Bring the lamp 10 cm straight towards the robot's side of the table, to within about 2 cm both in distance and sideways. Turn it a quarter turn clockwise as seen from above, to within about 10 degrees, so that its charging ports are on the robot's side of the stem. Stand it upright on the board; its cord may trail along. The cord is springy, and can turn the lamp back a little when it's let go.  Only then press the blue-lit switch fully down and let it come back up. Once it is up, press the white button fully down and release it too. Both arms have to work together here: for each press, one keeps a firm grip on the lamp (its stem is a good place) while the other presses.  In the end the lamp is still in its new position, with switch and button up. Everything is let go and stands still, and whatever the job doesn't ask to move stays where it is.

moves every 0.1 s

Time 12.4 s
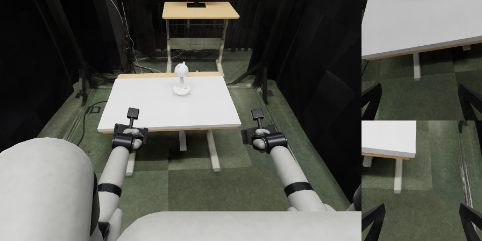C546 R584658386514566574597477502089e574604269 L445656386486564576597522499089e454605268

B505500502
B510500502
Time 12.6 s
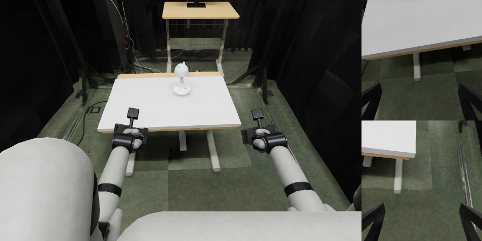C546 R584658386514566574597477502089e574604269 L445656386486564576597522499090e454605268

B515500502
B518500501
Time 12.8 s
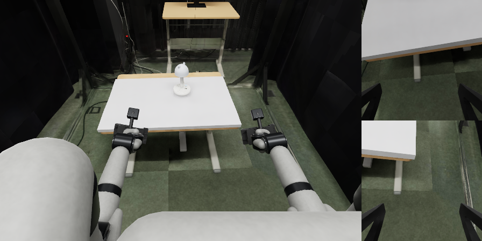C546 R584658386514566574597477502089e574604269 L445656386486564576597522499090e454605268

B519500502
B519500502
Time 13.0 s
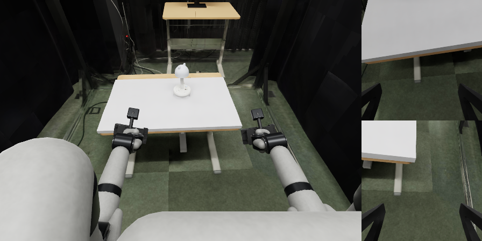C546 R584658386514566574597477502089e574604269 L445656386486564576597522499090e454605268

B519500502
B520500502
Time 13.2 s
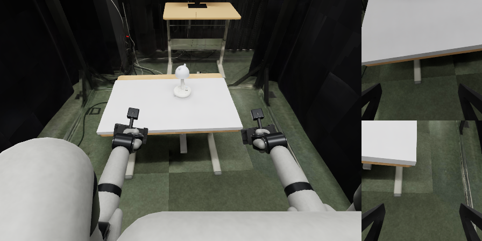C546 R584658386514566574597477502089e574604269 L445656386486564576597522499090e454605268

B520500501
B520500501
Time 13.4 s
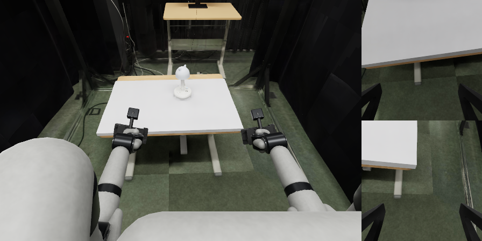C546 R584658386514566574597477502089e574604269 L445656386486564576597522499090e454605268

B520500502
B519500502
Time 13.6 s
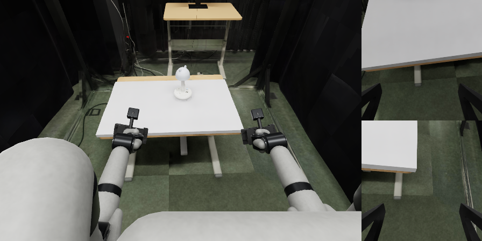C546 R584658386514566574597477502089e574604269 L445656386486564576597522499090e454605268

B519500502
B519500502
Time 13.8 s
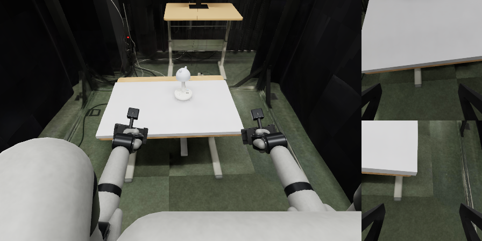C546 R584658386514566574597477502089e574604269 L445656386486564576597522499090e454605268

B519500502
B520500502
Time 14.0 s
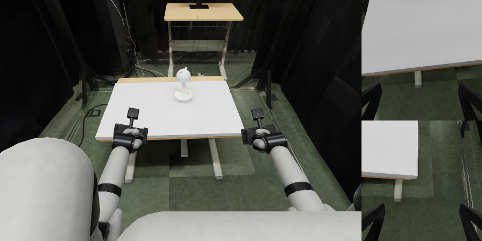C546 R584658386514566574597477502089e574604269 L445656386486564576597522499090e454605268

B520500502
B520500502
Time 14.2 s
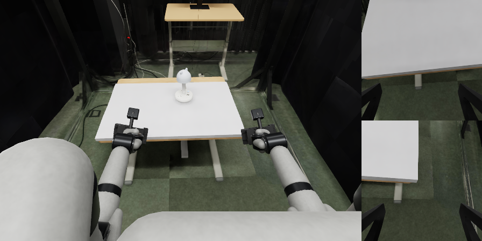C546 R584658386514566574597477502089e574604269 L445656386486564576597522499090e454605268

B519500501
B519500501
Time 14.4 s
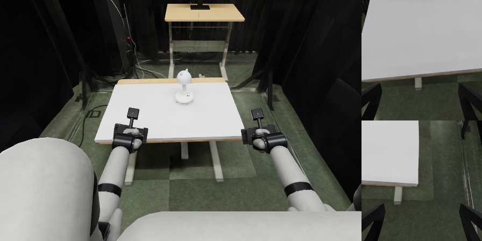C546 R584658386514566574597477502089e574604269 L445656386486564576597522499090e454605268

B519500502
B519500502
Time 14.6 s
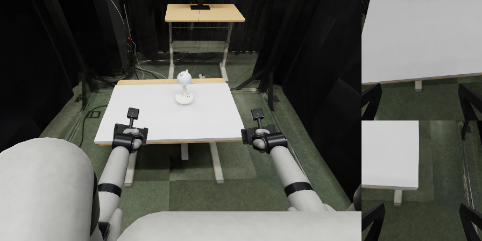C546 R584658386514566574597477502089e574604269 L445656386486564576597522499090e454605268

B520500502
B520500502
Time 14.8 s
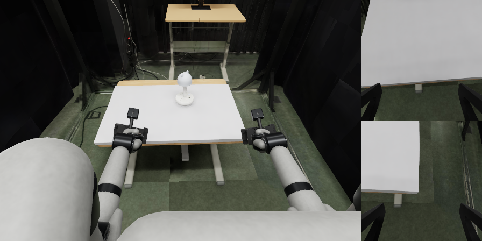C546 R584658386514566574597477502089e574604269 L445656386486564576597522499090e454605268

B520500502
B519500502
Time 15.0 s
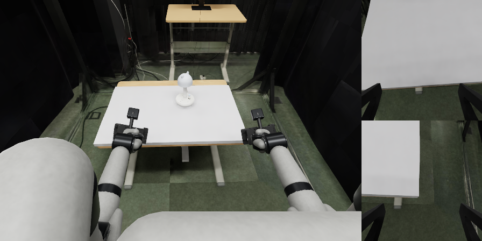C546 R584658386514566574597477502089e574604269 L445656386486564576597522499090e454605268

B519500502
B519500502
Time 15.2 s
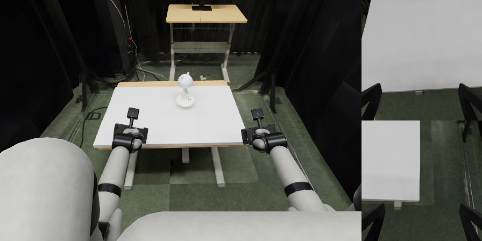C546 R584658386514566574597477502089e574604269 L445656386486564576597522499090e454605268

B519500501
B520500501
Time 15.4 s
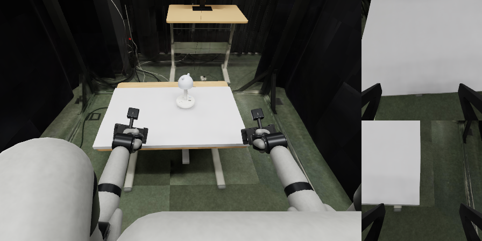C546 R584658386514566574597477502089e574604269 L445656386486564576597522499090e454605268

B520500502
B520501502
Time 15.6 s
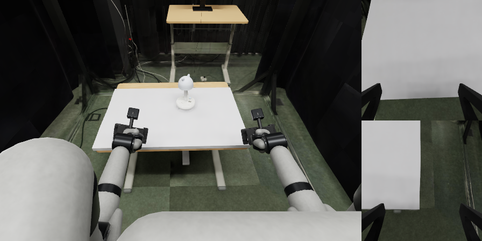C546 R584658386514566574597477502089e574604269 L445656386486564576597522499090e454605268

B519501502
B519501502
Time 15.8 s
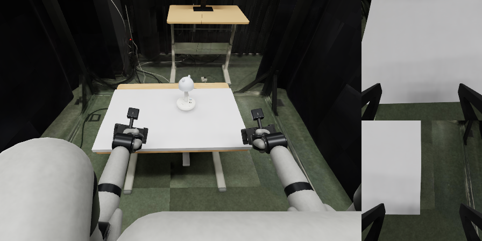C546 R584658386514566574597477502089e574604269 L445656386486564576597522499090e454605268

B519500502
B519500502
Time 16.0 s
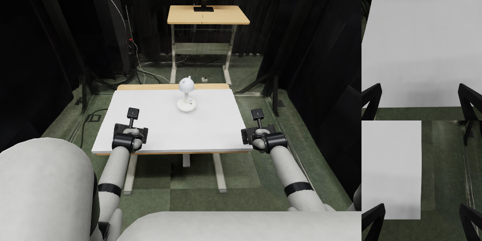C546 R584658386514566574597477502089e574604269 L445656386486564576597522499090e454605268

B520500502
B520500502
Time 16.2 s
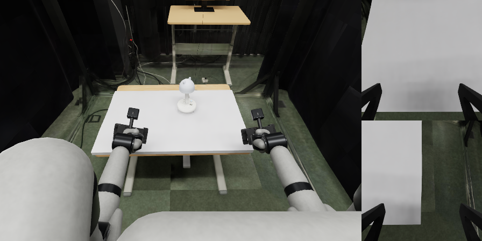C546 R584658386514566574597477502089e574604269 L445656386486564576597522499090e454605268

B520501502
B520501502
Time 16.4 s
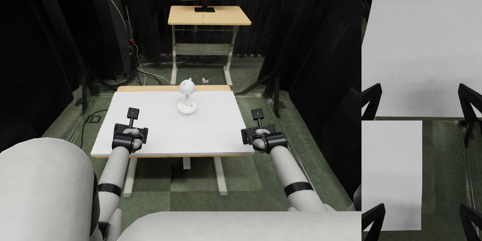C546 R584658386514566574597477502089e574604269 L445656386486564576597522499090e454605268

B519501501
B519500501
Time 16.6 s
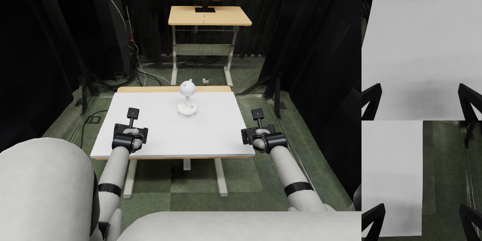C546 R584658386514566574597477502089e574604269 L445656386486564576597522499090e454605268

B519500502
B519500502
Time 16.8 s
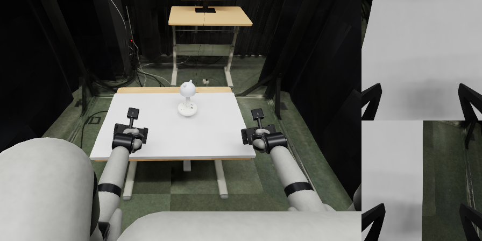C546 R584658386514566574597477502089e574604269 L445656386486564576597522499090e454605268

B520500502
B520501502
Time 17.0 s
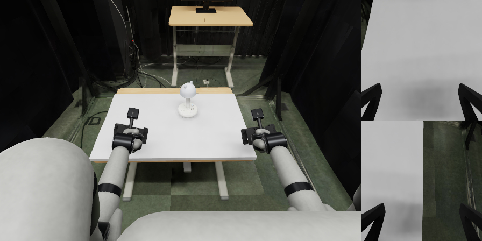C546 R584658386514566574597477502089e574604269 L445656386486564576597522499090e454605268

B520501502
B520501502
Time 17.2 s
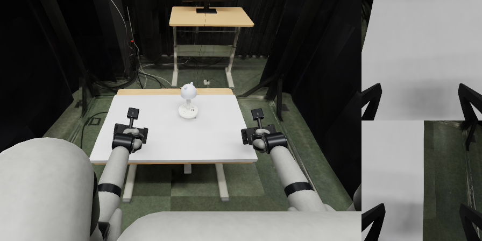C546 R584658386514566574597477502089e574604269 L445656386486564576597522499090e454605268

B519501502
B519500502
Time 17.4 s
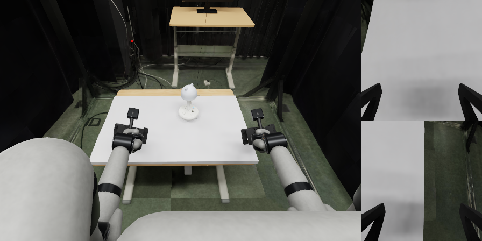C546 R584658386514566574597477502089e574604269 L445656386486564576597522499090e454605268

B519500502
B519500501
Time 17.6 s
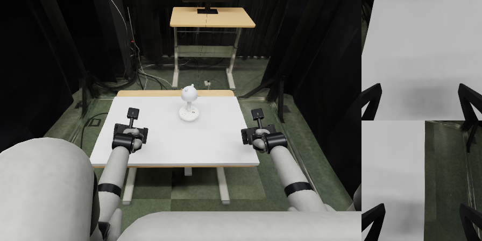C546 R584658386514566574597477502089e574604269 L445656386486564576597522499090e454605268

B520500502
B520501502
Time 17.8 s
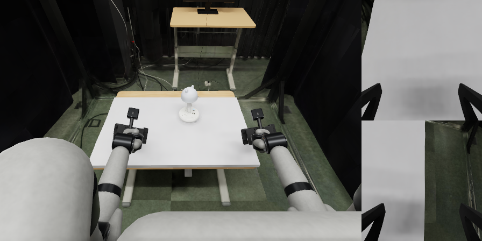C546 R584658386514566574597477502089e574604269 L445656386486564576597522499090e454605268

B520501502
B519501502
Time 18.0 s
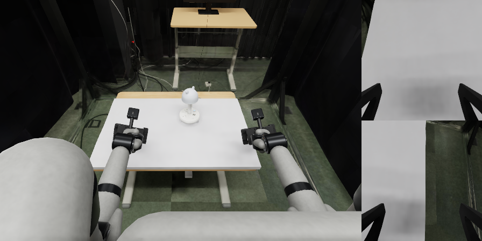C546 R584658386514566574597477502089e574604269 L445656386486564576597522499090e454605268

B519500501
B519500501
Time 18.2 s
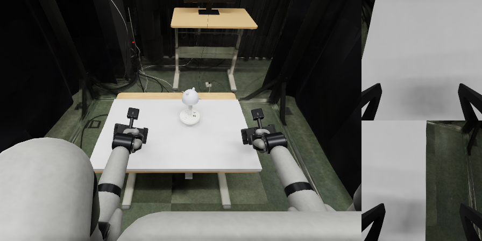C546 R584658386514566574597477502089e574604269 L445656386486564576597522499090e454605268

B519500502
B520500502
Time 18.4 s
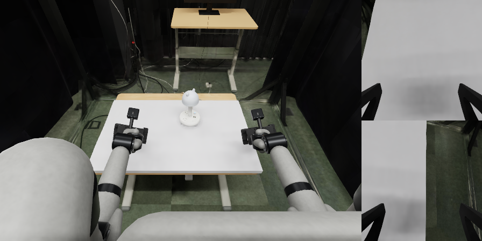C546 R584658386514566574597477502089e574604269 L445656386486564576597522499090e454605268

B520501502
B520501502
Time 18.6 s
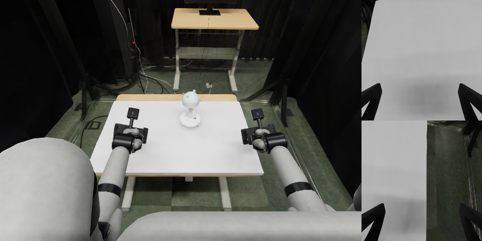C546 R584658386514566574597477502089e574604269 L445656386486564576597522499090e454605268

B520501502
B519501502
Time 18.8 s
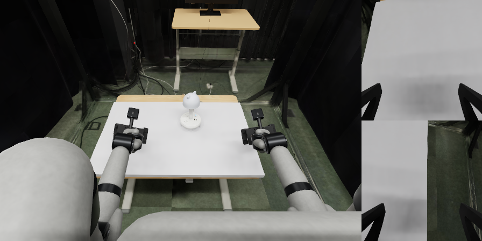C546 R584658386514566574597477502089e574604269 L445656386486564576597522499090e454605268

B519500502
B519500502
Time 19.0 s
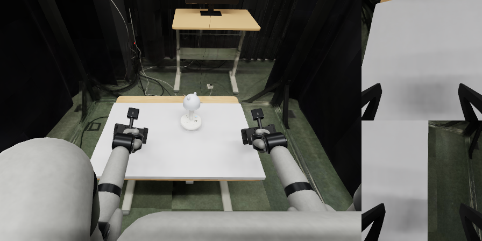C546 R584658386514566574597477502089e574604269 L445656386486564576597522499090e454605268

B519500502
B520500501
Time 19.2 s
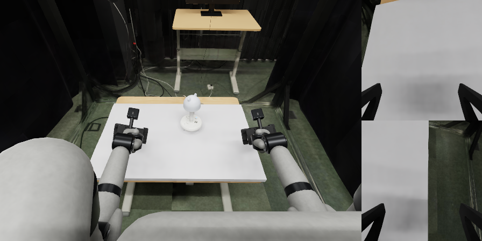C546 R584658386514566574597477502089e574604269 L445656386486564576597522499090e454605268

B520501502
B520501502
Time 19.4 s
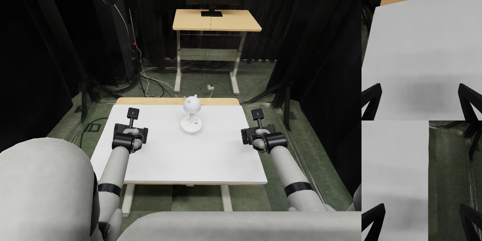C546 R584658386514566574597477502089e574604269 L445656386486564576597522499090e454605268

B520501502
B519500502
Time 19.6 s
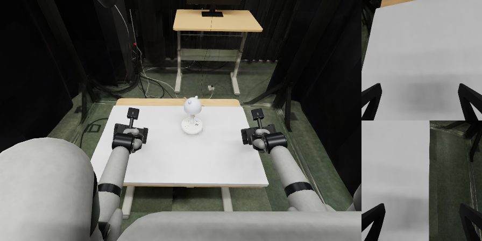C546 R584658386514566574597477502089e574604269 L445656386486564576597522499090e454605268

B519500502
B519500502
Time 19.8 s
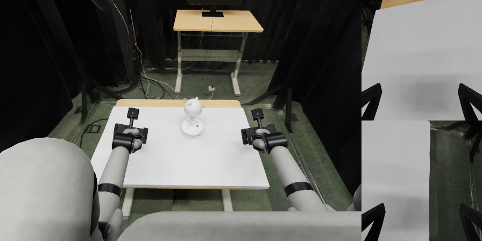C546 R584658386514566574597477502089e574604269 L445656386486564576597522499090e454605268

B519501502
B520501501
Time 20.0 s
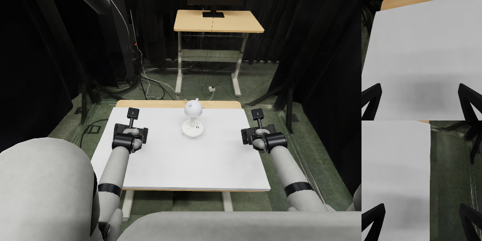C546 R584658386514566574597477502089e574604269 L445656386486564576597522499090e454605268

B520501501
B520500502
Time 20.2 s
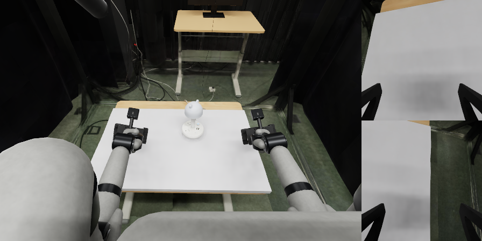C546 R584658386514566574597477502089e574604269 L445656386486564576597522499090e454605268

B520500502
B519500502
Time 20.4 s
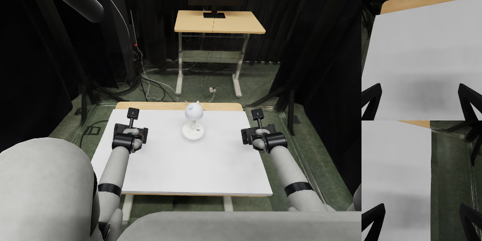C546 R584658386514566574597477502089e574604269 L445656386486564576597522499090e454605268

B519501502
B519501502
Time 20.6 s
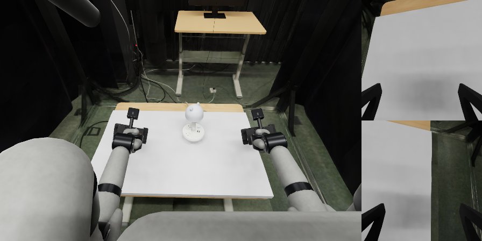C546 R584658386514566574597477502089e574604269 L445656386486564576597522499090e454605268

B519501502
B520500502
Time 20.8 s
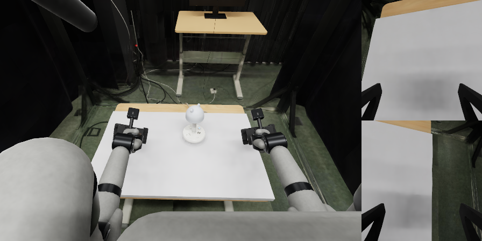C546 R584658386514566574597477502089e574604269 L445656386486564576597522499090e454605268

B520500502
B520500502
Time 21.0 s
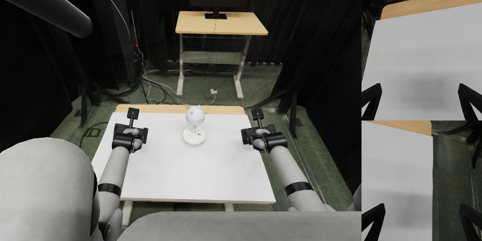C546 R584658386514566574597477502089e574604269 L445656386486564576597522499090e454605268

B520500501
B519501502
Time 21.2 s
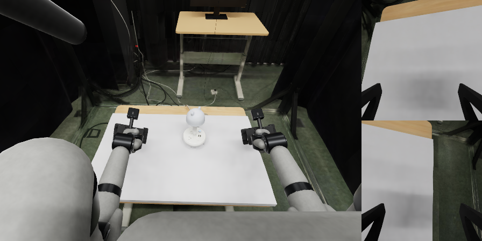C546 R584658386514566574597477502089e574604269 L445656386486564576597522499090e454605268

B519501502
B519501502
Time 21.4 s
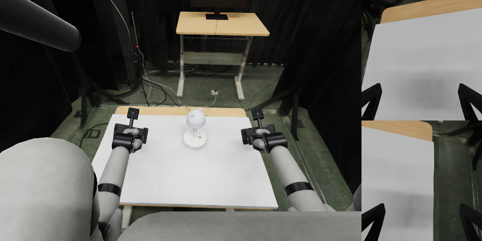C546 R584658386514566574597477502089e574604269 L445656386486564576597522499090e454605268

B519500502
B520500502
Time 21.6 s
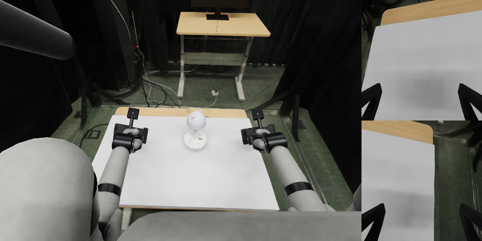C546 R584658386514566574597477502089e574604269 L445656386486564576597522499090e454605268

B520500501
B515501501
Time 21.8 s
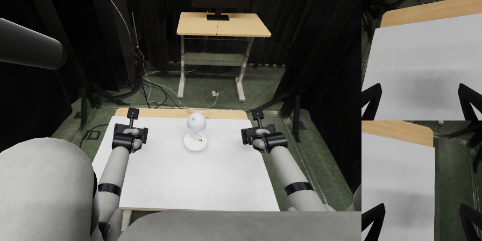C546 R584658386514566574597477502089e574604269 L445656386486564576597522499090e454605267

B510501501
hold
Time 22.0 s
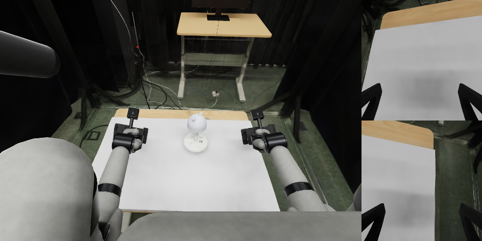C546 R584658386514566574597477502089e574604269 L445656386486564576597522499090e454605268

hold
hold
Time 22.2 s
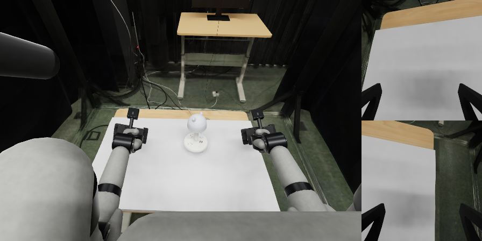C546 R584658386514566574597477502089e574604269 L445656386486564576597522499090e454605267

hold
L510500498503502498500
L520501496505504497500
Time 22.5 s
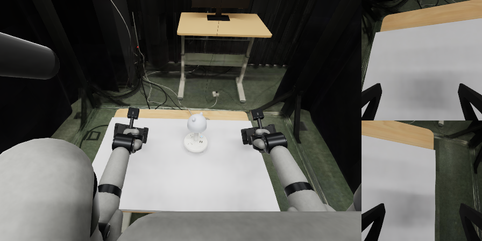C546 R584658386514566574597477502089e574604269 L445655386487562577598522499090e455605267

L532506491507506495500
L541508489508507494500
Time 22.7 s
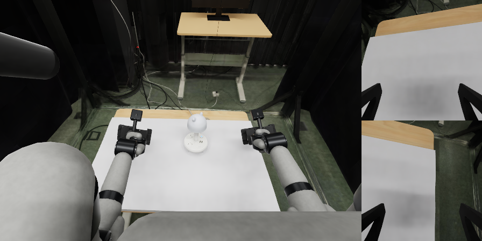C546 R584658386514566574597477502089e574604269 L450655385490558581598520497090e455606264

L539508489508507494500
L539507489508507494500e515509482
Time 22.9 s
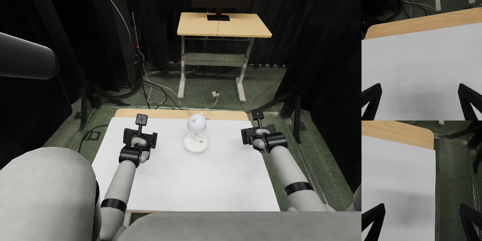C546 R584658386514566574597477502089e574604269 L458657383497552585598516493090e458608260

L540504490508508494500e516508483
L540505490508507494500
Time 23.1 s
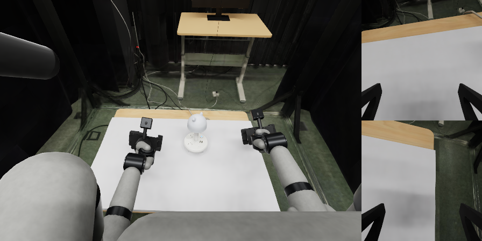C546 R584658386514566574597477502089e574604269 L463657382502548588599514490090e460609257

L539505490508507495500
L540505490508508494500
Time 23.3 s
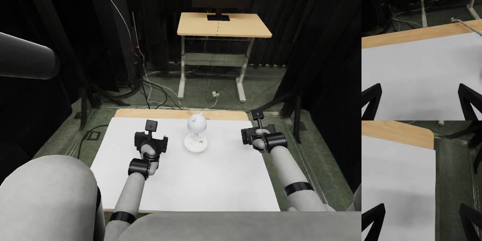C546 R584658386514566574597477502089e574604269 L472657380509540591598511486090e462610255

L539508489507508494500
L538508489507507495500
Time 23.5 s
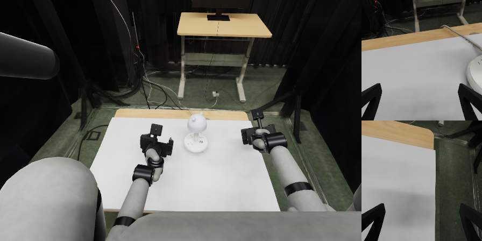C546 R584658386514566574597477502089e574604269 L478658379514534593598508482090e464611253

L541507489508507495500
L540505489507507494500
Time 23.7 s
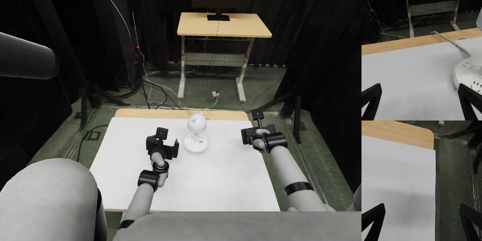C546 R584658386514566574597477502089e574604269 L485658377519528594597506478090e466611253

L539506488507508494500
L538504490508508495500
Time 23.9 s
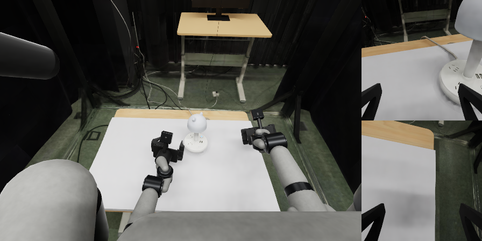C546 R584658386514566574597477502089e574604269 L491659375524522595597504474090e468612253

L537505490507507495500
L526502494504505497500
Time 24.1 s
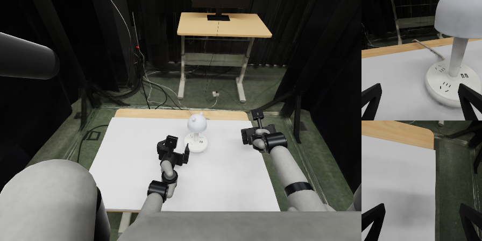C546 R584658386514566574597477502089e574604269 L497660373528517594596503471090e470612254

L521500496504504497500
L521500496505504497500
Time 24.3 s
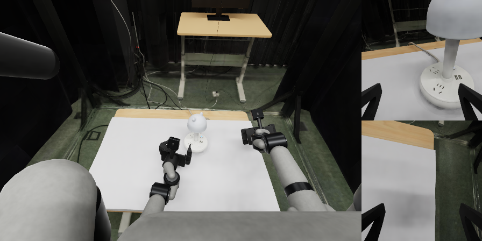C546 R584658386514566574597477502089e574604269 L500661373530514594595502469090e471612254

L522502495504504498500
L518499497503504498500
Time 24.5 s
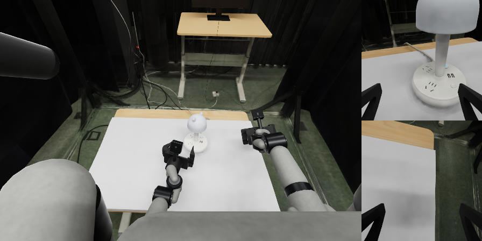C546 R584658386514566574597477502089e574604269 L503662371532512594595501468090e472612255

L516496499503504498500
L513497500502503499500
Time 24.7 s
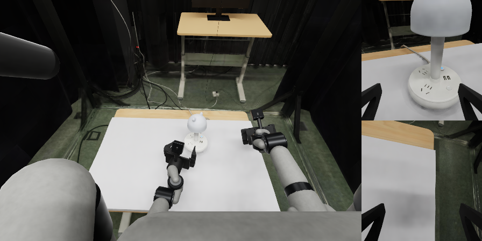C546 R584658386514566574597477502089e574604269 L505661371533510594594501467090e473611256

L512498499502503499500
L513498499502503499500
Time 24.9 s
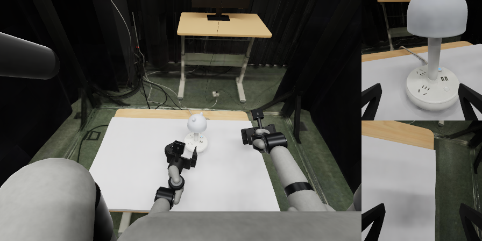C546 R584658386514566574597477502089e574604269 L506661371534508594594501466090e474611256

L513499499502503499500
L513498498502503499500
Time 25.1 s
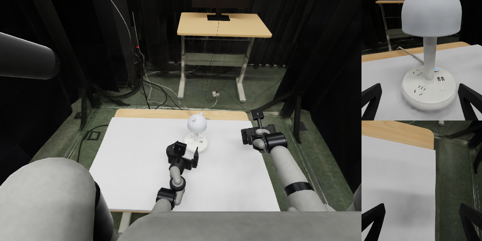C546 R584658386514566574597477502089e574604269 L508661371535507593594500465090e474611257

L510498499502502499500
L507498500
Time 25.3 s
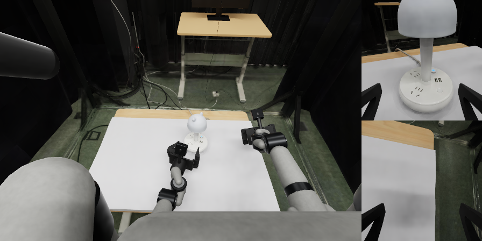C546 R584658386514566574597477502089e574604269 L509661370536506593593500464090e475611257

L505499501
L503498501
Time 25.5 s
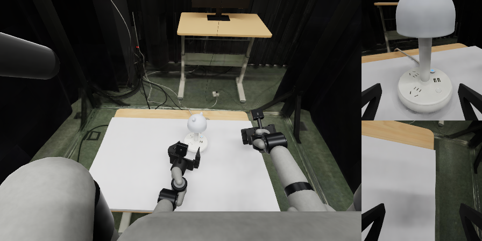C546 R584658386514566574597477502089e574604269 L509661370536506593593500464090e475611258

L502498501
L502498501
L502499501
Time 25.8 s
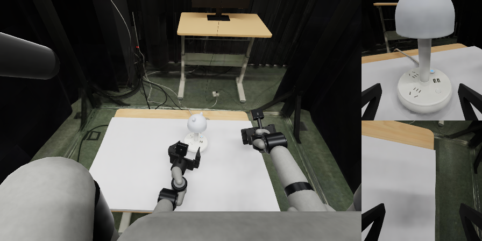C546 R584658386514566574597477502089e574604269 L509661370536506593593500464090e475611258

hold
hold
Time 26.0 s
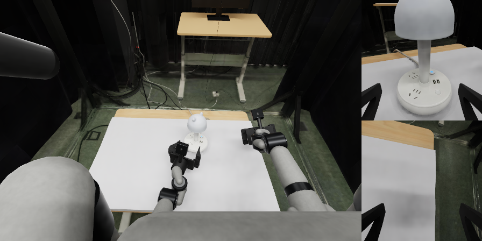C546 R584658386514566574597477502089e574604269 L510661371536506593593500464090e475611258

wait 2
L505501508500499500500
L511502517500497500500
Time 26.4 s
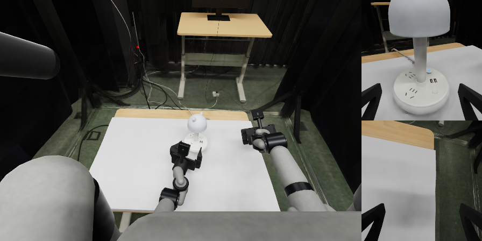C546 R584658386514566574597477502089e574604269 L513662371538506592593500462090e477610261

L513500530500494500485
L508497538501492499485
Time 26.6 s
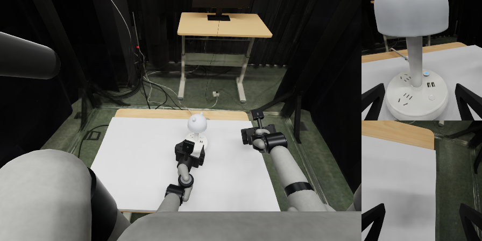C546 R584658386514566574597477502089e574604269 L515664376534507594594501465078e481607270

L505494528501495499493
L513489525501497497491
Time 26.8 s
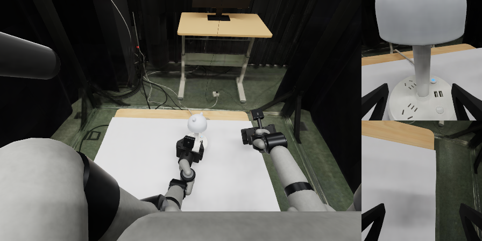C546 R584657386514566574597477502089e574604269 L517662382532506594595501468072e485602279

L511493523501497498490
L500506517499496500494
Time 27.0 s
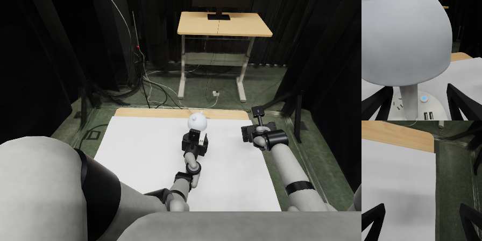C546 R584654386514565575597477503089e574604268 L521657386533504594594499467063e487600281

R501506498 L494509514499496501492
R501503498 L495508513499496501492
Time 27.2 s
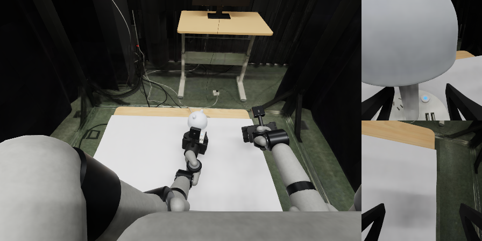C546 R584653386514566574597477503089e575604268 L521657387532505595595500468057e488599282

R499498501 L493506510499497500495
R500498500 L494503508500497500492
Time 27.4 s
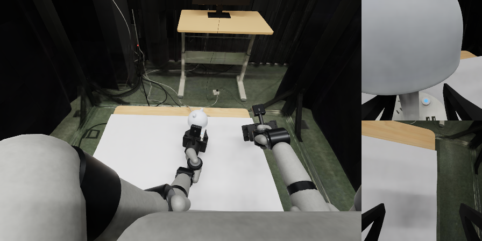C546 R584652386513566574597477503089e575604268 L521656389531505595595501469052e488599283

R500498500 L492503506500497500492
R500496500 L497501504500499499460
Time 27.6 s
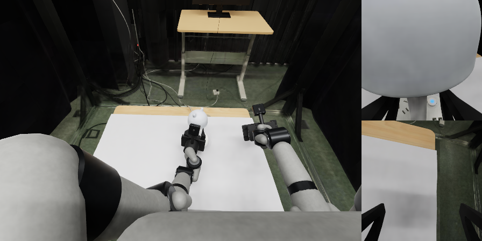C546 R584651386513566574597477503089e575604268 L520655390530505595595501470039e489598284

L498501502500499499460
L496503500499499500468
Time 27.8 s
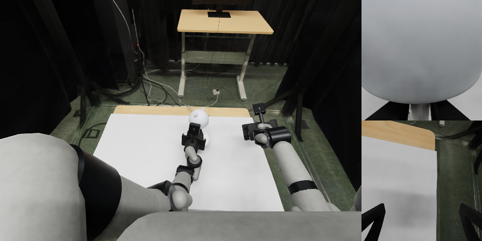C546 R584650386513566574597477503089e575604268 L520654390530505595595500470022e489598284

L499502500499499500479
L497502500500499500479e504497502
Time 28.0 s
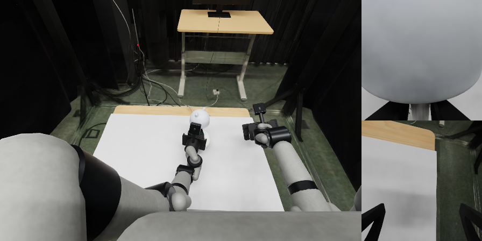C546 R584650386513566574597477503089e575604268 L521654390531505595595500469022e488598284

L496501500500499500479e505496503
L496499500e505494502
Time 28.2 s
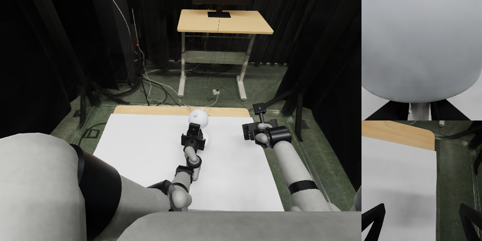C546 R584650386513566574597477503089e575604268 L519654390529505596596500471022e489598284

L499496500
L501489499
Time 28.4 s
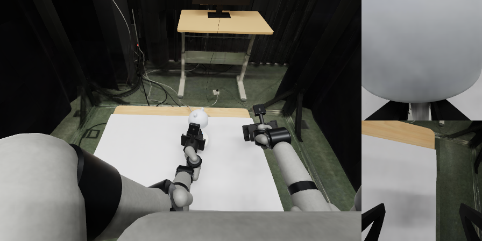C546 R584652386514566574597477503089e575604268 L519655390529506596596500471022e489598284

L501484500
R498498501 L501486500
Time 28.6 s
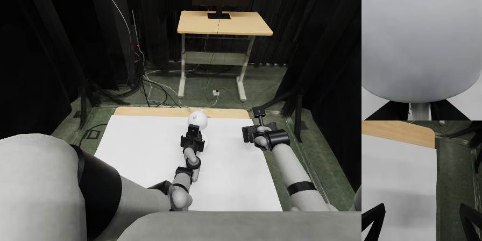C546 R584654385513566574597477503089e575604268 L518657389529507596596500471022e489598284

R499498501 L502490501
L503493502
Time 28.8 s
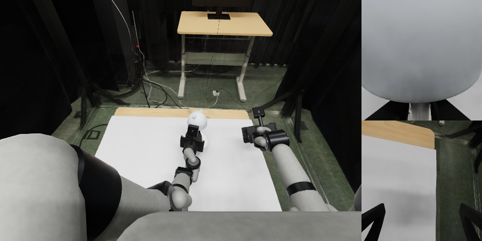C546 R584655385513566574597477503089e575604268 L518657389529507596596500471022e489598284

L503494502
R500502500 L503494502
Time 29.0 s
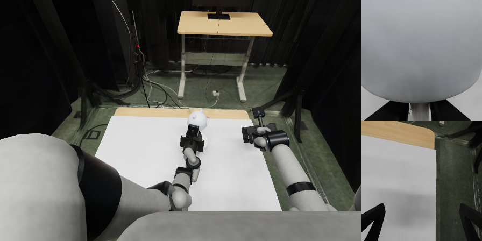C546 R584655385514566574597477503089e575604268 L518657389529507596596500471022e489598284

L503494502
L503495502
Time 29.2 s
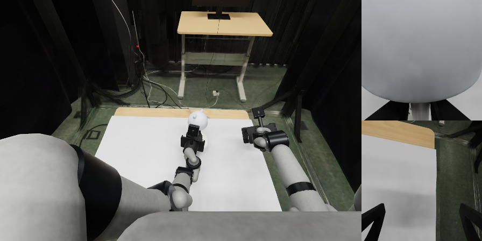C546 R584655385514566574597477502089e574604268 L519657389529507595596500471022e489598284

L501495501
L499496501
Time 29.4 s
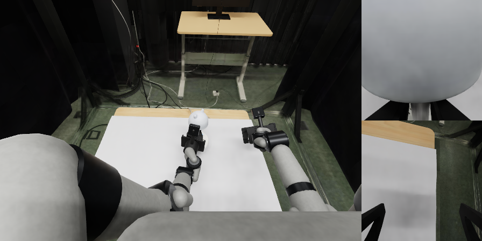C546 R584655385514566574597477502089e574604268 L519656390529507595596500471022e489598284

L499497501
L500497501
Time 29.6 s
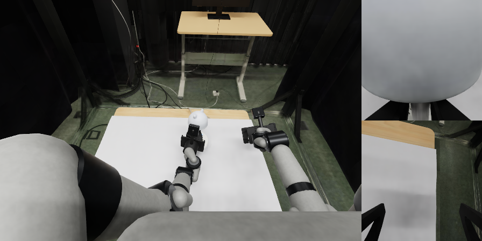C546 R584655385514566574597477502089e574604268 L519656390529507595596500471022e489598284

L500497501
L500497501
L500498501
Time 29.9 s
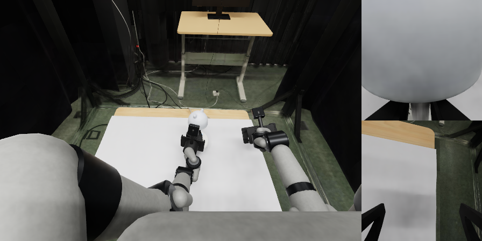C546 R584655385514566574597477502089e574604268 L519656390529506595596500471022e489598284

hold
hold
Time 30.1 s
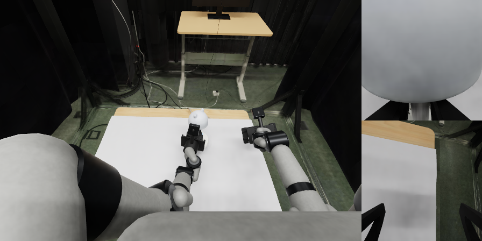C546 R584655385514566574597477502089e574604268 L519656390529506595596500471022e490598284

hold
hold
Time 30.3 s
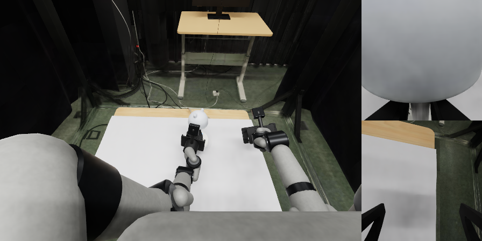C546 R584655385514566574597477502089e574604268 L519656390529506595596500471022e490598284

hold
hold
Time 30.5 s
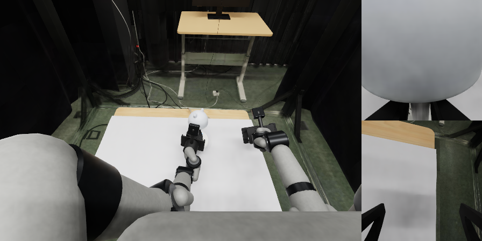C546 R584655385514566574597477502089e574604268 L519656390529506595596500471022e490598284

hold
hold
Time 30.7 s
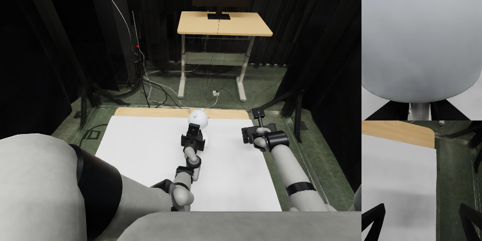C546 R584655385514566574597477502089e574604268 L519656390529506595596500471022e490597284

hold
R496499496500497498460 L500499497500503500490
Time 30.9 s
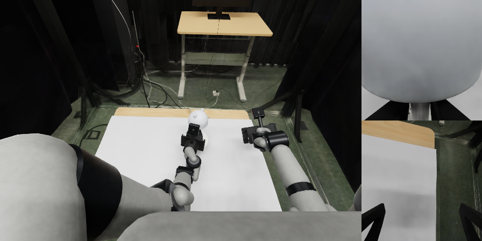C546 R584655385514566574597477503082e575604268 L520656390530506595595500470022e490597284

R492499492501495496460 L500499494500507500490
R487500484502491492460 L500500491500513500490
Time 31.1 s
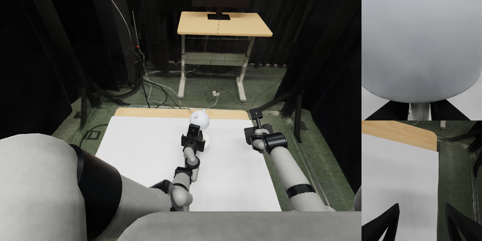C546 R582655385513565575597475505055e575604267 L521656389534505594594500465022e490598284

R486501478502488489460 L497500490499517500490
R485502476501487488462 L498499490500520502490e471483519
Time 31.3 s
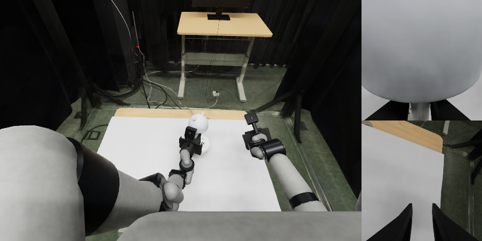C546 R578656380510562578593466515013e578605261 L520658386547506588588498453022e483595288

R486503476501487488477e510498475 L499495492501521503490e480489510
R485501478502487489500e509498477 L499495492502519502490e489496501
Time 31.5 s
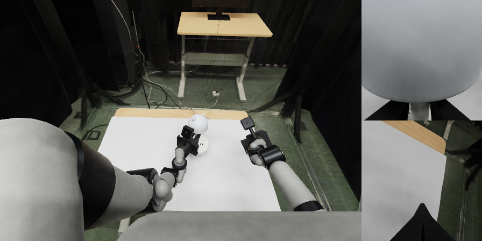C546 R576656377510560579589459520000e580605258 L520657385556506583583499444022e479594290

R481503477502487490500 L500498489501520501490e493500497
R480504477502487489500 L500501487499519501490e497507488
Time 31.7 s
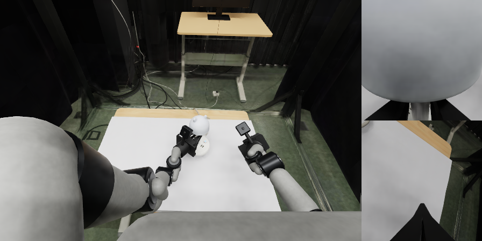C546 R572657373506559581584453527000e582605254 L521657382568505573573500432022e477594291

R483502478502487488500 L497501489499518501490
R484500479502487488500 L499502486500520501490e504512488
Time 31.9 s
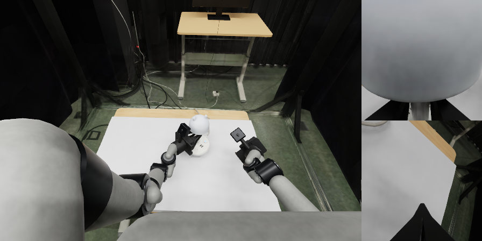C546 R566658368502557582576445536000e585604250 L520655381579505562562502421022e474596288

R484500479502487489500 L498507484498518500490e504508497
R482502480503487489500e513504485 L508505483498519499490
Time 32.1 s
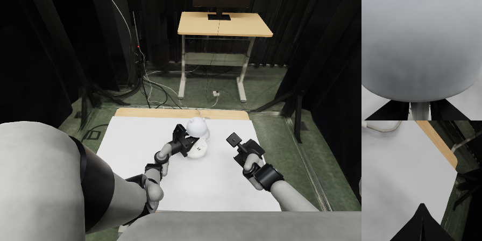C546 R563656365499555584567438541000e589602248 L519655377586506551552500414022e475596288

R482505480503487489500e512508486 L508503485499520499490
R480510478501487489500 L501502490500520501490
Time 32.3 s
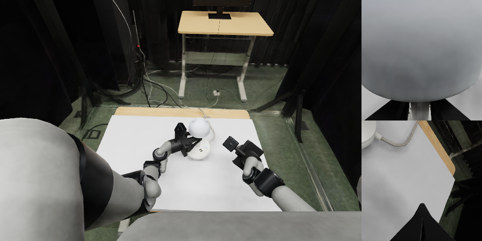C546 R559653361496552585559432544000e591601245 L521652375592505539540500408022e473595290

R479511478501487489500 L500504490499520501490
R481509481501487488500 L501506487499520501490
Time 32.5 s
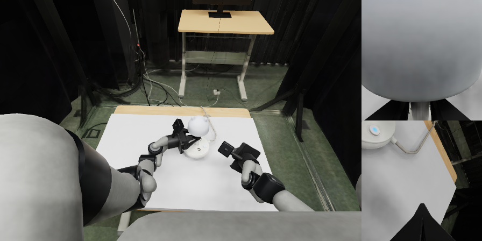C546 R555651358493552585552429548000e593599244 L520650374595505530530501405022e472593291

R482509481501487488500 L503506486499520500490e496518506
R481510482501487489500 L502506487498520500490e496519506
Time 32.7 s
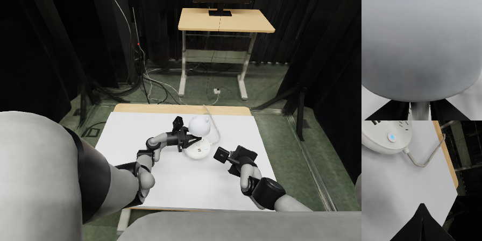C546 R549649353488552584539424552000e597596244 L521645370599505513513500401022e471591293

R482508486503487489500 L500505489499520500490
R481509487503487488500 L500505489500520501490
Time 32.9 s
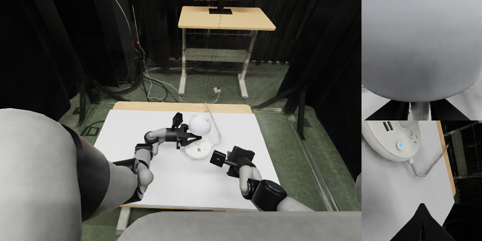C546 R545645350484551584528420554000e601593245 L521641367600506499499500400022e470590294

R480511487502488488500 L500505489500520500490
R479511489502488489500 L499505489499517501490
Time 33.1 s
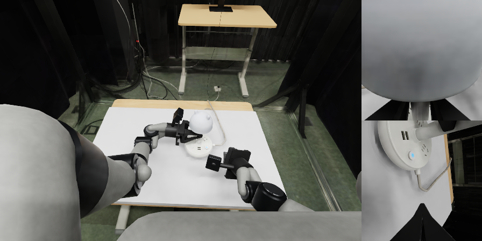C546 R541642347482552584519418555000e602591246 L521637366599505490490501401022e469588296

R489508495502493493500 L498507494499512501490
R490509496502493493500 L494511493498511502490
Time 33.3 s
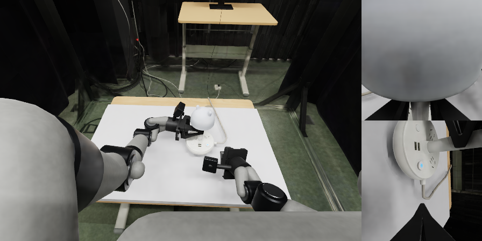C546 R537637346478551583510416554000e604588248 L522630364598505479479502402022e465584298

R494508498501495494500e513512516 L496512493497509501490
R497507498500497498500e510506514 L496510497498506500490
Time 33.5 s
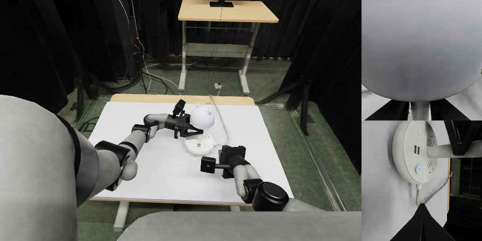C546 R535634344477552582506416554000e606585250 L521628363596506474474500403022e463582299

R497506503501496495500 L497509498499506500490
R490508501502493493500 L499509495499509501490e490510505
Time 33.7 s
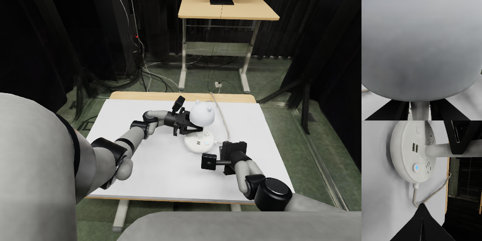C546 R533629345476552582501415553000e608582253 L521623362595505470470500405022e460580299

R484510497501492494500 L499509495499509501490e490509506
R494508500501496496500e505510514 L497508499499505500490
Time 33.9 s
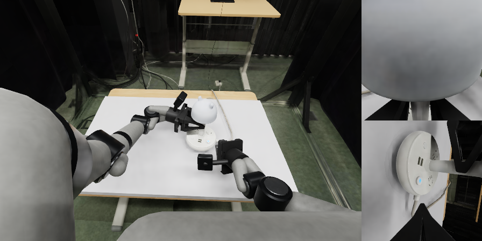C546 R530626344473552581495415553000e609579256 L522618361594505465465501406022e458576301

R496507502501497496500e505508517 L496510499499504500490
R496506505502497496500 L497511498499504501490
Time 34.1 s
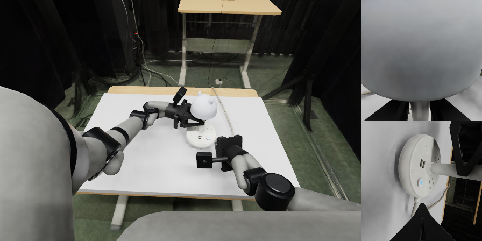C546 R529622344472552581492415552000e610576259 L521615362593505463463501407022e457574301

R495507504501497496500 L498511497498503501490
R496507502501497496500 L499509497498503501490
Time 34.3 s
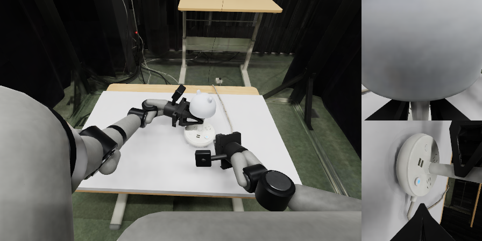C546 R528620345472552580488415551000e610574260 L520613361592506462462501407022e455574301

R496504502500497497500e502499512 L501506496498503501490
R496505503501498498500e500496513 L500507498
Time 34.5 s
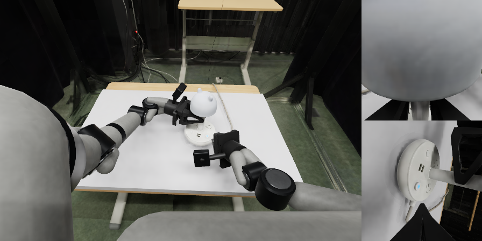C546 R526618344471553580486415551000e610573262 L521612361592506461461501408022e455573301

R497504505501498497500 L500510498
R498501504 L500508498
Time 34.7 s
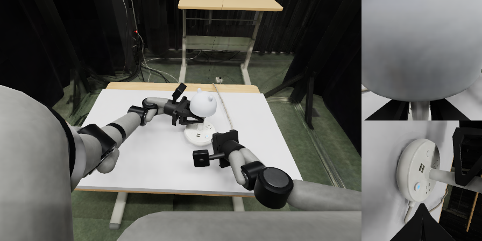C546 R526619345471553580483415550000e610571264 L520612361592506461461501408022e455573301

R499500502 L501506497e499506501
L500506497e497507500
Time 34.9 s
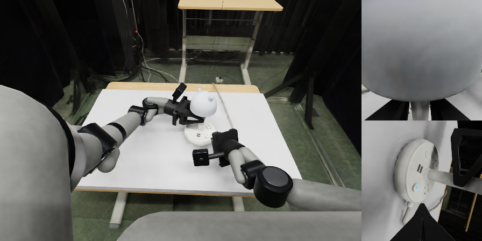C546 R526619346471552580483415550000e610571265 L521612362592506461461501408022e455572302

L500506497e497507500
L500507497
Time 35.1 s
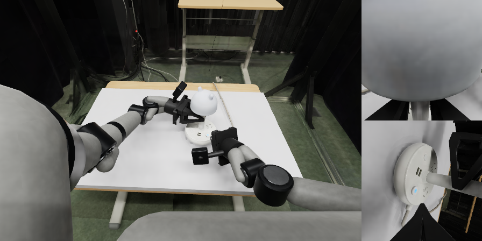C546 R525617346470552580483415549000e610571265 L521610361592505461460501408022e455572302

R502503499 L499506497
L499505497
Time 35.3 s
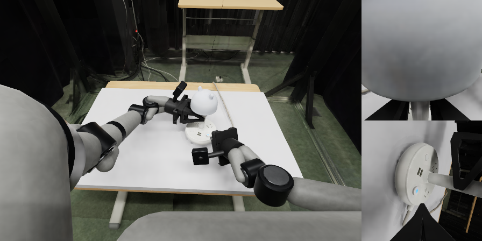C546 R525617346470553580483415550000e610571265 L521610361592505460460501408022e455572302

L500504498
L500503499
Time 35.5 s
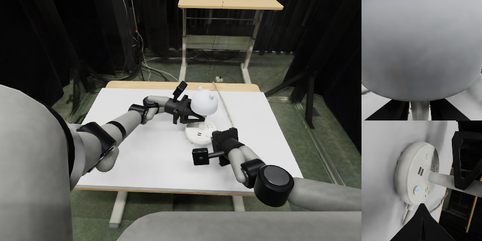C546 R526617346471553580483415550000e610571265 L521610361592505460460500408022e455572302

L500503499
L500502499
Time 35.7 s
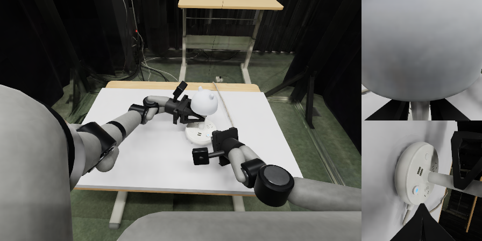C546 R526617346471553580483415550000e610570265 L521610361592505460460500408022e455572302

L500503499
L500502499
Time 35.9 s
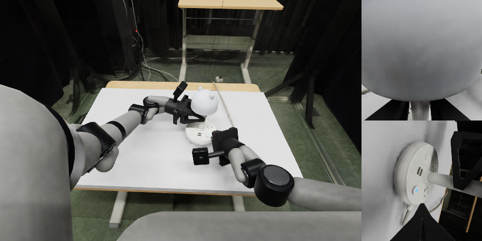C546 R526617346471553580483415550000e610571265 L521610361592505460460500408022e455572302

L500502500
R498504508 L500502500
R497507517 L500502500
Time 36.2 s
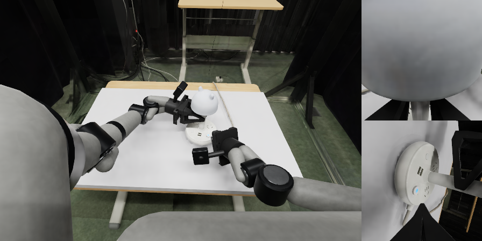C546 R526618347471553580482415550000e609571266 L521610361592505460460500408022e455572302

R495510522 L499502500
R493510518 L498502500
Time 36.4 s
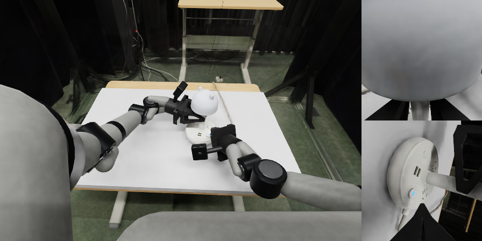C546 R526619351472553580482415550000e608573267 L521610361592505460460500408022e455572302

R493508511e494503510 L499502500
R496509507e496501509
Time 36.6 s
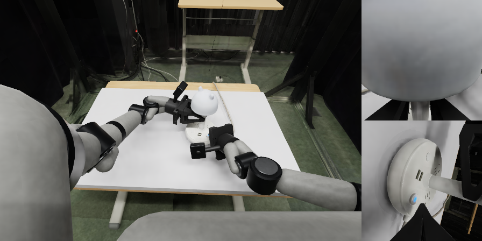C546 R525621353472554579482416551000e607574269 L521610361592505460460500408022e455572302

R497507507 L499502500
R497507505 L499502500
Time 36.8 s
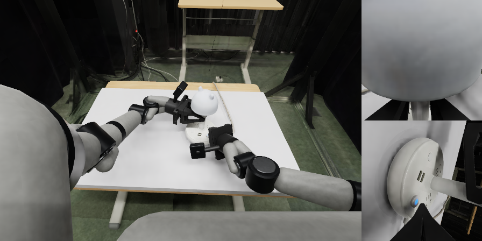C546 R525623354472554579482416551000e606574270 L521610361592505460460500408022e455572302

R496507502 L499502500
R497507501 L499502500
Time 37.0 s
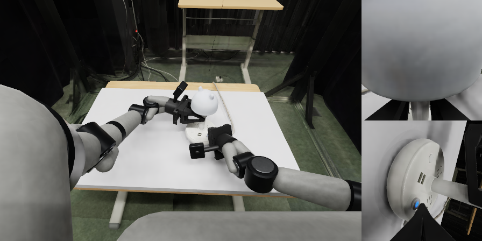C546 R525624355472553580482415550000e606574270 L521610361592505460460500408022e455572302

R498509501 L499502500
R498510500 L499502500
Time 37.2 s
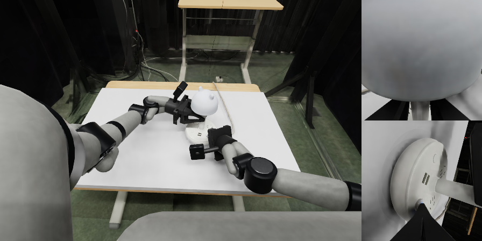C546 R525625355472553580482415550000e605575270 L521610361592505460460500408022e455572302

R497509501 L499502500
R498508500 L499502500
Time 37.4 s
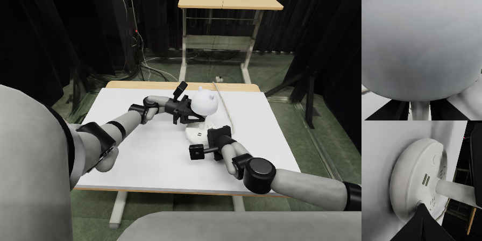C546 R524625355471552580482415549000e605575270 L521610361592505460460500408022e455572302

R498507499e499501502 L499502500
R499507498e499500502 L498502500
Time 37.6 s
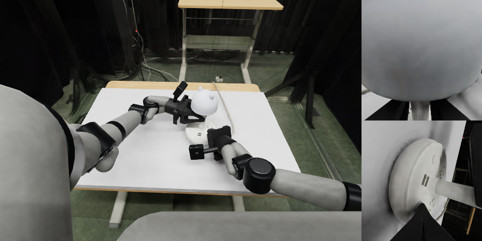C546 R524625355471552581482414548000e605575270 L521610361592505460460500408022e455572302

R499508498 L498502500
R499506499 L499502499
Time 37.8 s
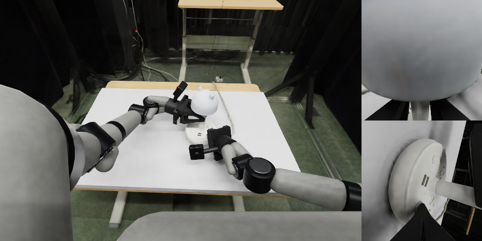C546 R524625355471551581482414548000e605575270 L521610361592505460460500408022e455572302

R499506499 L499502499
R499506499
R500506499
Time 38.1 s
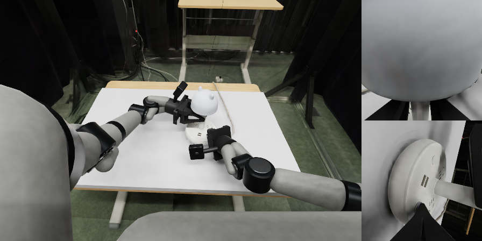C546 R524625355471551581482414548000e605575271 L521610361592505460460500408022e455572302

R500506499
R500506498
R500494499
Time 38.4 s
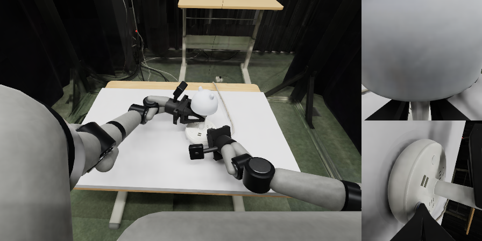C546 R524625356471551581483414548000e605575271 L521610361592505460460500408022e455572302

R499483499
R491484498499504500500
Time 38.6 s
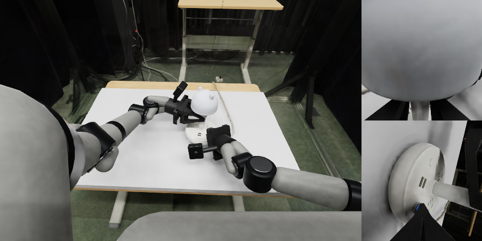C546 R524623354472554580483416551000e605574271 L521610361592505460460500408022e455572302

R486488502501508500500
R474495505501511501500
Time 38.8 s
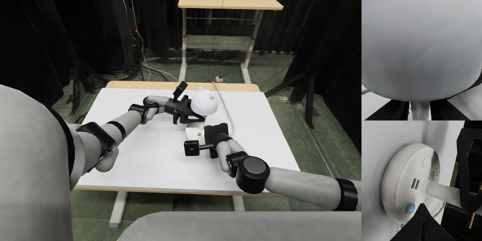C546 R521622354478554581486416553000e601577274 L521610361592505460460500408022e455572302

R470497508502512501500
R477495509502507501500
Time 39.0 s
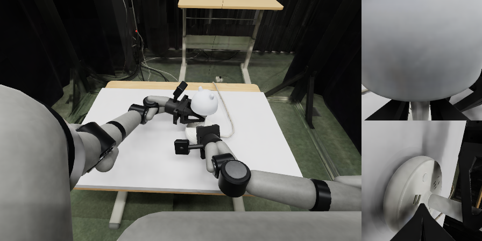C546 R516623355484555582490416554000e594581277 L521610361592505460460500408022e455572302

R480494510502505502500
R487498512502506500500
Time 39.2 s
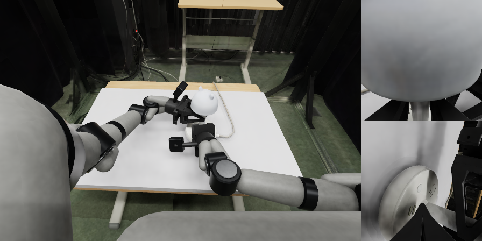C546 R514623356486554583492416554000e591583279 L521610361592505460460500408022e455572302

R485500511502506501500
R488501507502503501500 L500502500
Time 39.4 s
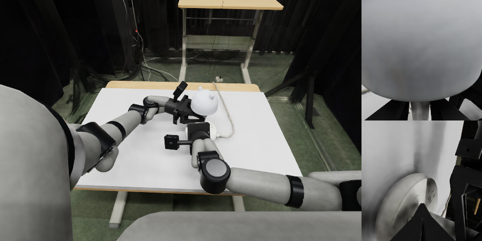C546 R511624359490554584494416554000e586585281 L521610361592505460460500408022e455572302

R494504504 L500502500
R499503502
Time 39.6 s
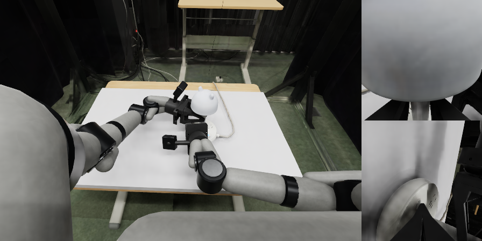C546 R510625359491554584494416554000e584586281 L521610361592505460460500408022e455572302

R500504501 L499502499
R499504502 L499502500
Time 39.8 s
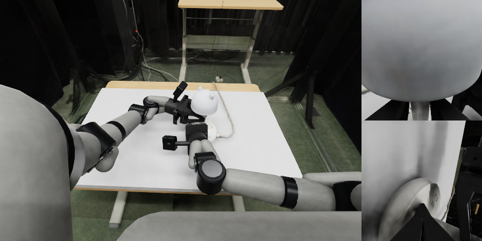C546 R510625359491554584495416553000e584587281 L521610361592505460460500408022e455572302

R500507502
R500508502
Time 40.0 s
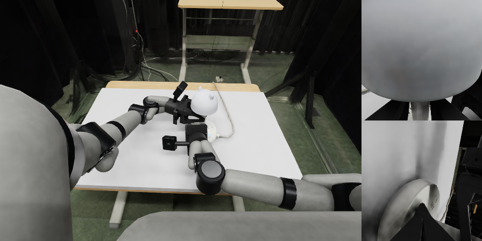C546 R510625360491552585495415552000e584587280 L521610361592505460460500408022e455572302

R501508501 L499502500
R501508500 L499502500
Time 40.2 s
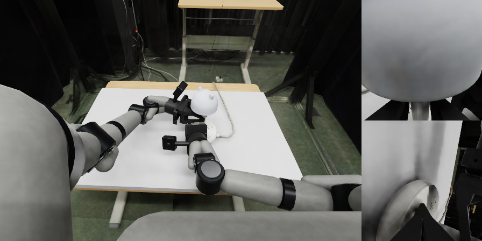C546 R510625360491551585495414551000e584588280 L521610361592505460460500408022e455572302

R501507499 L499502499
R501507499 L499502499
R501508499
R501507499
R502507499
R502508498
R501507499
R501501498
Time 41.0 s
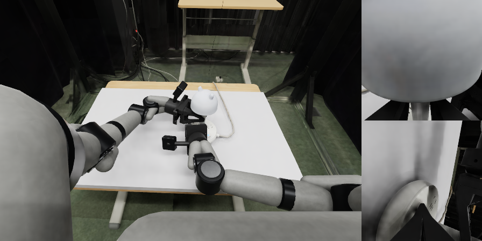C546 R510626360491551585495414551000e584588280 L521610361592505460460500408022e455572302

R502494496498498500500
R504488494
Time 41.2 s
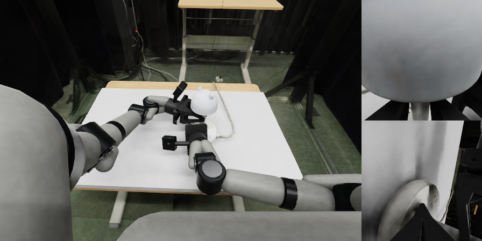C546 R510625359490553584495415553000e584587280 L521610361592505460460500408022e455572302

R507485492500497500500
R509485490501497500500 L500502499500500499540
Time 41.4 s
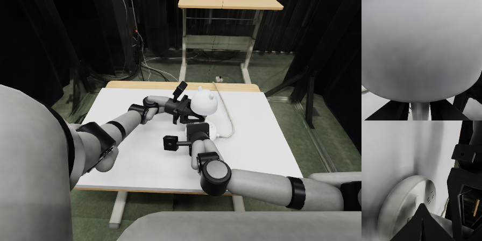C546 R510623357488553584494415553000e587585280 L521610361592505460460500408022e455572302

R512486487501497499500 L501502499500500499540
R512491484501497499500 L500501501500500499540
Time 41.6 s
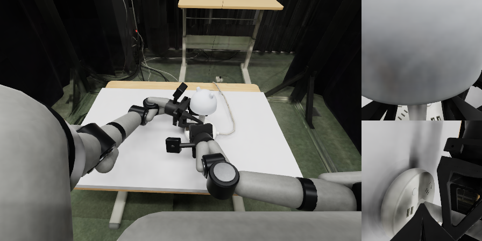C546 R512620353486554583492416553000e591582279 L521611360591505460460499409055e455572301

R513492485501497500500 L498498504501498500525
R512493487 L492497507501496500510
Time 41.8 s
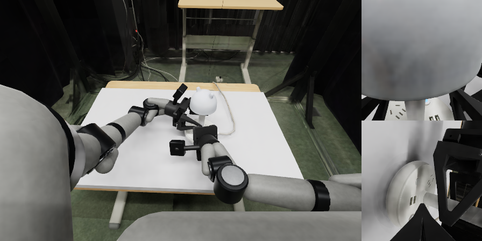C546 R515619350485554583491416553000e595580278 L520612360591506459459498409070e454572301

R510494488501498500500 L487496509502493501500
R506496491 L481494512502489501500
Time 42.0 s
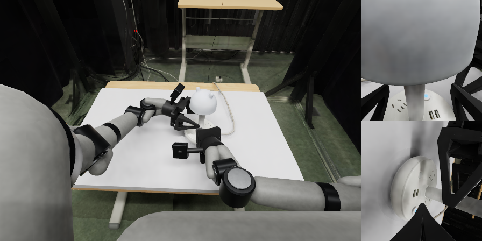C546 R516618348484554582491416554000e597579276 L519612361592506462462499407071e452572300

R505496495502498500500 L479495510501489501500
R502497497 L480496510501491501500
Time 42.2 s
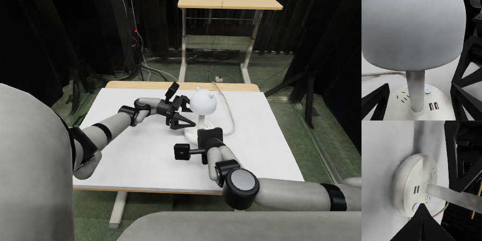C546 R518618347483554582490416553000e598578275 L514611362595508470470500405071e446571298

R501498498 L485497508501492501500
R500498500 L489496506501493500500
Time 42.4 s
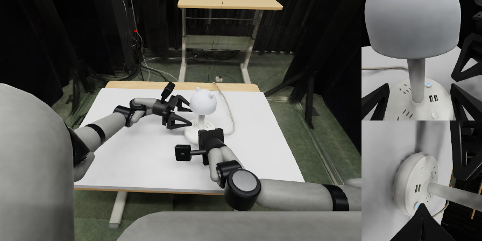C546 R518618347483554582489416553000e599578275 L511611363596510474473500404071e443570297

R499497500 L491496505500494500500
R499496501 L490498505500494500500
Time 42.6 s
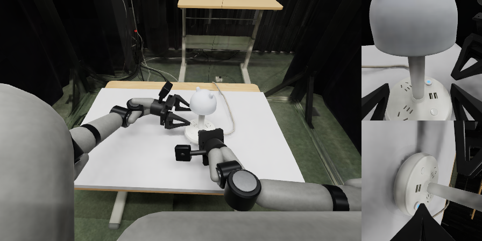C546 R518618347483554582490416553000e599578275 L509610363597510476476500403071e441569296

R499496501 L493498504500495500500
L494497504501496500500
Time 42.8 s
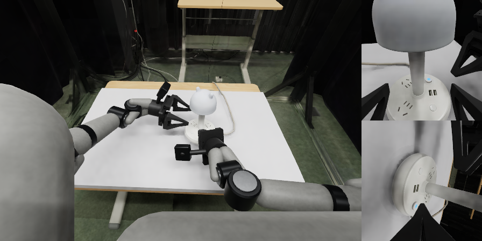C546 R518617347483553583490415552000e599578275 L508611363597511478478500402071e439569295

L493496504501496500500
L494496505500496499500
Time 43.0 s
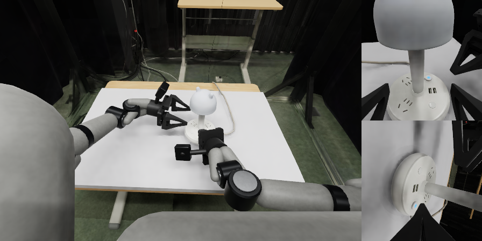C546 R518617347482553583490415552000e599577275 L506610363597512480480500402071e438569294

L497497505500497499500
L500498504
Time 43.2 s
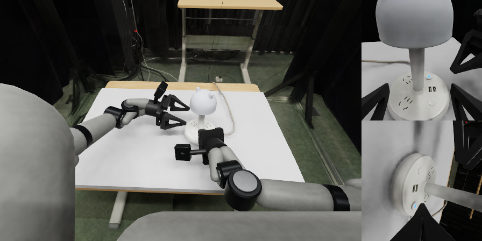C546 R518617347482553583490415552000e599577275 L506610364597511481481500402071e438568294

L501497504
L501497504
L501498504
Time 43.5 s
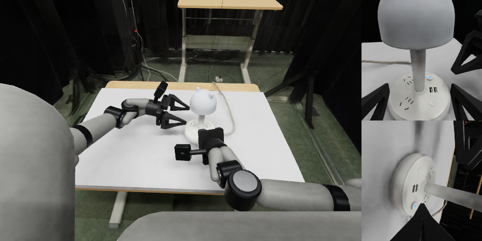C546 R518617347482553583490415552000e599577275 L506610364598511481481500402071e438568294

L500499502
L500499502
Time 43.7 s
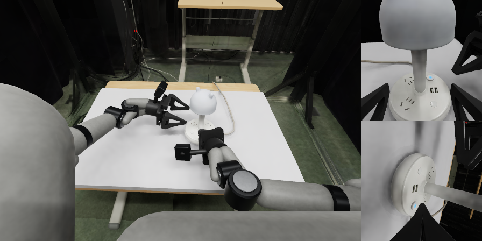C546 R518617347482553583490415552000e599577275 L506610364598511482482500402071e438568294

hold
hold
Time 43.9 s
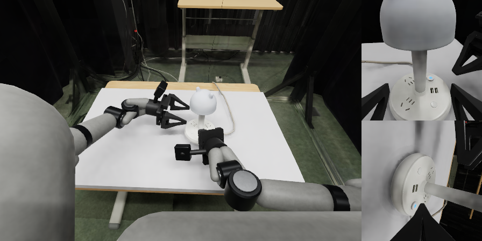C546 R518617347482553583490415552000e599577275 L506610364598511482482500402071e438568294

hold
hold
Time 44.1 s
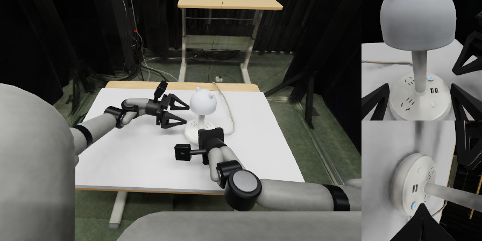C546 R518617347482553583490415552000e599577275 L506610364598511482482500402071e438568294

hold
hold
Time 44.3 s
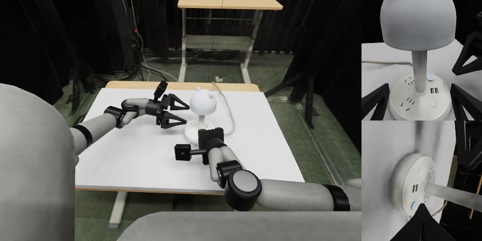C546 R518617347482553583490415552000e599577275 L506610364598511482482500402071e438568294

hold
hold
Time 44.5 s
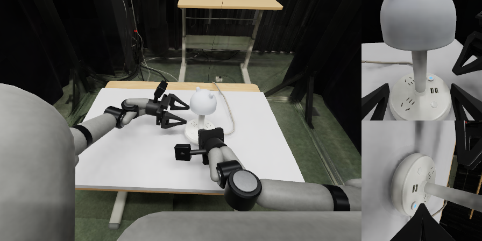C546 R518617347482553583490415552000e599577275 L506610364598511482482500402071e438568294

hold
hold
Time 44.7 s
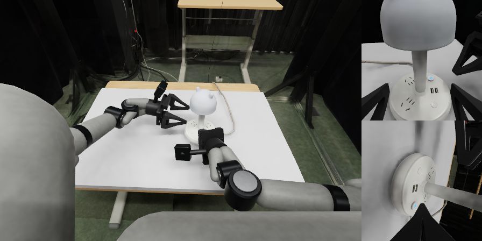C546 R518617347482553583490415552000e599577275 L506610364598511482482500402071e438568294

hold
hold
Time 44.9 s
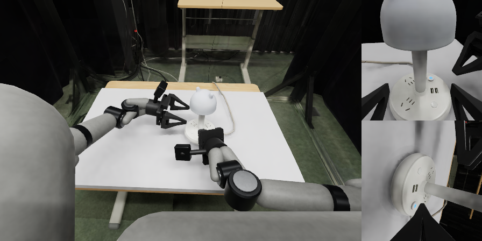C546 R518617347482553583490415552000e599577275 L506610364598511482482500402071e438568294

done
